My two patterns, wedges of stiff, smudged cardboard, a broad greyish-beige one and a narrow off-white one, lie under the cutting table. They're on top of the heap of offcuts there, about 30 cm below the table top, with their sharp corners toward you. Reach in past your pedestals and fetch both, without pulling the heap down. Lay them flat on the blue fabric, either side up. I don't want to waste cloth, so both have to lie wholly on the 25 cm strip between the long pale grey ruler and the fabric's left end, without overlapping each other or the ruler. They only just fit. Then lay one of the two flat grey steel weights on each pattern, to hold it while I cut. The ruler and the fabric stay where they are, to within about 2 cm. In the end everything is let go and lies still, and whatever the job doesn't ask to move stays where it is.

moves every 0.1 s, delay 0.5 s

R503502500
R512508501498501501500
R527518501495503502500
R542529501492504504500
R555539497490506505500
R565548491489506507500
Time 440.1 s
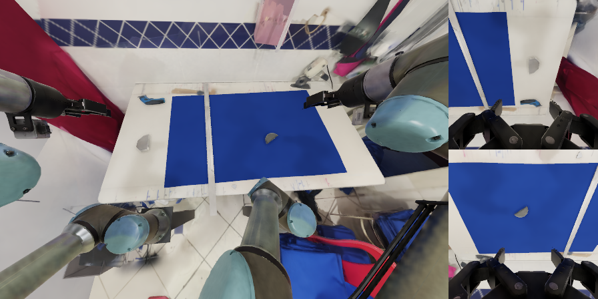C565 R583586334497588547400499494087 L394588326496589546400498495088

R573555482488507509500
R578561472488508512500
R578565462489509514500
R576568450491509517500
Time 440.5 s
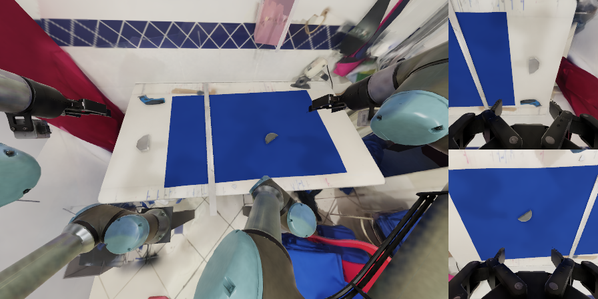C565 R593592334495591542400496497087 L394588326496589546400498495088

R570569439493509520500
R561569430496509522500
R549567424500510523500
R537565420504511523500
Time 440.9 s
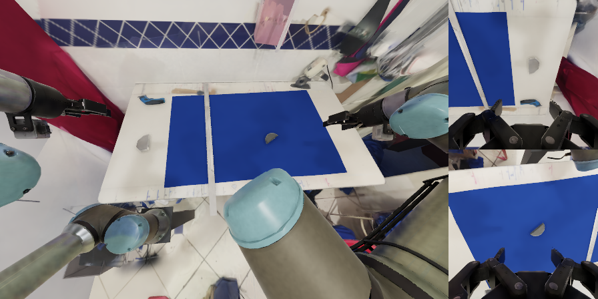C565 R619612326487595530402484508087 L394588326496589546400498495088

R524560419508511523500
R512556421511512522500
R502549425515512520500
R493543432518513518500
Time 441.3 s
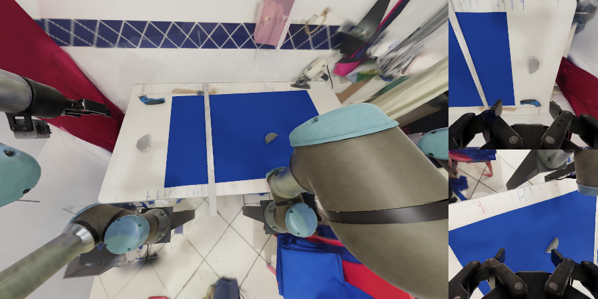C565 R643637304467591526410461521087 L394588326496589546400498495088

R486537440520513515500
R482531449521514513500
R480525457520514510500
R480519465520514507500
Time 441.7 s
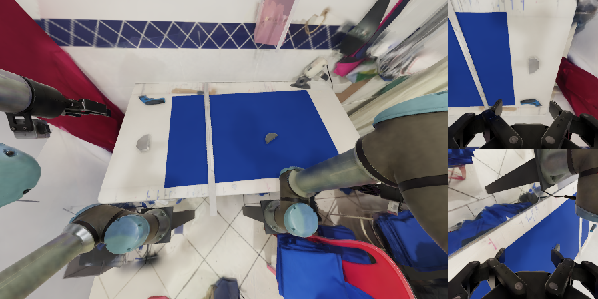C565 R650658275448575541428436526087 L394588326496589546400498495088

R480515472518513504500
R483511479517511503500
R486508484514509502500
R490505489510507501500
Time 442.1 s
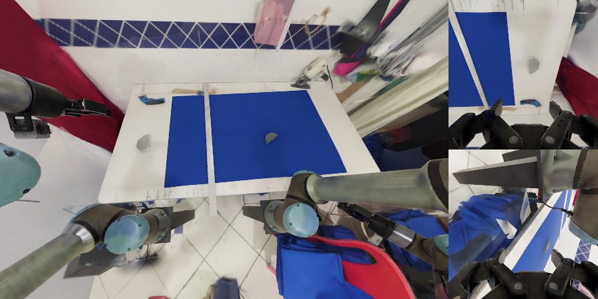C565 R645671254446552566445419519087 L394588326496589546400498495088

R493503493506505500500
R497501498503502500500
hold
hold
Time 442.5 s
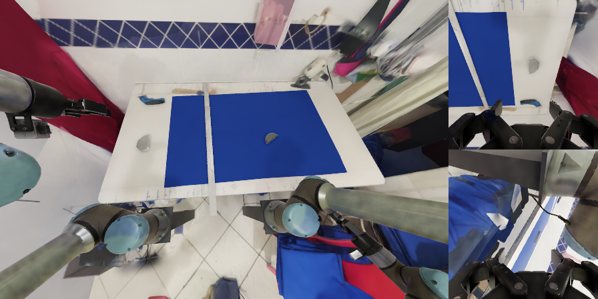C565 R638676244455532583451413508087 L394588326496589546400498495088

hold
hold
L502501501
L508505503499501500500
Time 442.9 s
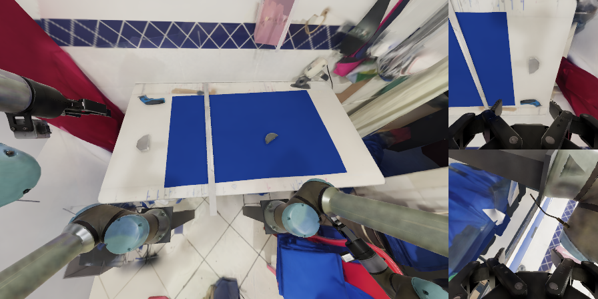C565 R636677242460526588452413504087 L394588326496589546400498495088

L518511507497502500500
L529518511495504501500
L539524513493505501500
L548529513492506502500
L557534511491506503500
L566538508491507505500
L573541503491508507500
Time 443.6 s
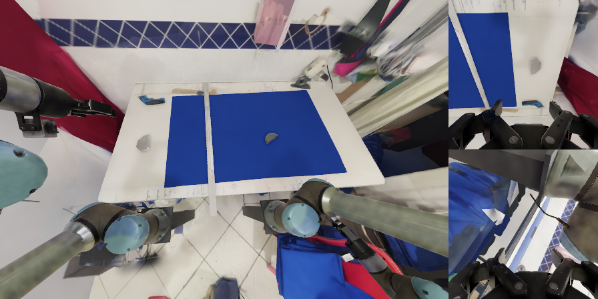C565 R636677242460526588452413503087 L398591327497590544400498497088

L578543496492509508500
L581545488493510510500
L583546480494511511500
L583547472496511513500
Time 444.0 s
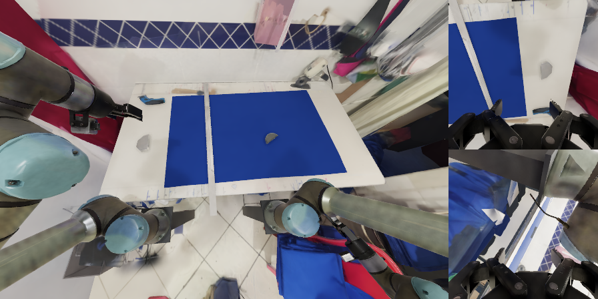C565 R636677242460526588452413503087 L416601331497594535400495504088

L582547463498512513500
L579546454501513514500
L574544447503514514500
L567542441506514514500
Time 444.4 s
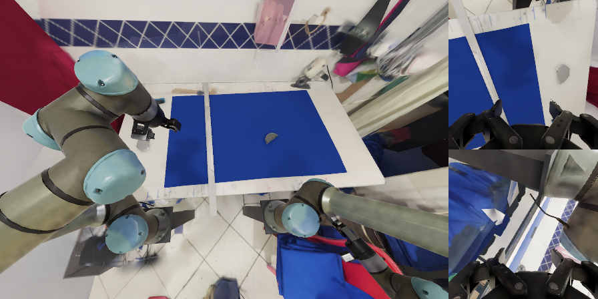C565 R636677242460526588452413503087 L444617328490596527402485517088

L560540437508514513500
L552538433510515512500
L545535432512516510500
L537532432513517508500
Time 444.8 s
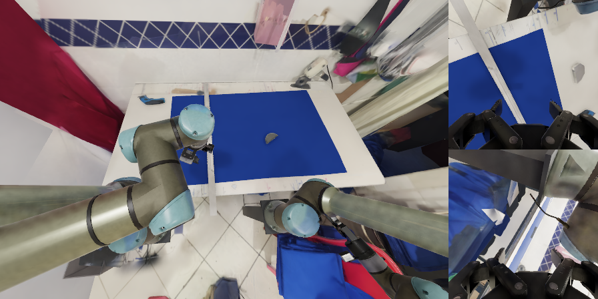C565 R636677242460526588452413503087 L472633313479594528410470531088

L531529434514516506500
L524526437514516505500
L519523440514515503500
L514520445513515502500
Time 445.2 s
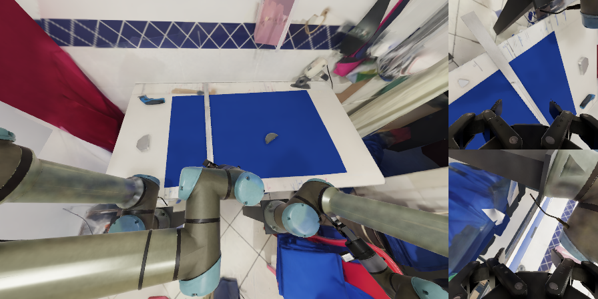C565 R636677242460526588452413503087 L493647290471586542423453542088

L510517450512514500500
L506514457510513499500
L504511463509512499500
L502509471507509499500
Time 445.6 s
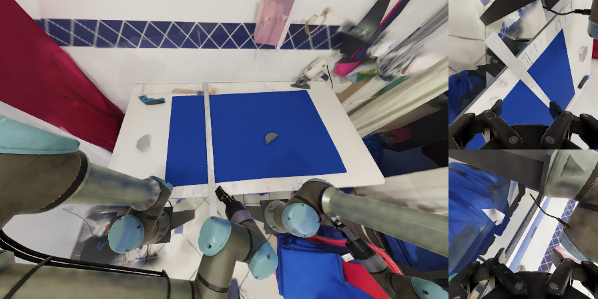C565 R636677242460526588452413503087 L503658266476575562436440547088

L502507478506507499500
L501504487503504499500
L501502494
hold
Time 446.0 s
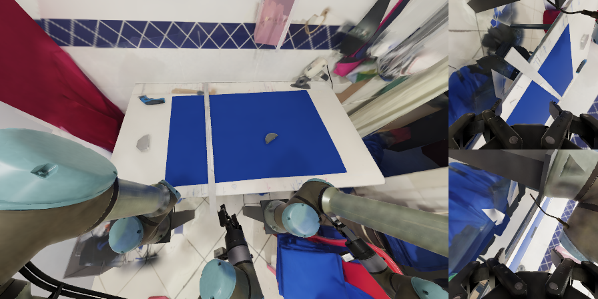C565 R636677242460526588452413503087 L506663248488565575444433549088

hold
hold
hold
L501502500
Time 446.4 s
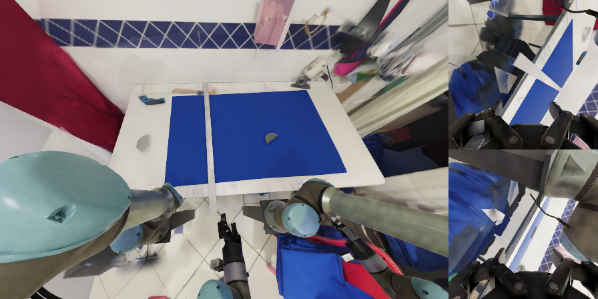C565 R636677242460526588452413503087 L507666241495561579447431549088

L506510500501502501500
L513521499501503502500
L520533500502505504500
L525544502502506505500
L528554504503508506500
L529564508503509507500
L527572513504510508500
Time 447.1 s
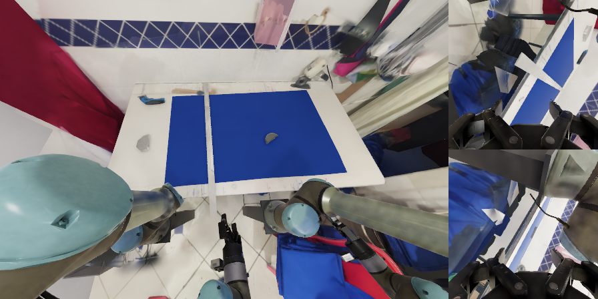C565 R636677242460526588452413503087 L508668241496560580448430550088

L523578520504510509500
L517582525505510510500
L510583531505510510500
L502583536506510510500
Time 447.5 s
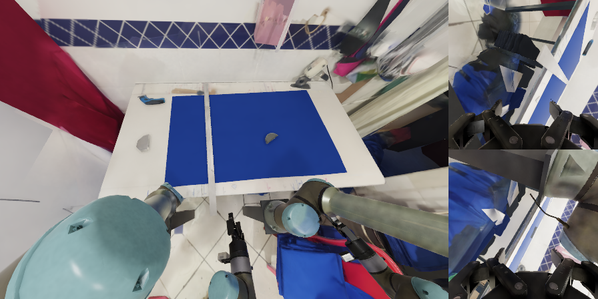C565 R636677242460526588452413503087 L517684241499557582457426551088

L494580541506510510500
L487575543506509510500
L481568544505509510500
L476560543505508509500
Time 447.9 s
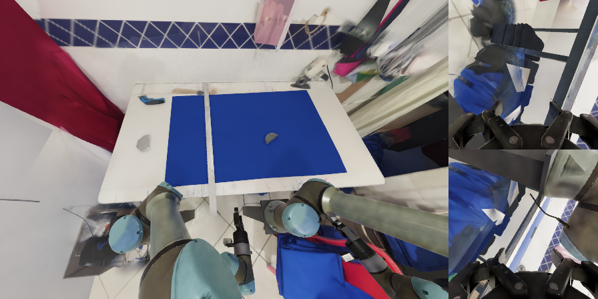C565 R636677242460526588452413503087 L525712248503553585472419552088

L473552541505507509500
L473543537505505508500
L476533530504504507500
L481524523503503505500
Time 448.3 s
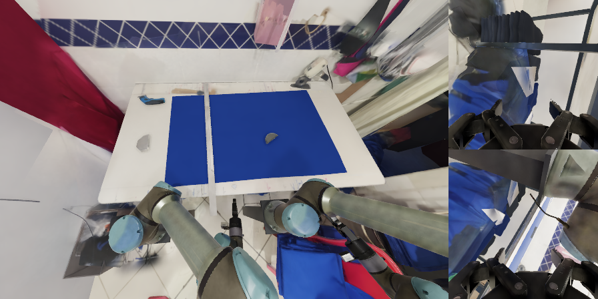C565 R636677242460526588452413503087 L523741262508547588488413548088

L487514514502502503500
L494506507
L498501502
hold
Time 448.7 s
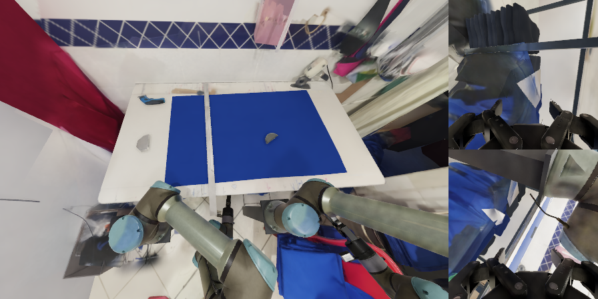C565 R636677242460526588452413503087 L514759276511542590501410543088

hold
hold
L500503505506500499486
L500505510512500499486
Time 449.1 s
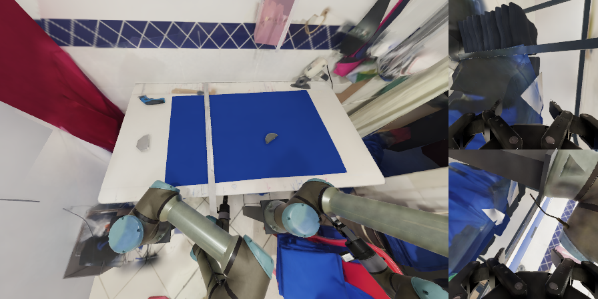C565 R636677242460526588452413503087 L510764281512541591505409540088

L501507513515500498477
L501506513515501498490
L501506513513500498482
L500506514513500498490
L501505514511500499482
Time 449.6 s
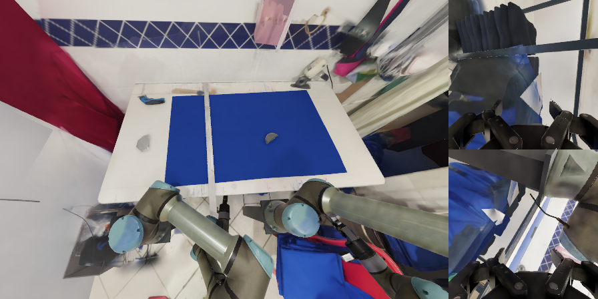C565 R636677242460526588452413503087 L510764282512537592505407537081

L501505514511500499490
L501504514509500499483
L501504514508500498492
L500503515506500499485
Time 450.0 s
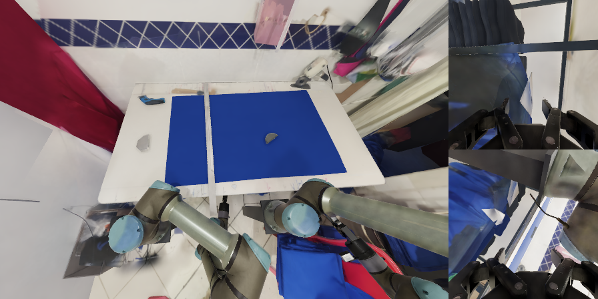C565 R636677242460526588452413503087 L510766287513519597503402519060

L501502515505500499492
L501501512503500500488
L501501509502500500495
L501501506501500500493
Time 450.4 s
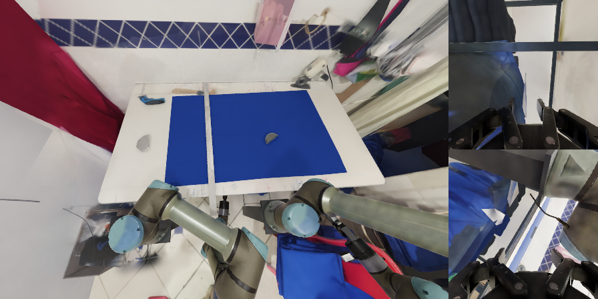C565 R636677242460526588452413503087 L511768292513506599501400506042

L500501505
L501500503
L500500502
L500500501500500500476
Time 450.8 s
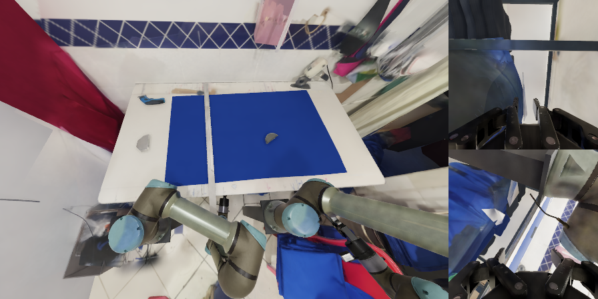C565 R636677242460526588452413503087 L511768297513501599500400501028

L501500501500500500476
L501500501500500500477
L500500501500500500490
L500492497500500500490
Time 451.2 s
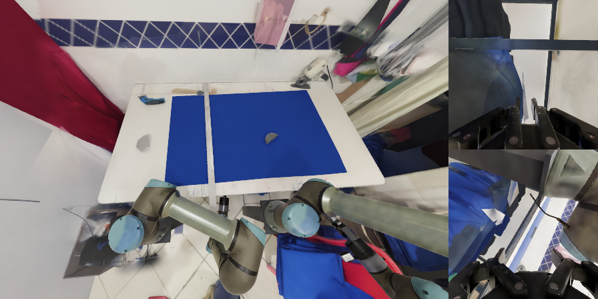C565 R636677242460526588452413503087 L511769298513500599500400500023

L500484495499500500490
L500473487498500502490
L501469482497501503490
L501478485498501502490
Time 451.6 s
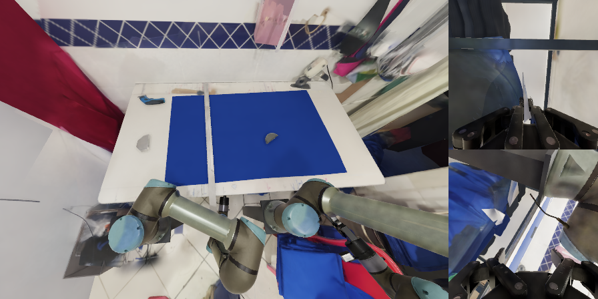C565 R636677242460526588452413503087 L511769299513500599500400500010

L501491494
hold
hold
hold
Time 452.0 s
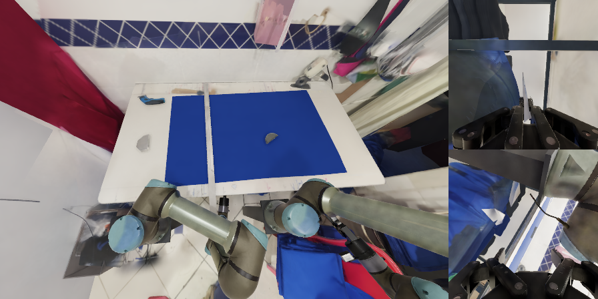C565 R636677242460526588452413503087 L511763296513501599502400501010

L500491492499500502490
L499482484498501504490
L498468467495503508490
L497462458492504510490
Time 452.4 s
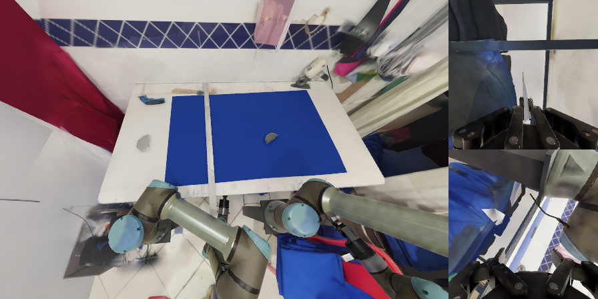C565 R636677242460526588452413503087 L511759294514503599503400502010

L497458449490505512490
L496460448490505513490
L496461447489506513490
L496461447488507514490
L497461447487508513490
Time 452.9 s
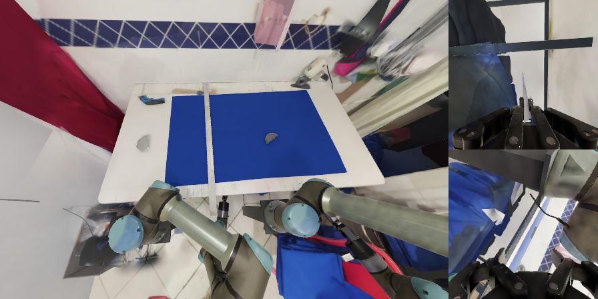C565 R636677242460526588452413503087 L510752287516507599509401506010

L497461447487508514490
L497460448487509513490
L497459448486510513490
L497458450486511512490
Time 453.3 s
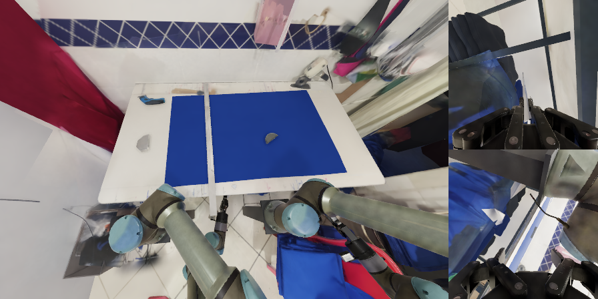C565 R636677242460526588452413503087 L508737269520522595526405517010

L497457452485512512490
L498454456486513511490
L498453458486515510490
L499451462487516509490
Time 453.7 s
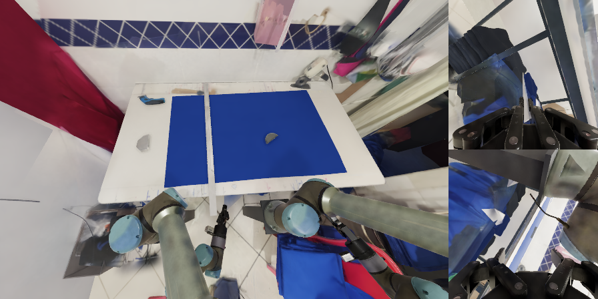C565 R636677242460526588452413503087 L506723250524541588544415527010

L499451466487517508490
L500448472488518506490
L501447475489519504490
L501445481490520503490
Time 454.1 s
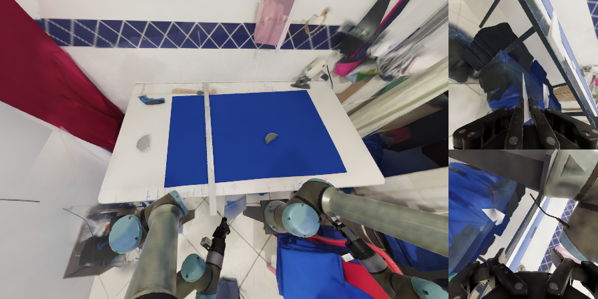C565 R636677242460526588452413503087 L504707233529559576561428533010

L501445485491520503490
L500443494492521502490
L500442498492521502490
L500440507493521501490
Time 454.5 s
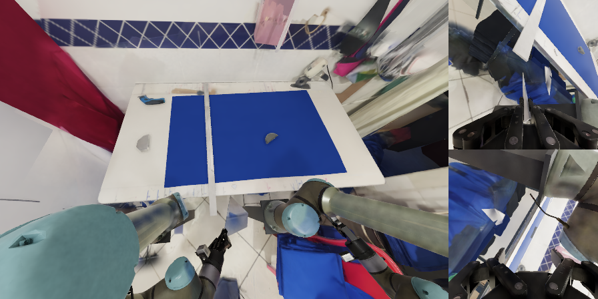C565 R636677242460526588452413503087 L504689222537572558574439529009

L499439513494521501490
L498441524496520500490
L496443530497518499490
L495448538499515498490
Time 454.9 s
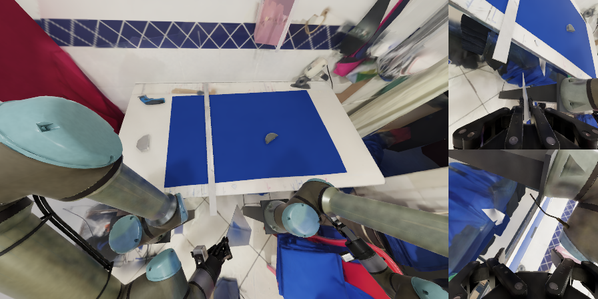C565 R636677242460526588452413503087 L504669217546579539582445515009

L494450541499513498490
L493455546501511497490
L492456548502510496490
L491459549503508494490
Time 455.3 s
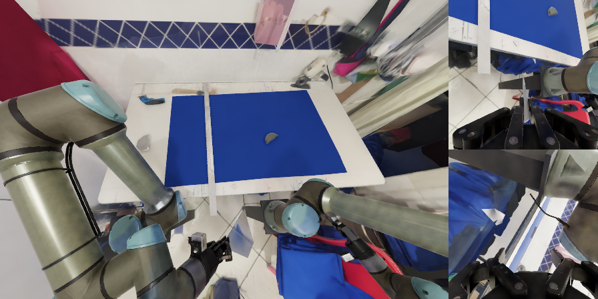C565 R636677242460526588452413503087 L504648223553582521584446497009

L491459550503506493490
L490460550503503491490
L490459551504502490490
L489459551505501488490
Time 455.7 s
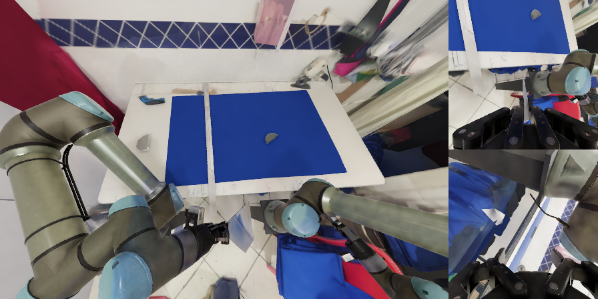C565 R636677242460526588452413503087 L502631238558580512581444484009

L489459551507500488490
L490465543506499489490
L491471535505498490490
L495484519503499494490
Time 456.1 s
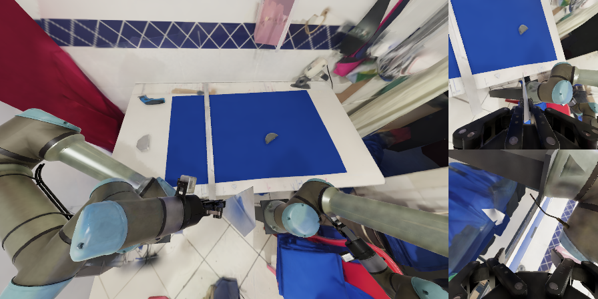C565 R636677242460526588452413503087 L499616256566574511574437476009

L498493508502500497490
hold
hold
hold
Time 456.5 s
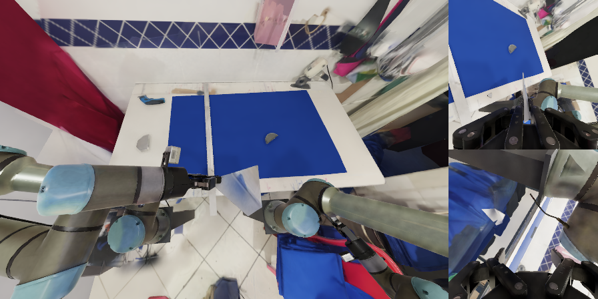C565 R636677242460526588452413503087 L496602273576563516564429472009

hold
L501500503499499500490
L503500510499496500490
L506499521498491499490
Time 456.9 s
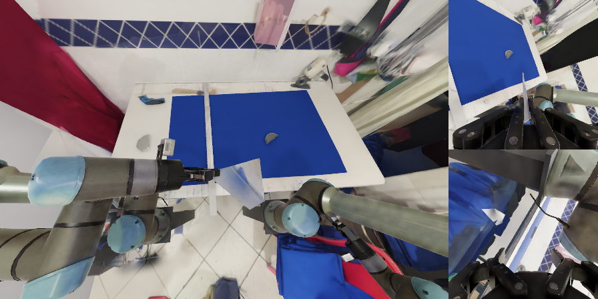C565 R636677242460526588452413503087 L495599277579559517562427471009

L509498533497486497490
L511499547495481496490
L510502560495478496491
L506506572494475495491
L499512583494473494490
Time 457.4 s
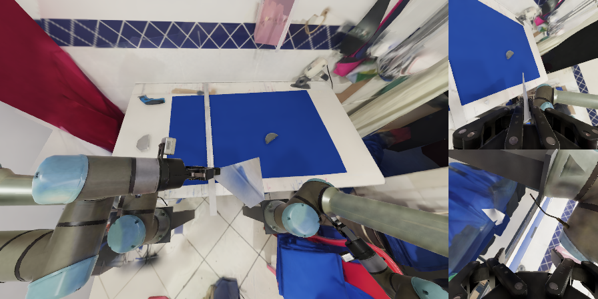C565 R636677242460526588452413503087 L496600279578560519562427473009

L489519594494470492491
L477525602495469492490
L462532606495468491491
L446538607496468491490
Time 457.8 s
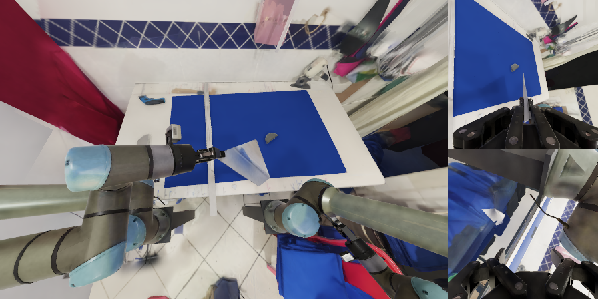C565 R636677242460526588452413503087 L500600296574558534563423492009

L432545602496468490490
L418549595497468490491
L408552584498469490490
L401553571499471491490
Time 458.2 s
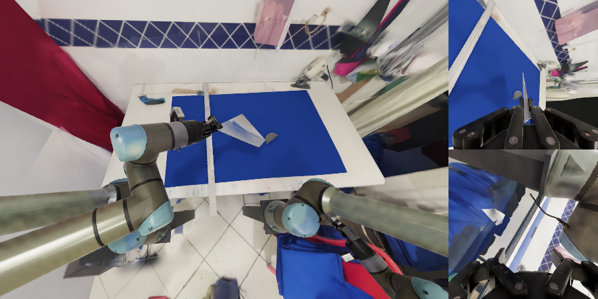C565 R636677242460526588452413503087 L496607330563555555554418520009

L400552557499474492490
L404549542500477492490
L413544530500480493490
L427537519501483494490
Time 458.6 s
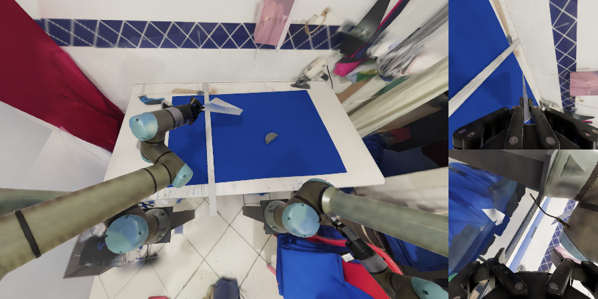C565 R636677242460526588452413503087 L472623367543551574531414541009

L444527512500487496491
L466517506501492498490
L485507502500497499491
L496502501
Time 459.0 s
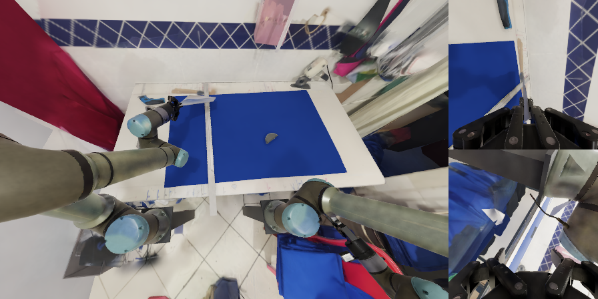C565 R636677242460526588452413503087 L438642388522549584508413549009

hold
hold
hold
hold
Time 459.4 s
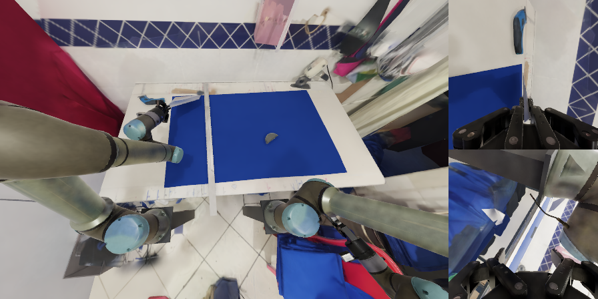C565 R636677242460526588452413503087 L420651392512548587496413549009

L499503499
L498507498
L498510498
L499511499
L499510499
L499509499
L500511498501500501514
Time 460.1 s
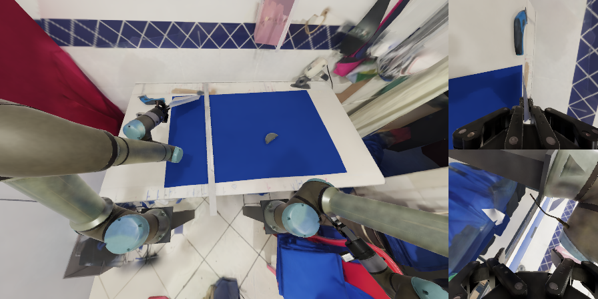C565 R636677242460526588452413503087 L419652392512548587496413549009

L501514497501501502508
L501512497500501502508
L502511497500501502513
L502513497500501502513
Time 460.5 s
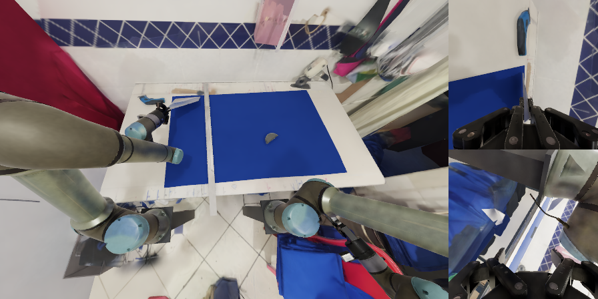C565 R636677242460526588452413503087 L418655392512548587496413548009

L502512497500501502514
L501512497500501502515
L502512496500501502514
L501512496500501501514
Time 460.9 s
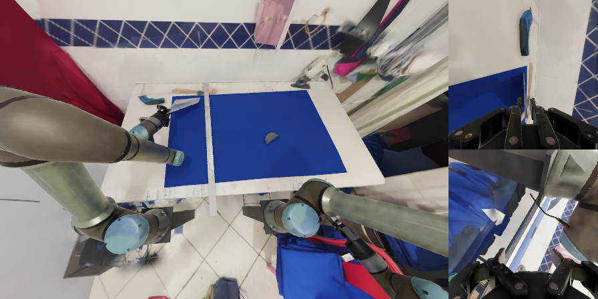C565 R636677242460526588452413503087 L418659391512547587498412548018

L502512497500501501516
L502513497500501502514
L501512497500501502514
L501512496500501502519
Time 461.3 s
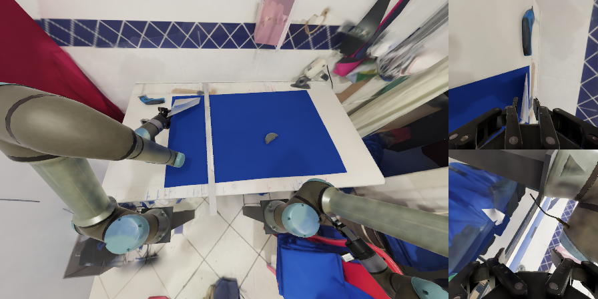C565 R636677242460526588452413503087 L419663390512547587500412548038

L501513496500501502514
L501512497500501502514
L502511497500501502518
L502512497500501502514
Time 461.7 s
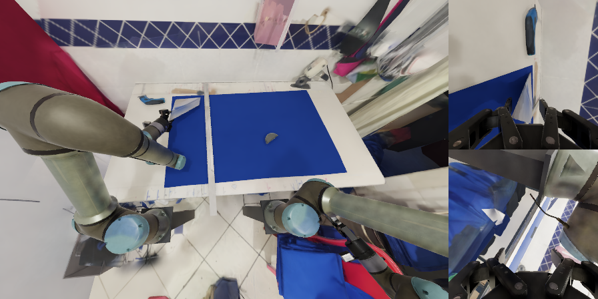C565 R636677242460526588452413503087 L419668389512547587502412547057

L502511497500501501514
L500506493
L499501488
L498501484
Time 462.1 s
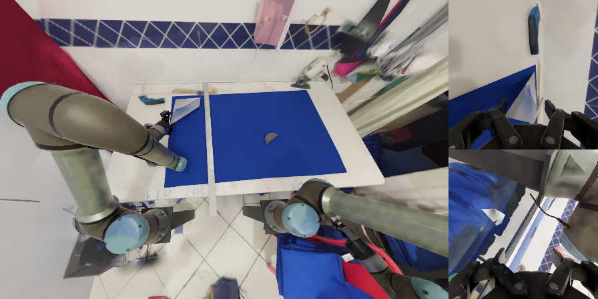C565 R636677242460526588452413503087 L419672388512547587505412547074

L499500485
L499500485
L499500485
L499499485
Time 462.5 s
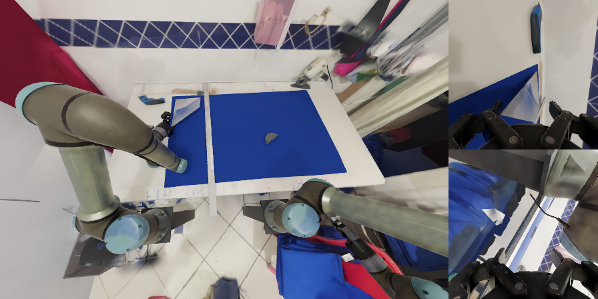C565 R636677242460526588452413503087 L420675386512547587506412547087

L500500485
L499494488
L500487492
L498476493499499499500
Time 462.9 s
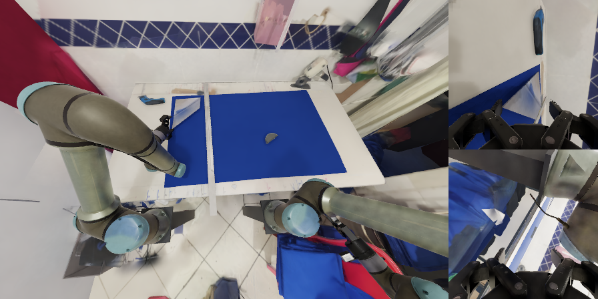C565 R636677242460526588452413503087 L419675381512548587506412547087

L497470492498498498500
L494468495495495496500
L492472499493494494500
L490477503492492492500
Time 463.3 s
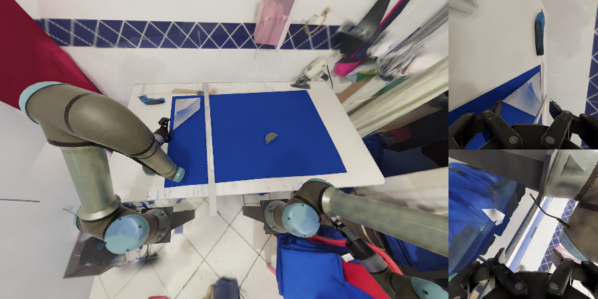C565 R636677242460526588452413503087 L418674376512548587506412547087

L489480504492491491500
L488482505491490491500
L487481505491490491500
L489484504492492493500
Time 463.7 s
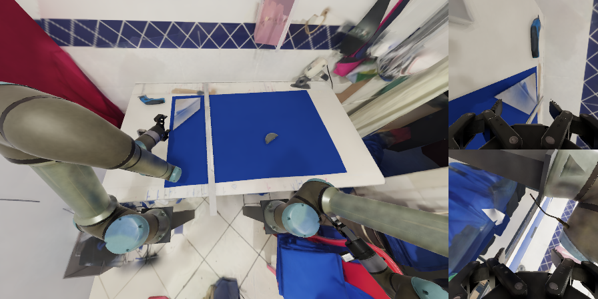C565 R636677242460526588452413503087 L417664374510551585502414551087

L491486503494493494500
L495493501496496497500
L498496500499498498500
hold
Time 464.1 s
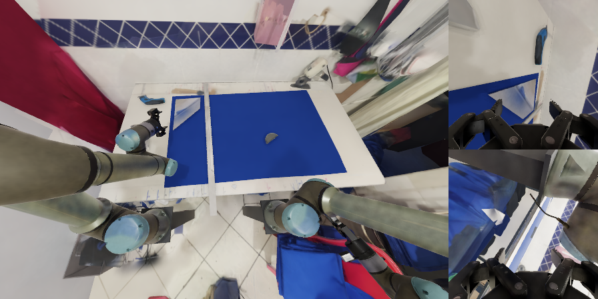C565 R636677242460526588452413503087 L413657376507560580487421560087

hold
hold
hold
L499502500499499499500
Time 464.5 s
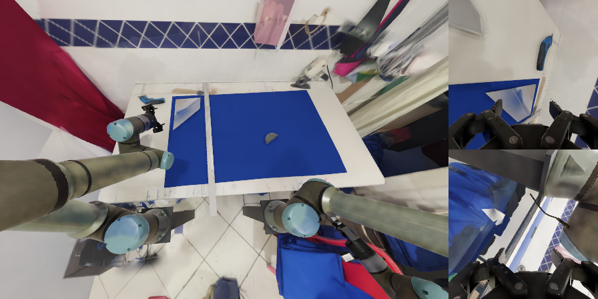C565 R636677242460526588452413503087 L410653377505565576478427564087

L495506500496496497500
L489513499492491494500
L482518498489486490500
L477522495487482487500
L473524492484478485500
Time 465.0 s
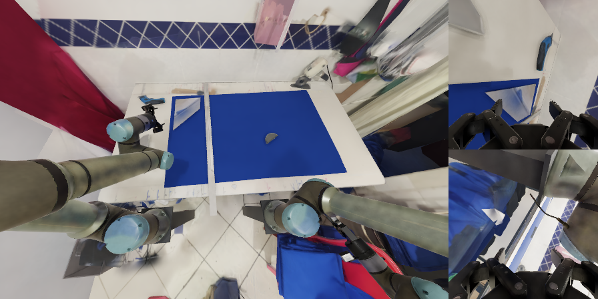C565 R636677242460526588452413503087 L410653376505565576477427564087

L469527487482473484500
L467527483480469483500
L465525477480467483500
L466522473479465484500
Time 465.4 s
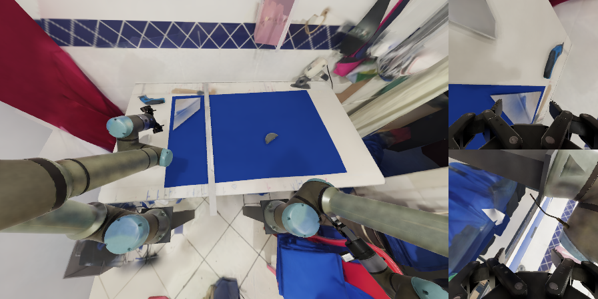C565 R636677242460526588452413503087 L406658376502572569464436568087

L467519469480464486500
L469515467481463488500
L472511465482465489500
L476507466483467491500
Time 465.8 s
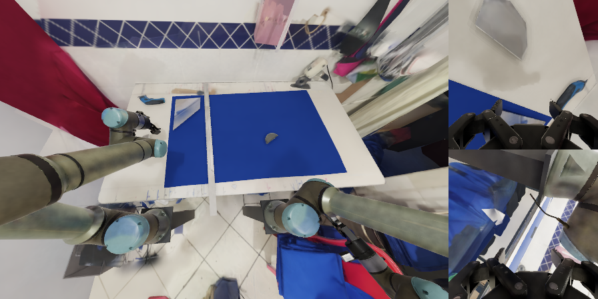C565 R636677242460526588452413503087 L395668371497587550431462562087

L480503469485471493500
L484501473487476495500
L488499480491482496500
L493499488494488498500
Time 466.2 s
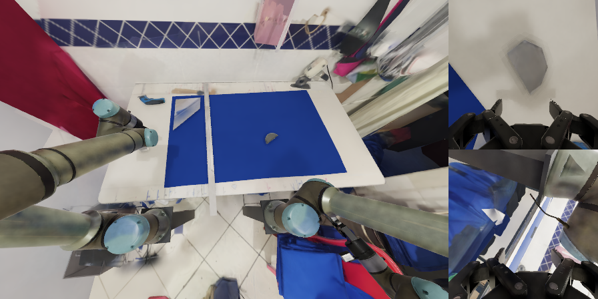C565 R636677242460526588452413503087 L383676360496597524405489531087

L497499495498494499500
hold
hold
hold
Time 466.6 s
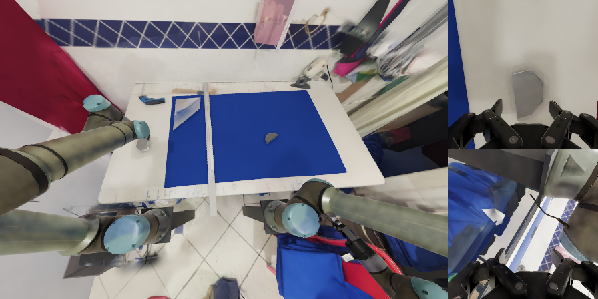C565 R636677242460526588452413503087 L375677349499600504400499497087

hold
R500503500
R501511502498500501500
R502523505497500502500
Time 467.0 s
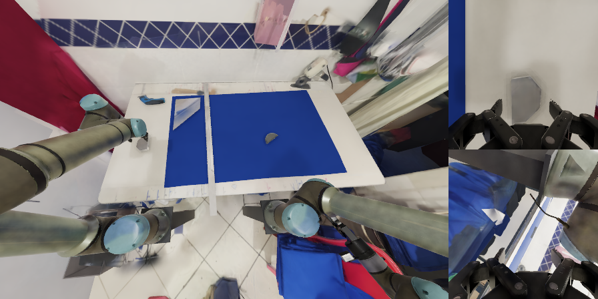C565 R636677242460526588452413503087 L374677347500600500401500489087

R503535509496501504500
R502546513496501505500
R501554517495502505500
R499561522494502506500
R496565526493502506500
R492568530493502507500
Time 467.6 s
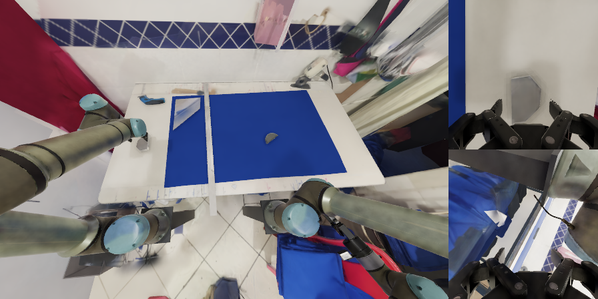C565 R636682243460527587453412506087 L374677347500600500401500490087

R488568534493502507500
R485567537493503507500
R481563539493503507500
R477558540493503506500
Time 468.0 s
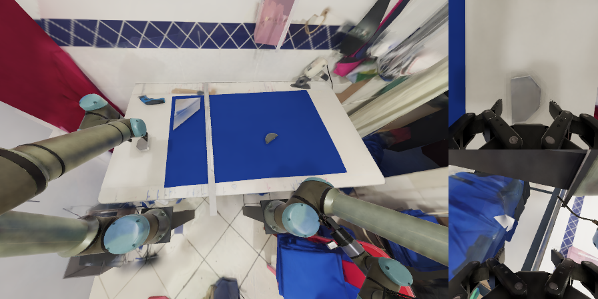C565 R637702249460530586459410513087 L374677347500600500401500490087

R474552540493502506500
R473546539494502506500
R473540536495503506500
R474533532495503505500
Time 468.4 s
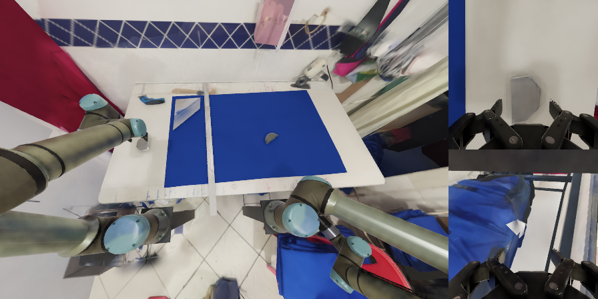C565 R633726261459534585467408522087 L374677347500600500401500490087

R475526528495502504500
R479520523496502503500
R484514517498502503500
R490508511
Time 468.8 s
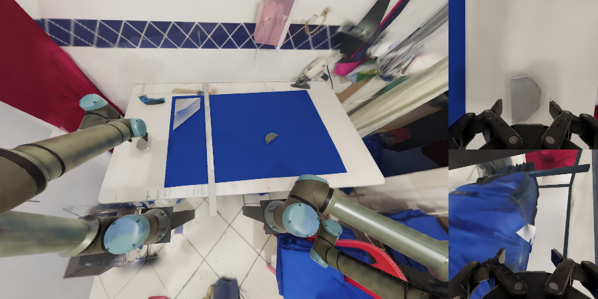C565 R625745275459538583475408530087 L374677347500600500401500490087

R495503505
R499501502
hold
hold
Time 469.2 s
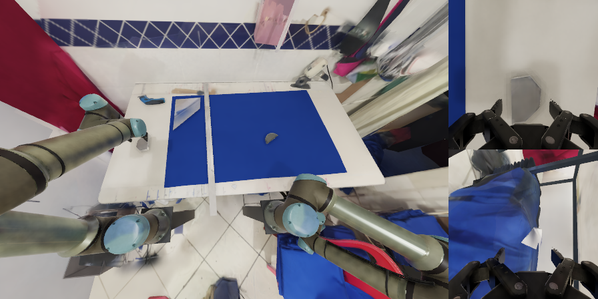C565 R617754285459541582481409536087 L374677347500600500401500490087

hold
hold
R498502504504500502491
R496504508508500505491
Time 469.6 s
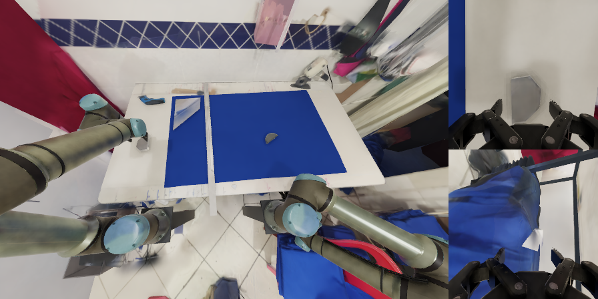C565 R615756287460540582482409536087 L374677347500600500401500490087

R494506511511499506483
R494506511511499506491
R494506511511500505484
R494506511511500505491
R494505512510500505483
R494505512509500505490
R494504512508500504483
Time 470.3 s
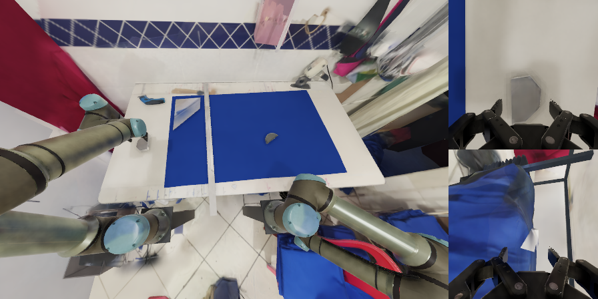C565 R613757290457530585487405527075 L374677347500600500401500490087

R493504512508500504491
R493504512507500503484
R493504513506500503492
R494503512504500502485
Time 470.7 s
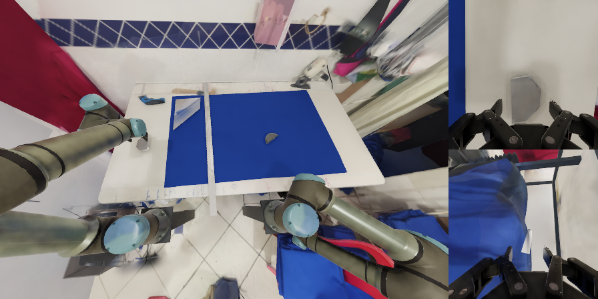C565 R611759294456516588493401514058 L374677347500600500401500490087

R494502512503500502492
R495501510502500501488
R496501508502500501495
R497501505501500500493
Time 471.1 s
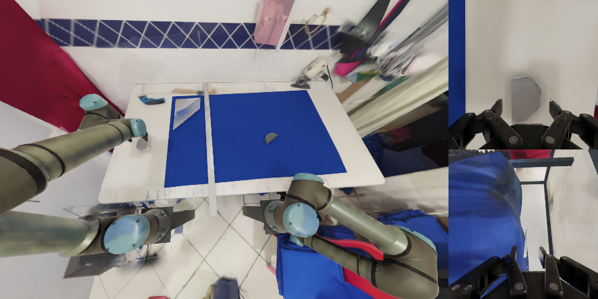C565 R609760298455505589498400505041 L374677347500600500401500490087

R498501504
R499500503
R499499502
R499499501500500500477
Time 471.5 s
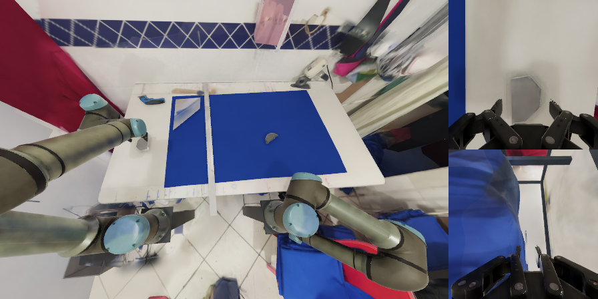C565 R607761303455501589500400501028 L374677347500600500401500490087

R499500500500500500477
R500500500500500500477
R500500501500500500492
R501493498500499500494
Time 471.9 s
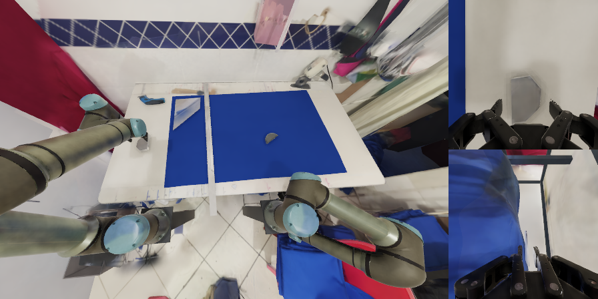C565 R607761304455500590500400500023 L374677347500600500401500490087

R501486496500499499494
R505476489499497498494
R508472484497497496494
R508480487498497497494
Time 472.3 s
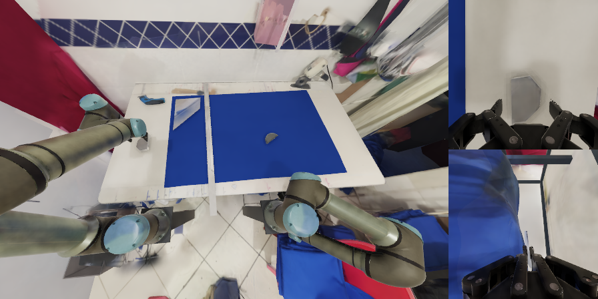C565 R606761304455500590500400500006 L374677347500600500401500490087

R503491494
hold
hold
hold
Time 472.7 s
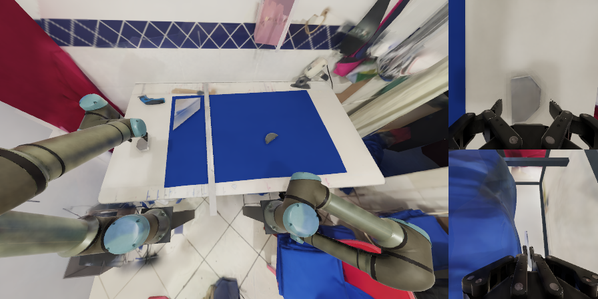C565 R607756302454501589499400501006 L374677347500600500401500490087

R504492493498498498494
R508485487497496496494
R517472473494491492494
R522466465493488490494
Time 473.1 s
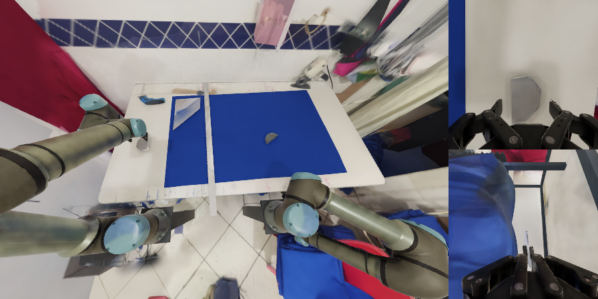C565 R608752300452504588497400502006 L374677347500600500401500490087

R527461457491485489494
R528463457491484489494
R528464458491483489494
R528464459491483489494
R528463459491483490494
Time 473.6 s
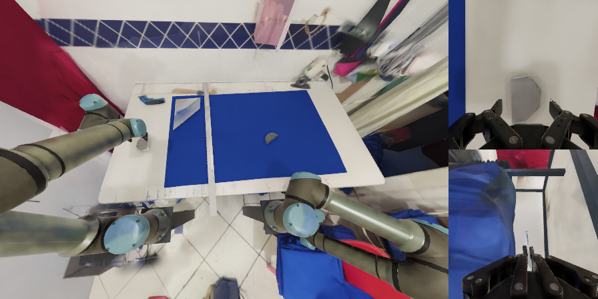C565 R612746294447511584490401506006 L374677347500600500401500490087

R528461459491483491494
R527459461491483491494
R527458461491483491494
R526456463491482491494
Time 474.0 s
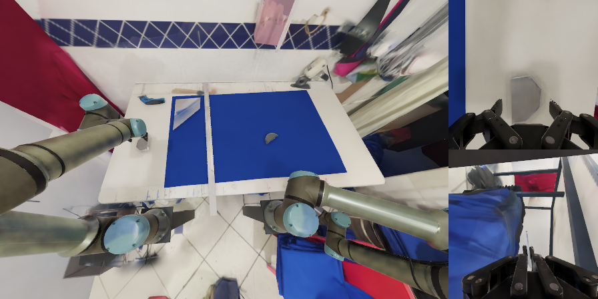C565 R621732278434527570475404514006 L374677347500600500401500490087

R526455463491482491494
R525452466491483491494
R524451466491483491494
R523448470491483491494
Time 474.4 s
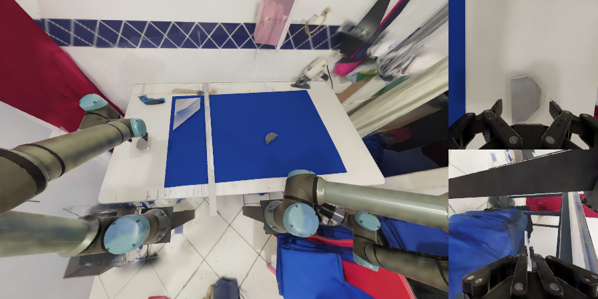C565 R630718264425542551462409518006 L374677347500600500401500490087

R522447472491482490494
R520444477492483490494
R518444480493483489494
R515442488493483489494
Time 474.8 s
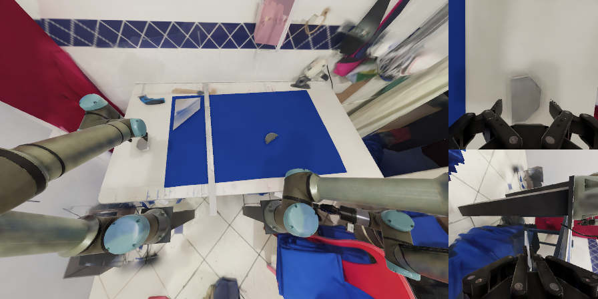C565 R639702250421555528448416518006 L374677347500600500401500490087

R513441493493482489494
R507440504494482490494
R503440511496482490494
R496443522497482490494
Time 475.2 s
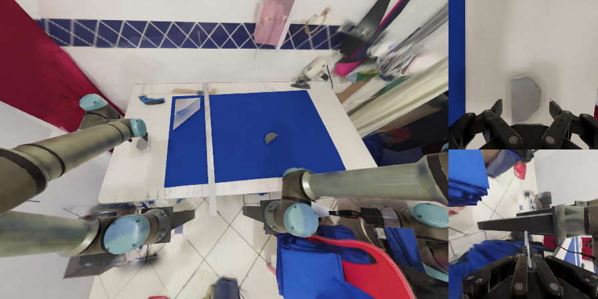C565 R646683241425566505436425514006 L374677347500600500401500490087

R493445528497483491494
R486450535498485493494
R484452537498486494494
R479456539498487495494
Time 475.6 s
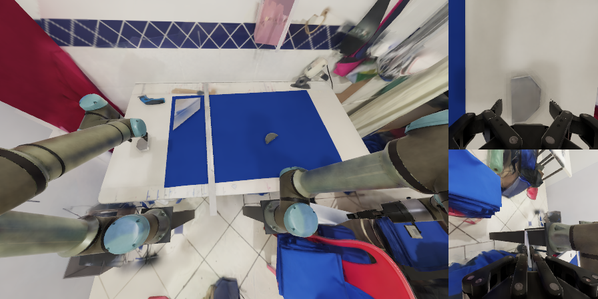C565 R649662239435574483424435504006 L374677347500600500401500490087

R477457539498488495494
R473459539499489496494
R472460539499490497494
R470461539499490498494
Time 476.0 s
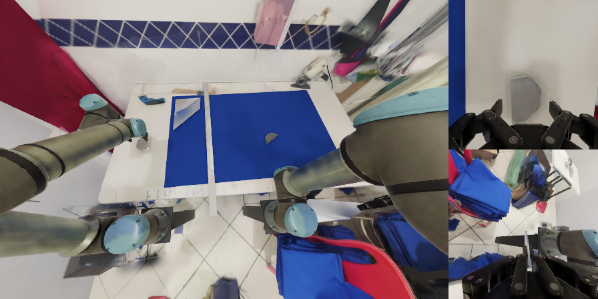C565 R647643250448579469419442490006 L374677347500600500401500490087

R469461538498491498494
R466461537498491498494
R465461536498491499494
R463462534498492499494
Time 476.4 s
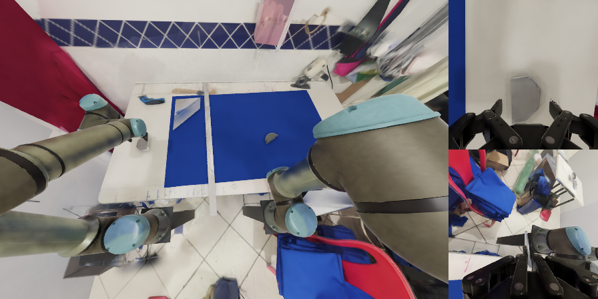C565 R638628264457581460418446479006 L374677347500600500401500490087

R462462533498492500494
R466468527498494500494
R472472522498495500494
R485485511
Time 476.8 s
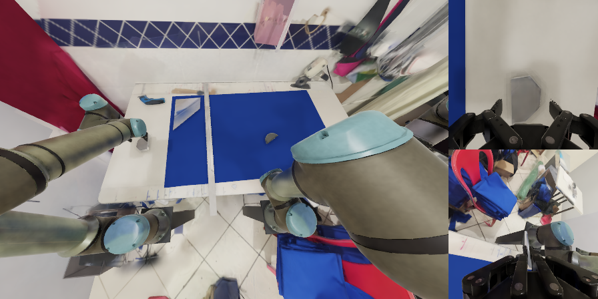C565 R627614278464581453420447471006 L374677347500600500401500490087

R493493505
hold
hold
hold
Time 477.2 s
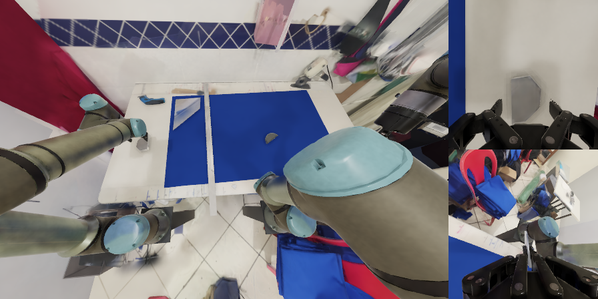C565 R615601289469579448423446465006 L374677347500600500401500490087

R499501505501499501494
R495503518501497503494
R487506537502494506494
R476510557501491509494
R462515573501488511494
R445520585500486514494
R425526592499485515494
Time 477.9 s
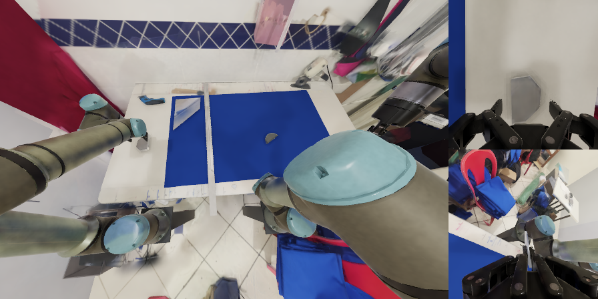C565 R612599292469579447424446464006 L374677347500600500401500490087

R403534592497484517494
R381542587495483516494
R417529552496489511494
R405533543494489510494
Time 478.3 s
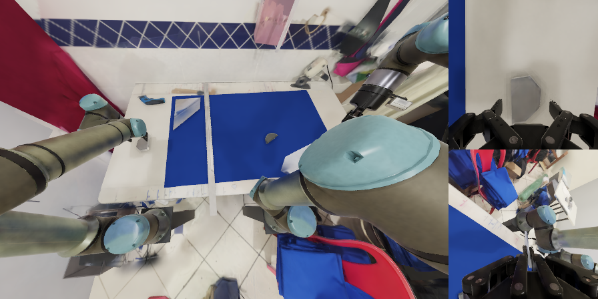C565 R603603313467576445435439454006 L374677347500600500401500490087

R385540535493489510494
R396537530494489509494
R392539515493490508494
R381545503492489508494
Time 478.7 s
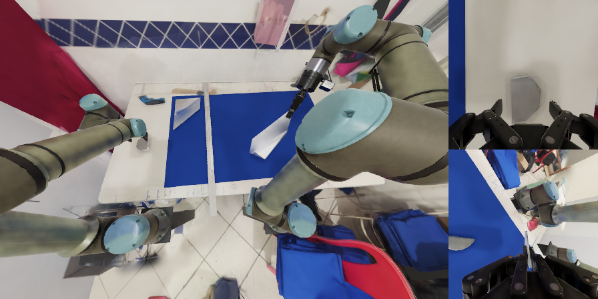C565 R569615346464568436459427446006 L374677347500600500401500490087

R392541501493490506494
R399541488492492505494
R397543477492492504494
R407538478493493504494
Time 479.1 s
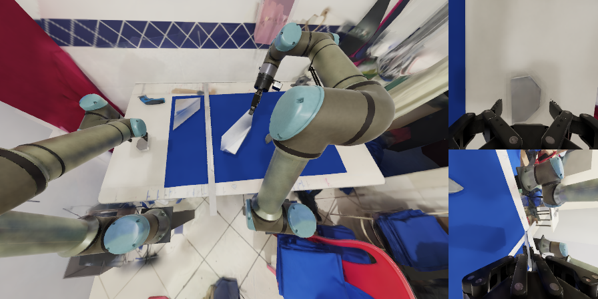C565 R535627359465559427474419447006 L374677347500600500401500490087

R423534473494494502494
R432532471494495502494
R421538463493493502494
R453524475496496501494
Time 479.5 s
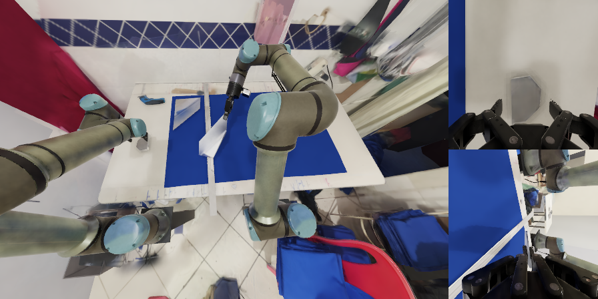C565 R497641359470549418487413452006 L374677347500600500401500490087

R480511488
R495503497
hold
hold
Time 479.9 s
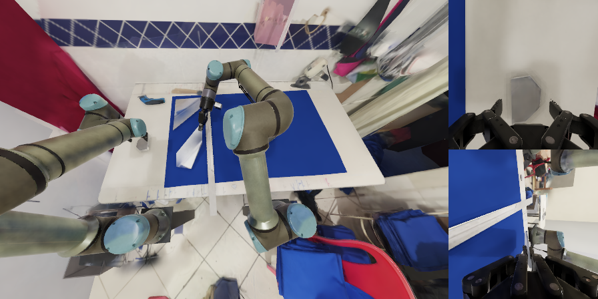C565 R465655349475541412494409459006 L374677347500600500401500490087

hold
R500505500
R500509499
R500513499
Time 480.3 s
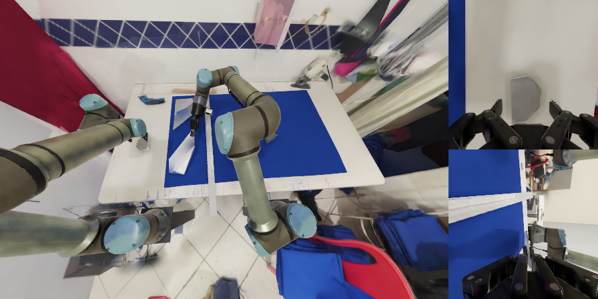C565 R457659345477539411496408461006 L374677347500600500401500490087

R500514499
R500512500
R500509499
R500508500499499500514
R500509501499500499512
R500510503499500499526
R501509503500501499517
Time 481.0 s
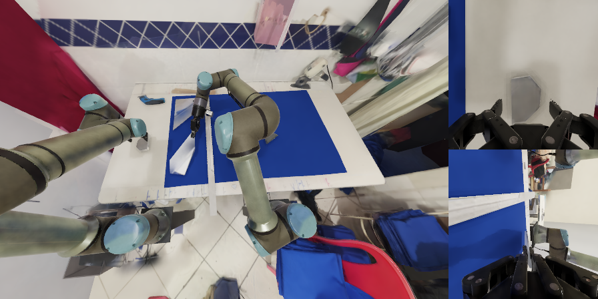C565 R457663345477539411496408461006 L374677347500600500401500490087

R501510504500500499527
R501509504500500499516
R500510503500500498528
R500509503500501499517
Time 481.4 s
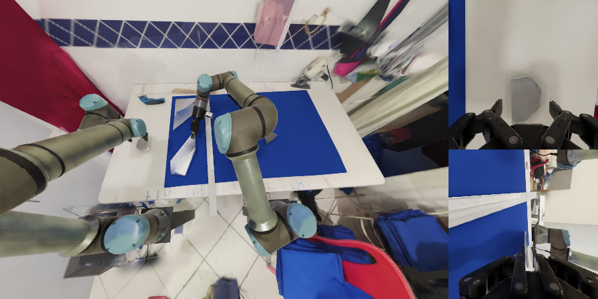C565 R456666345478538410495408462016 L374677347500600500401500490087

R500509503500501499528
R500509503499501499516
R501510503499500498528
R501510504500500498516
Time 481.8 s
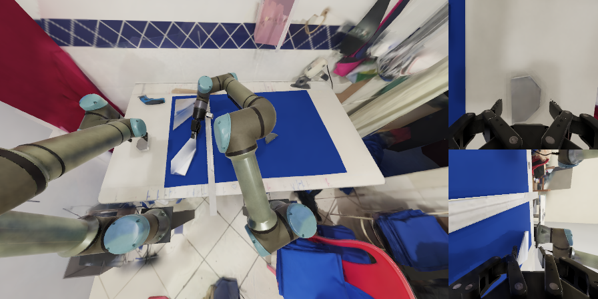C565 R457669346478538410494408462044 L374677347500600500401500490087

R502507508500500499514
R502503512
R504501515
R504500515
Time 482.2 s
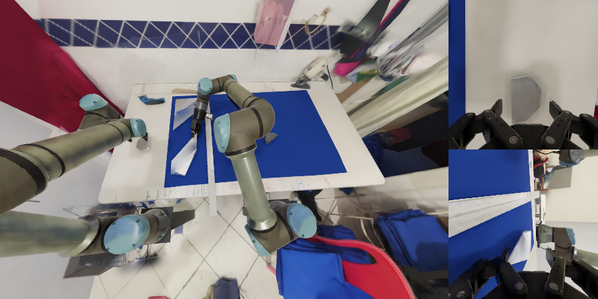C565 R456672347478538410492408462072 L374677347500600500401500490087

R505501515
R504501515
R505501515
R504500515
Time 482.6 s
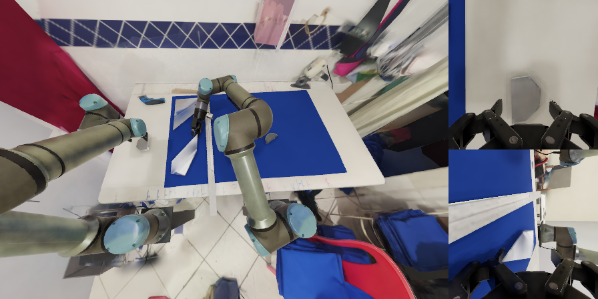C565 R457674350478539410491408463087 L374677347500600500401500490087

R504493513
R504487510
R509476511502500502500
R513470514504499503500
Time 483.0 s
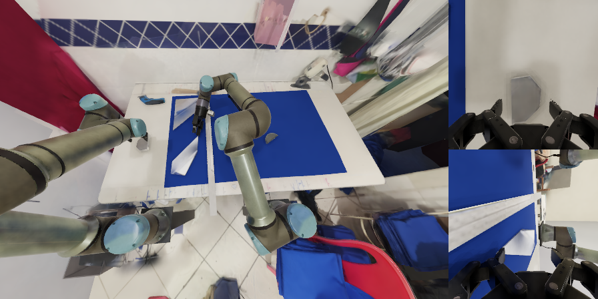C565 R458674355478539410491408463087 L374677347500600500401500490087

R523460520507498506500
R528455523509497507500
R536454524511497509500
R538456523513497509500
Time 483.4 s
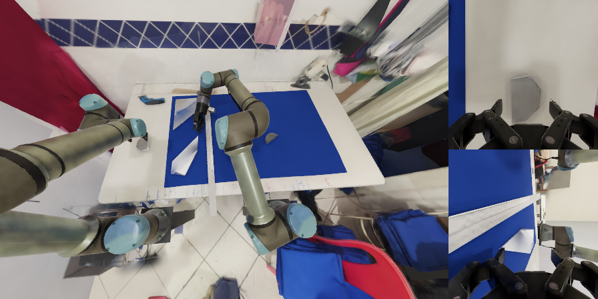C565 R460671360478539410491408462087 L374677347500600500401500490087

R541458522514497510500
R542458521514496510500
R542458519513496509500
R543458518514496508500
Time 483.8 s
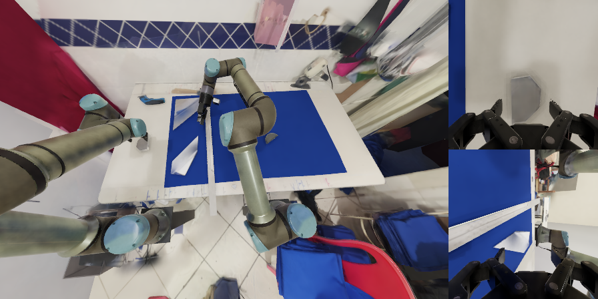C565 R468658366477544413498411455087 L374677347500600500401500490087

R543459516514496507500
R544459515514495507500
R545459513514495507500
R545458512514495507500
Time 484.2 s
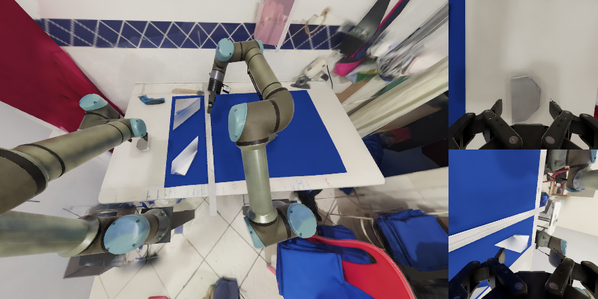C565 R482643373475556421510420441087 L374677347500600500401500490087

R539464510512496506500
R532470508510496504500
R518483504506498502500
R509491502503499501500
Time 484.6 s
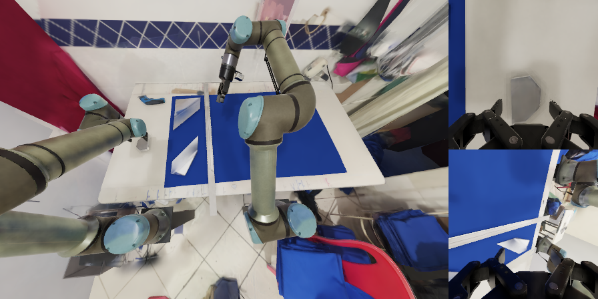C565 R498629379473566430520433429087 L374677347500600500401500490087

hold
hold
hold
hold
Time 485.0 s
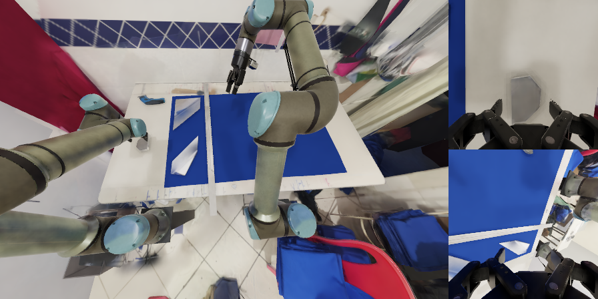C565 R511617382472574438528445421087 L374677347500600500401500490087

R502502501
R506506503502499500500
R513512507505498501500
R521518510507497502500
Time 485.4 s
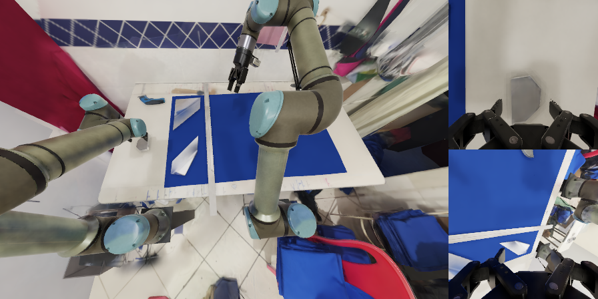C565 R512616382472575439528446421087 L374677347500600500401500490087

R529522511509497502500
R535529512511496502500
R541533511513495502500
R546537510514494502500
R550539506514494501500
R553542502515493500500
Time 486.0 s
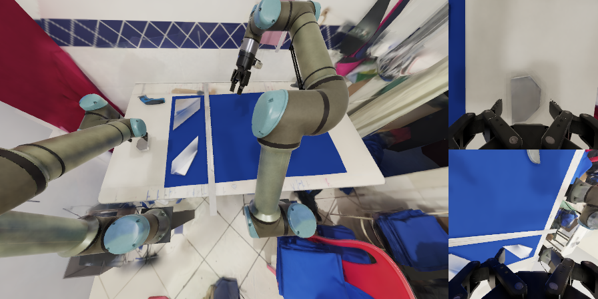C565 R517621384472578443531451418087 L374677347500600500401500490087

R554543497516493499500
R555543492516493498500
R554542487515493497500
R554541482515492496500
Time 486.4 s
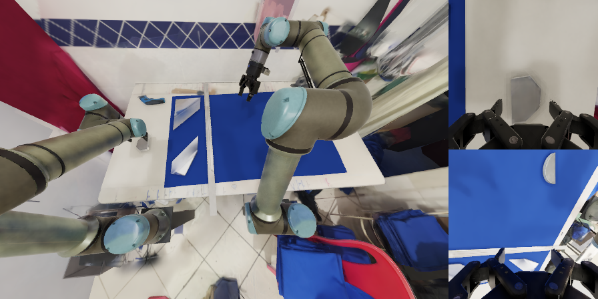C565 R532634388474585454537465414087 L374677347500600500401500490087

R551539477514492495500
R548536472514493495500
R543533469512494494500
R538530467511494494500
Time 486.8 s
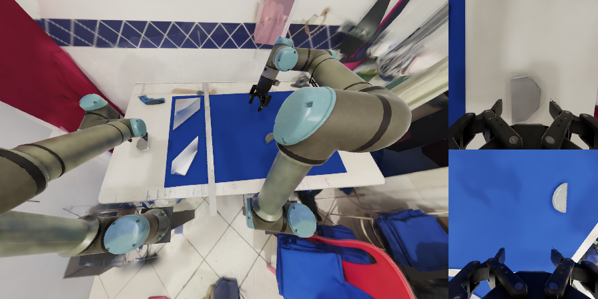C565 R551650386479593469544481412087 L374677347500600500401500490087

R533526468510494493500
R528522469509495494500
R523517471507496494500
R518513475505497495500
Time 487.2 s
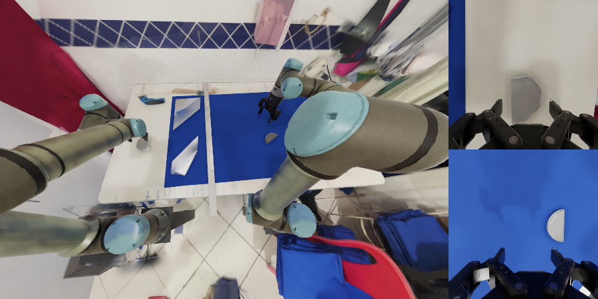C565 R569664377487598484551493414087 L374677347500600500401500490087

R513509481504498496500
R508505489503499498500
R504501495
hold
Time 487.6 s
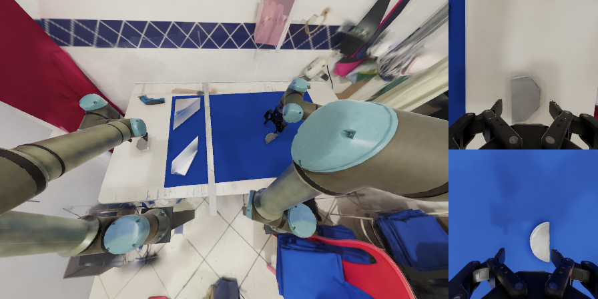C565 R580674365496600495557499418087 L374677347500600500401500490087

hold
hold
hold
L499505500
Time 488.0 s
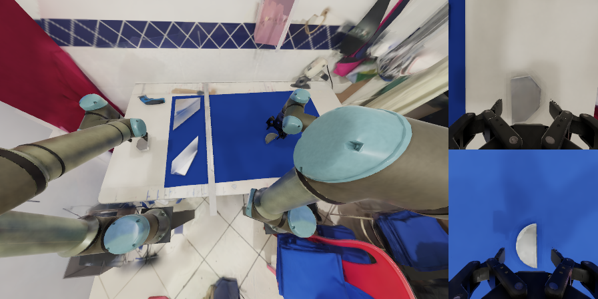C565 R584677359500600500559500419087 L374677347500600500401500490087

L498510499500499501500
L498515499
L499516499
L501516500499500500495
L501516499499500500495
L501513499499500500494
L500510499
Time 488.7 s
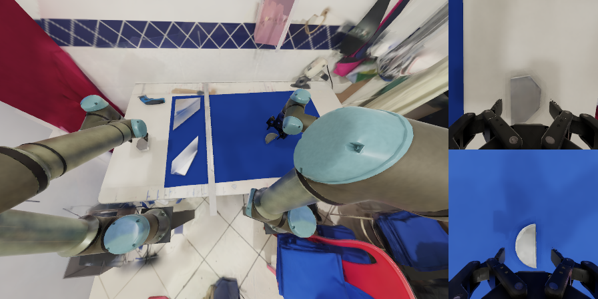C565 R584677359500600500559500419087 L374679347500600500401500489087

L500506500
L500505500
L500504500
L500503499
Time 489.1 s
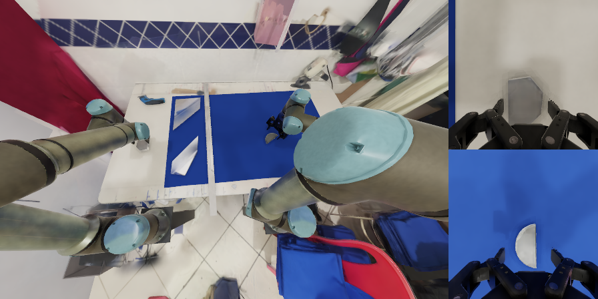C565 R584677359500600500559500419087 L373684347500600500401500489083

L501502499500500500460
L501501499500500500460
L500500500500500500460
L500499500500500500460
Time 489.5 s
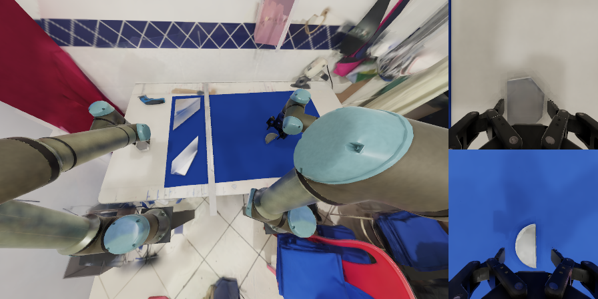C565 R584677359500600500559500419087 L373686347500600500401500488081

L500499500500500500460
L500499500500500500460
L500491501500500500460
L500484501
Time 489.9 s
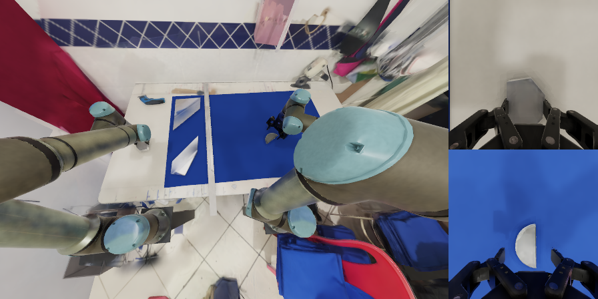C565 R584677359500600500559500419087 L373687347500600500401500488056

L502471507
L504465512
L506462518
L506466518
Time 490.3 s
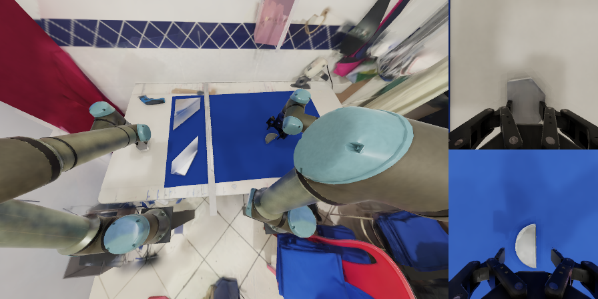C565 R584677359500600500559500419087 L374687347500600499401500488050

L504479512
L502490506
hold
hold
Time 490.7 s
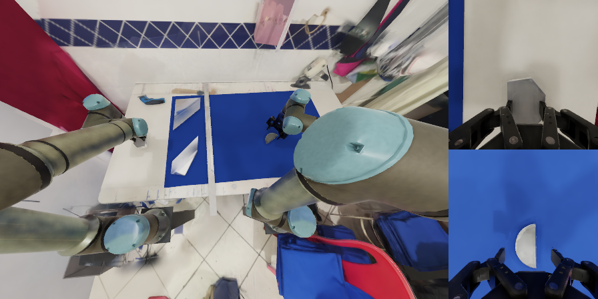C565 R584677359500600500559500419087 L374677349500600499401500488050

L502499507
L509498524
L519497548
L532497570
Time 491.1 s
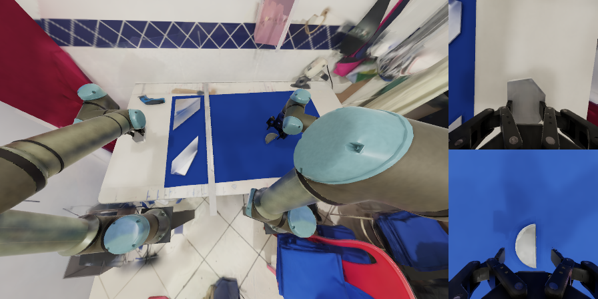C565 R584677359500600500559500419087 L376670352500600499401500488050

L543499586
L555503594
L565508596
L573512592
L576515584
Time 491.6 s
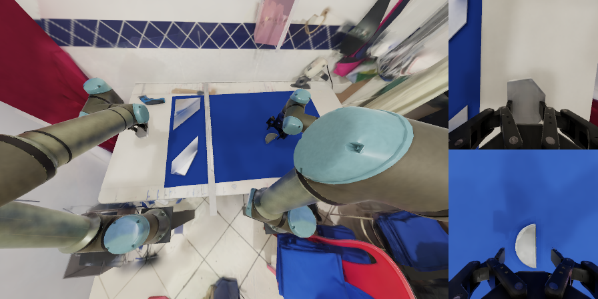C565 R584677359500600500559500419087 L380669363500600500401500488050

L575517572500499500490
L568518557
L554516541
L534511524
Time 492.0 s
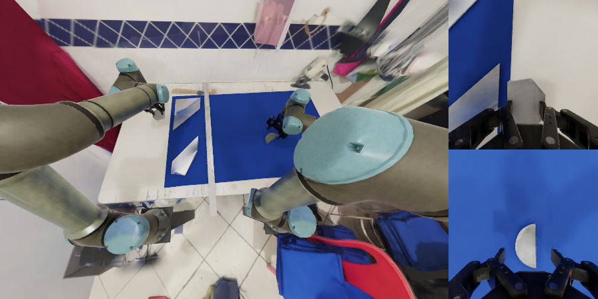C565 R584677359500600500559500419087 L401670396500600500401500488050

L515506510
L504502502
hold
hold
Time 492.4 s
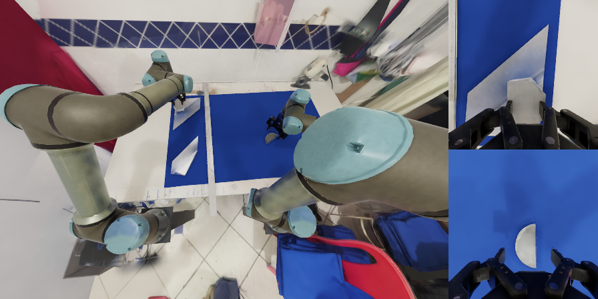C565 R584677359500600500559500419087 L428676420500600500401500488050

hold
L500505500
L500510500
L501513500
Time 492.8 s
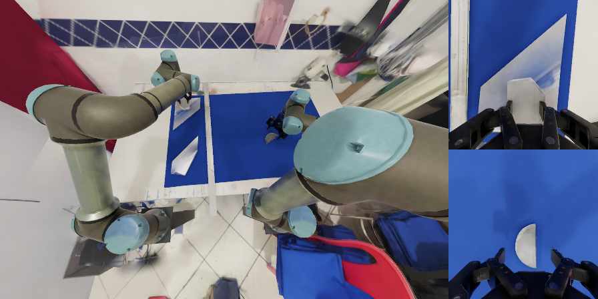C565 R584677359500600500559500419087 L434678424500600500401500488050

L501513500
L500510500
L500508500
L499506500
L499505500
L499503500500500499520
L500502499500500499520
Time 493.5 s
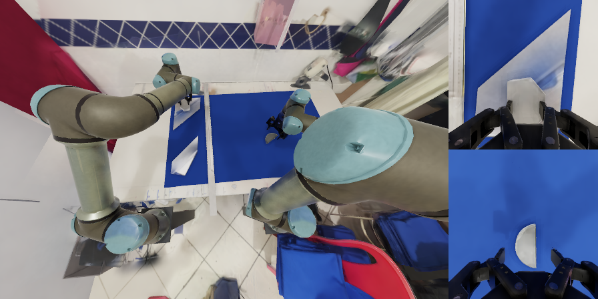C565 R584677359500600500559500419087 L434681424500600500401500488050

L500502499500500499529
L499502499500500500524
L498494499500500500519
L497487499500500500509
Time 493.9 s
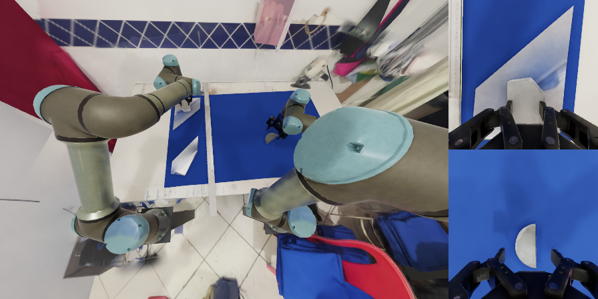C565 R584677359500600500559500419087 L434683424500600500401500488050

L493475495500500500508
L489468494
L478459487
L470456483
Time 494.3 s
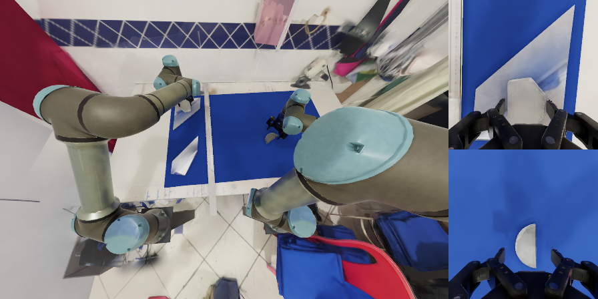C565 R584677359500600500559500419087 L434683424500600500401500488078

L463455478
L461458477
L459462475
L458463475
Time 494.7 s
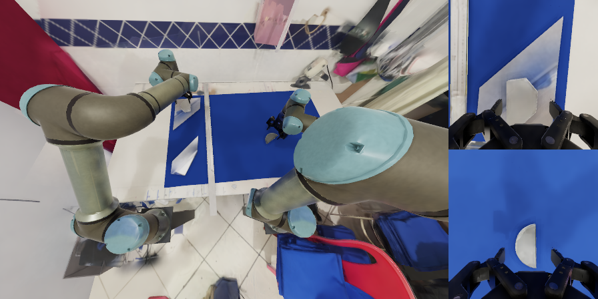C565 R584677359500600500559500419087 L432675423500600500401500488087

L457465474
L456465473
L456466473
L456466473
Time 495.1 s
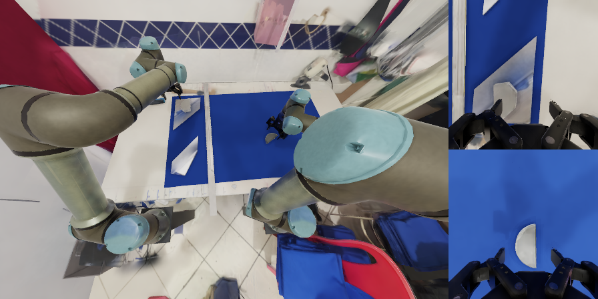C565 R584677359500600500559500419087 L419659416500600500401500488087

L460470476
L465475478
L474482484
L480486487
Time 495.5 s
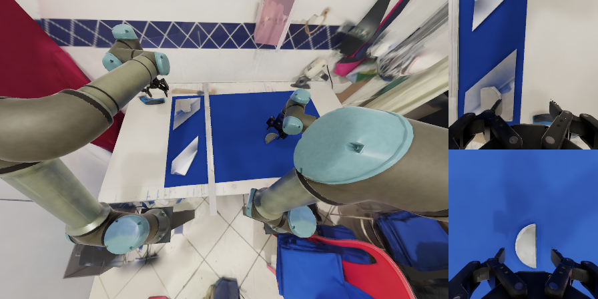C565 R584677359500600500559500419087 L403647407500600500401500488087

L490493493
L495496497
hold
hold
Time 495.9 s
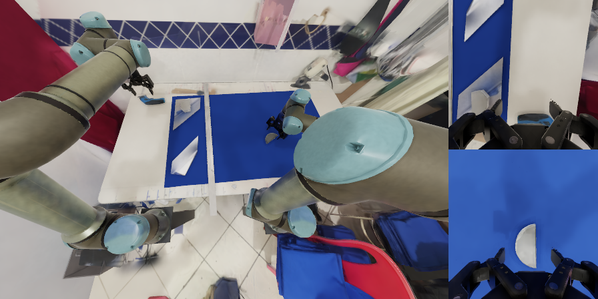C565 R584677359500600500559500419087 L389636399500600500401500488087

hold
hold
R500505502500499500500
R499510504500498500500
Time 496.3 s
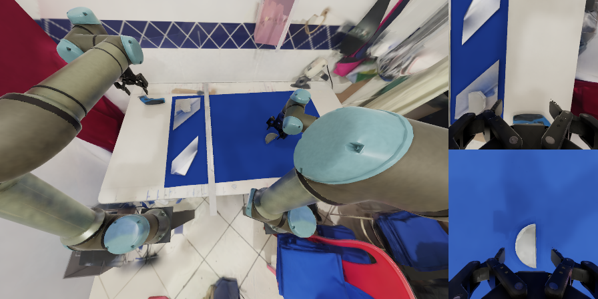C565 R584677359500600500559500419087 L385634397500600500401500488087

R499515504500498500494
R499516502500498500494
R499516500500499500488
R499516500499499500493
R499513500499500500491
R500510500
R500506500500500500495
R500506499
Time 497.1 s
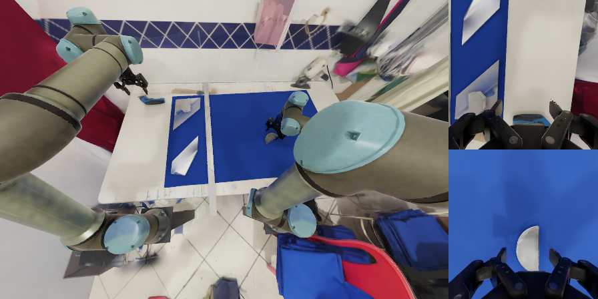C565 R584682360500600500560500420081 L385634397500600500401500488087

R500504499
R500503500
R500502500500500500460
R500501500500500500460
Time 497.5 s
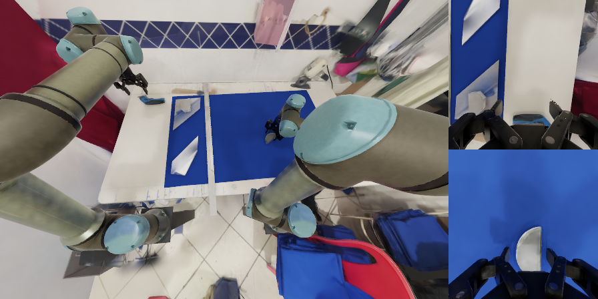C565 R584686360500600500561500420072 L385634397500600500401500488087

R500500500500500500460
R500500500500500500460
R499499500500500500460
R499499500500500500460
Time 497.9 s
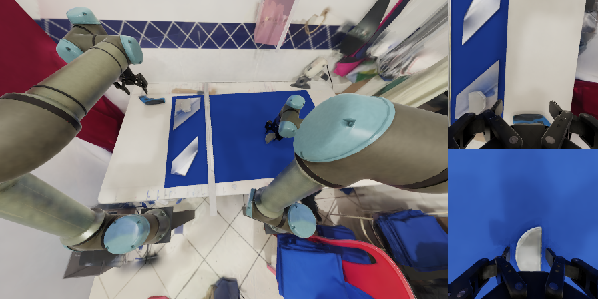C565 R584687360500600500561500420070 L385634397500600500401500488087

R499492500500500500460
R498486501
R492474503
R486469505
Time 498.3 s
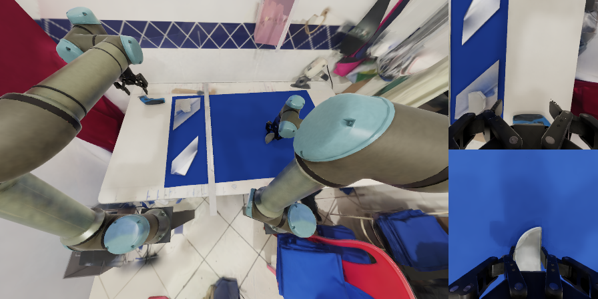C565 R584687360500600500561500420049 L385634397500600500401500488087

R476463507501498500490
R469461509501497500490
R463460509501496500490
R462460509500497500490
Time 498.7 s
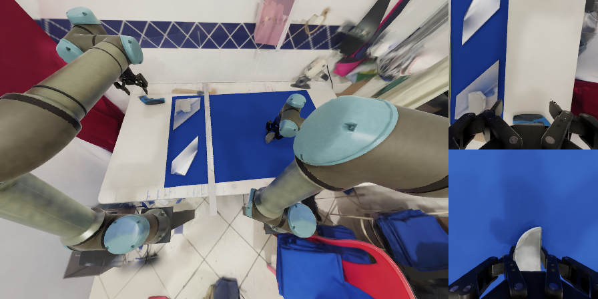C565 R584684360500600499561499420049 L385634397500600500401500488087

R462461508500497500490
R461460508500497500490
R467466505
R472472504501498500490
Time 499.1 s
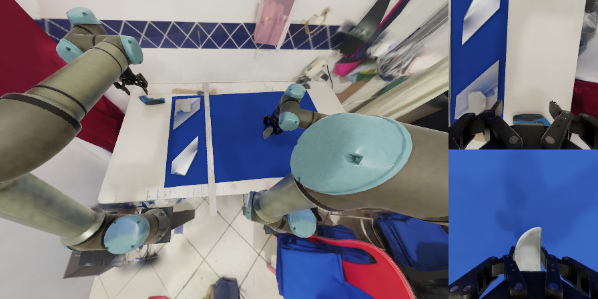C565 R575671362500600500562500422049 L385634397500600500401500488087

R485485502
R493492502
hold
hold
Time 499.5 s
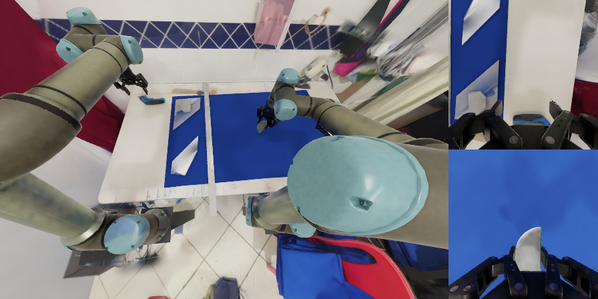C565 R561658365500600499565500424049 L385634397500600500401500488087

hold
hold
hold
hold
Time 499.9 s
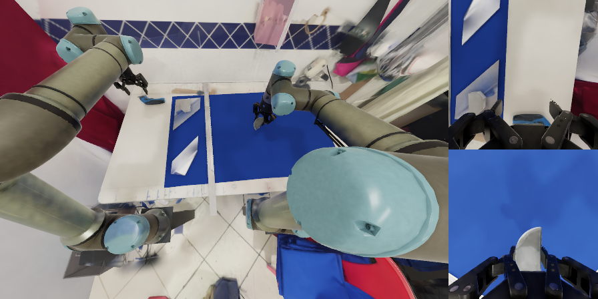C565 R556653366500600500566500425049 L385634397500600500401500488087

R494501501
R477504501500498500490
R451509501500496500490
R424514498500494500490
R402519492500493500490
R384523482499492500490
R373526469499491499490
R368528454500490499490
R369530439500490500490
R376531426500490500490
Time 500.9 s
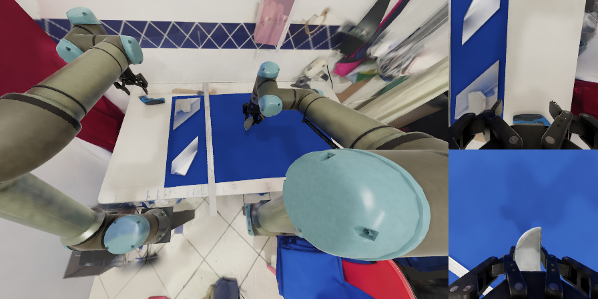C565 R537655367500600500570501429049 L385634397500600500401500488087

R387530419499491500490
R403529417500492500490
R423525424500494500490
R444520437500495500490
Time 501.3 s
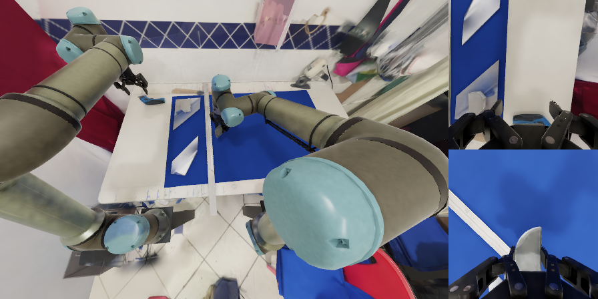C565 R492664356500600500578500437049 L385634397500600500401500488087

R466513459500497499490
R486507482
R497503495
hold
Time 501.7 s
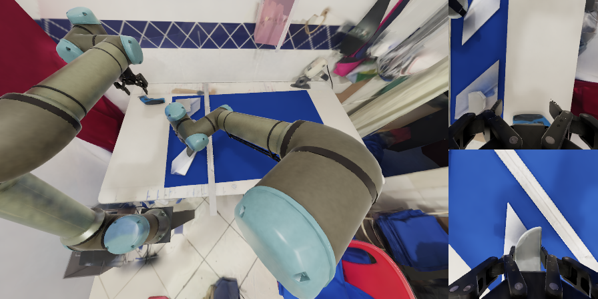C565 R452674329500600500584500446049 L385634397500600500401500488087

hold
hold
hold
hold
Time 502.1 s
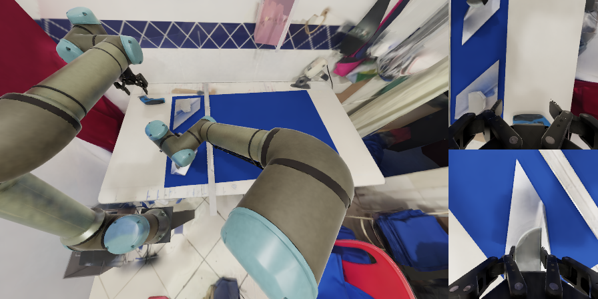C565 R439678316500600500586500449049 L385634397500600500401500488087

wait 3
R500504500
R500509500
R500512500500499501490
R500512500
R500509500
R499507501
R500504501
R500503501
R500501501499500500520
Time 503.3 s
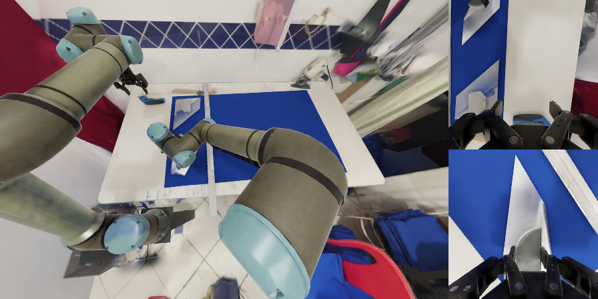C565 R440681316500600500586500449049 L385634397500600500401500488087

R499500501499500500520
R499500501500500500529
R499500501500500500525
R501494501500500500521
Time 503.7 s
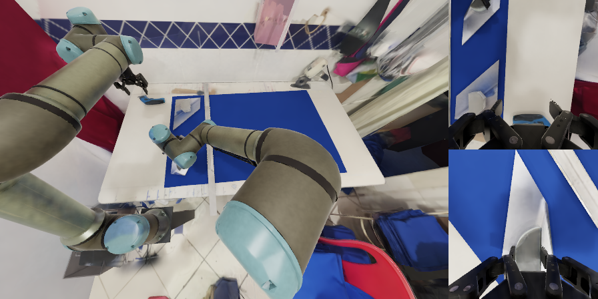C565 R440684316500600500586500449049 L385634397500600500401500488087

R502487500500500500510
R507475502500500500509
R512467504
R524458507
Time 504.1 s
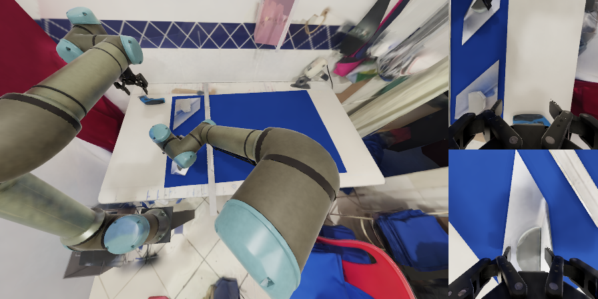C565 R440684316500600500586500449072 L385634397500600500401500488087

R532455509
R540455511
R543457512
R546460512
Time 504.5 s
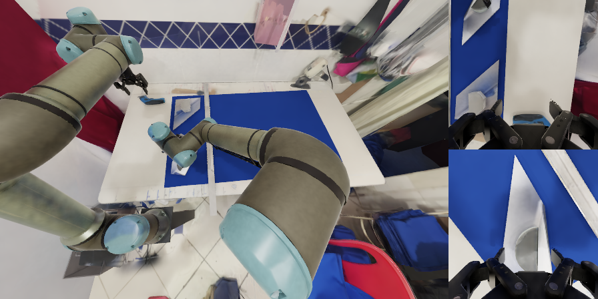C565 R441679316500600499586499449087 L385634397500600500401500488087

R547461513
R548464513
R548464513
R549465512
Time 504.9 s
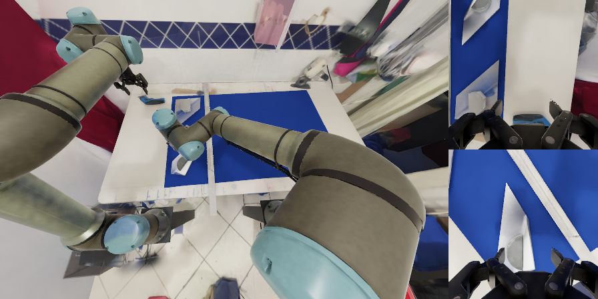C565 R453664319500600499586499449087 L385634397500600500401500488087

R549465513
R545470512
R539474511
R529481507
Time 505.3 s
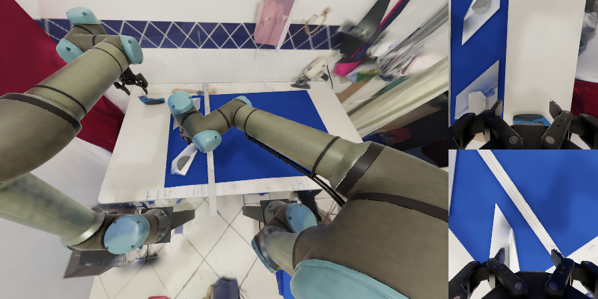C565 R470650323500600499586499449087 L385634397500600500401500488087

R522485505
R512492503
R505496501
hold
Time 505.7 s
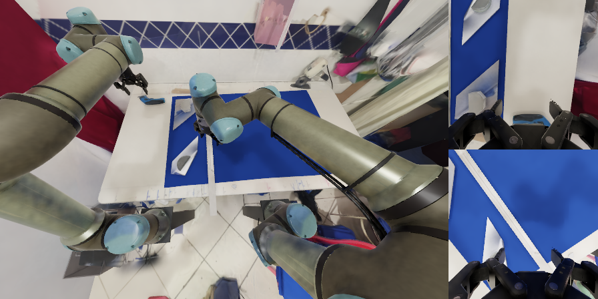C565 R487639327500600499586499449087 L385634397500600500401500488087

hold
hold
hold
hold
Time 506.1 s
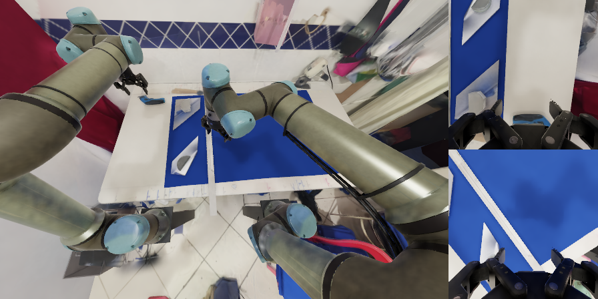C565 R494634328500600499586499449087 L385634397500600500401500488087

hold
hold
hold
hold
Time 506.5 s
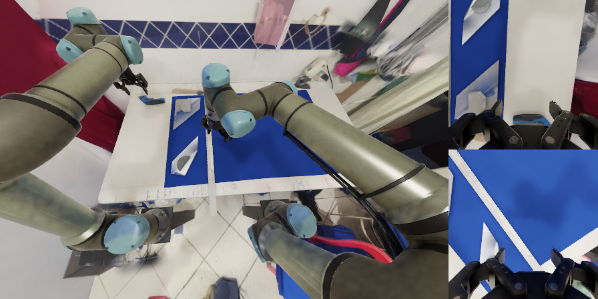C565 R494634328500600499586499449087 L385634397500600500401500488087

hold
hold
hold
hold
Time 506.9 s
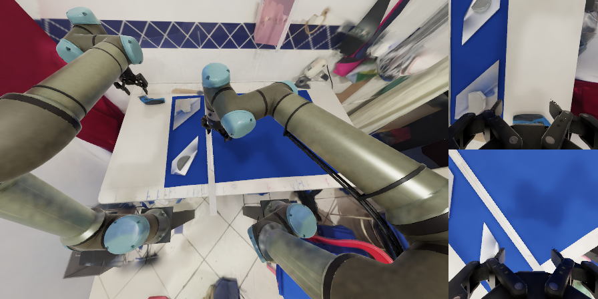C565 R494634328500600499586500449087 L385634397500600500401500488087

done
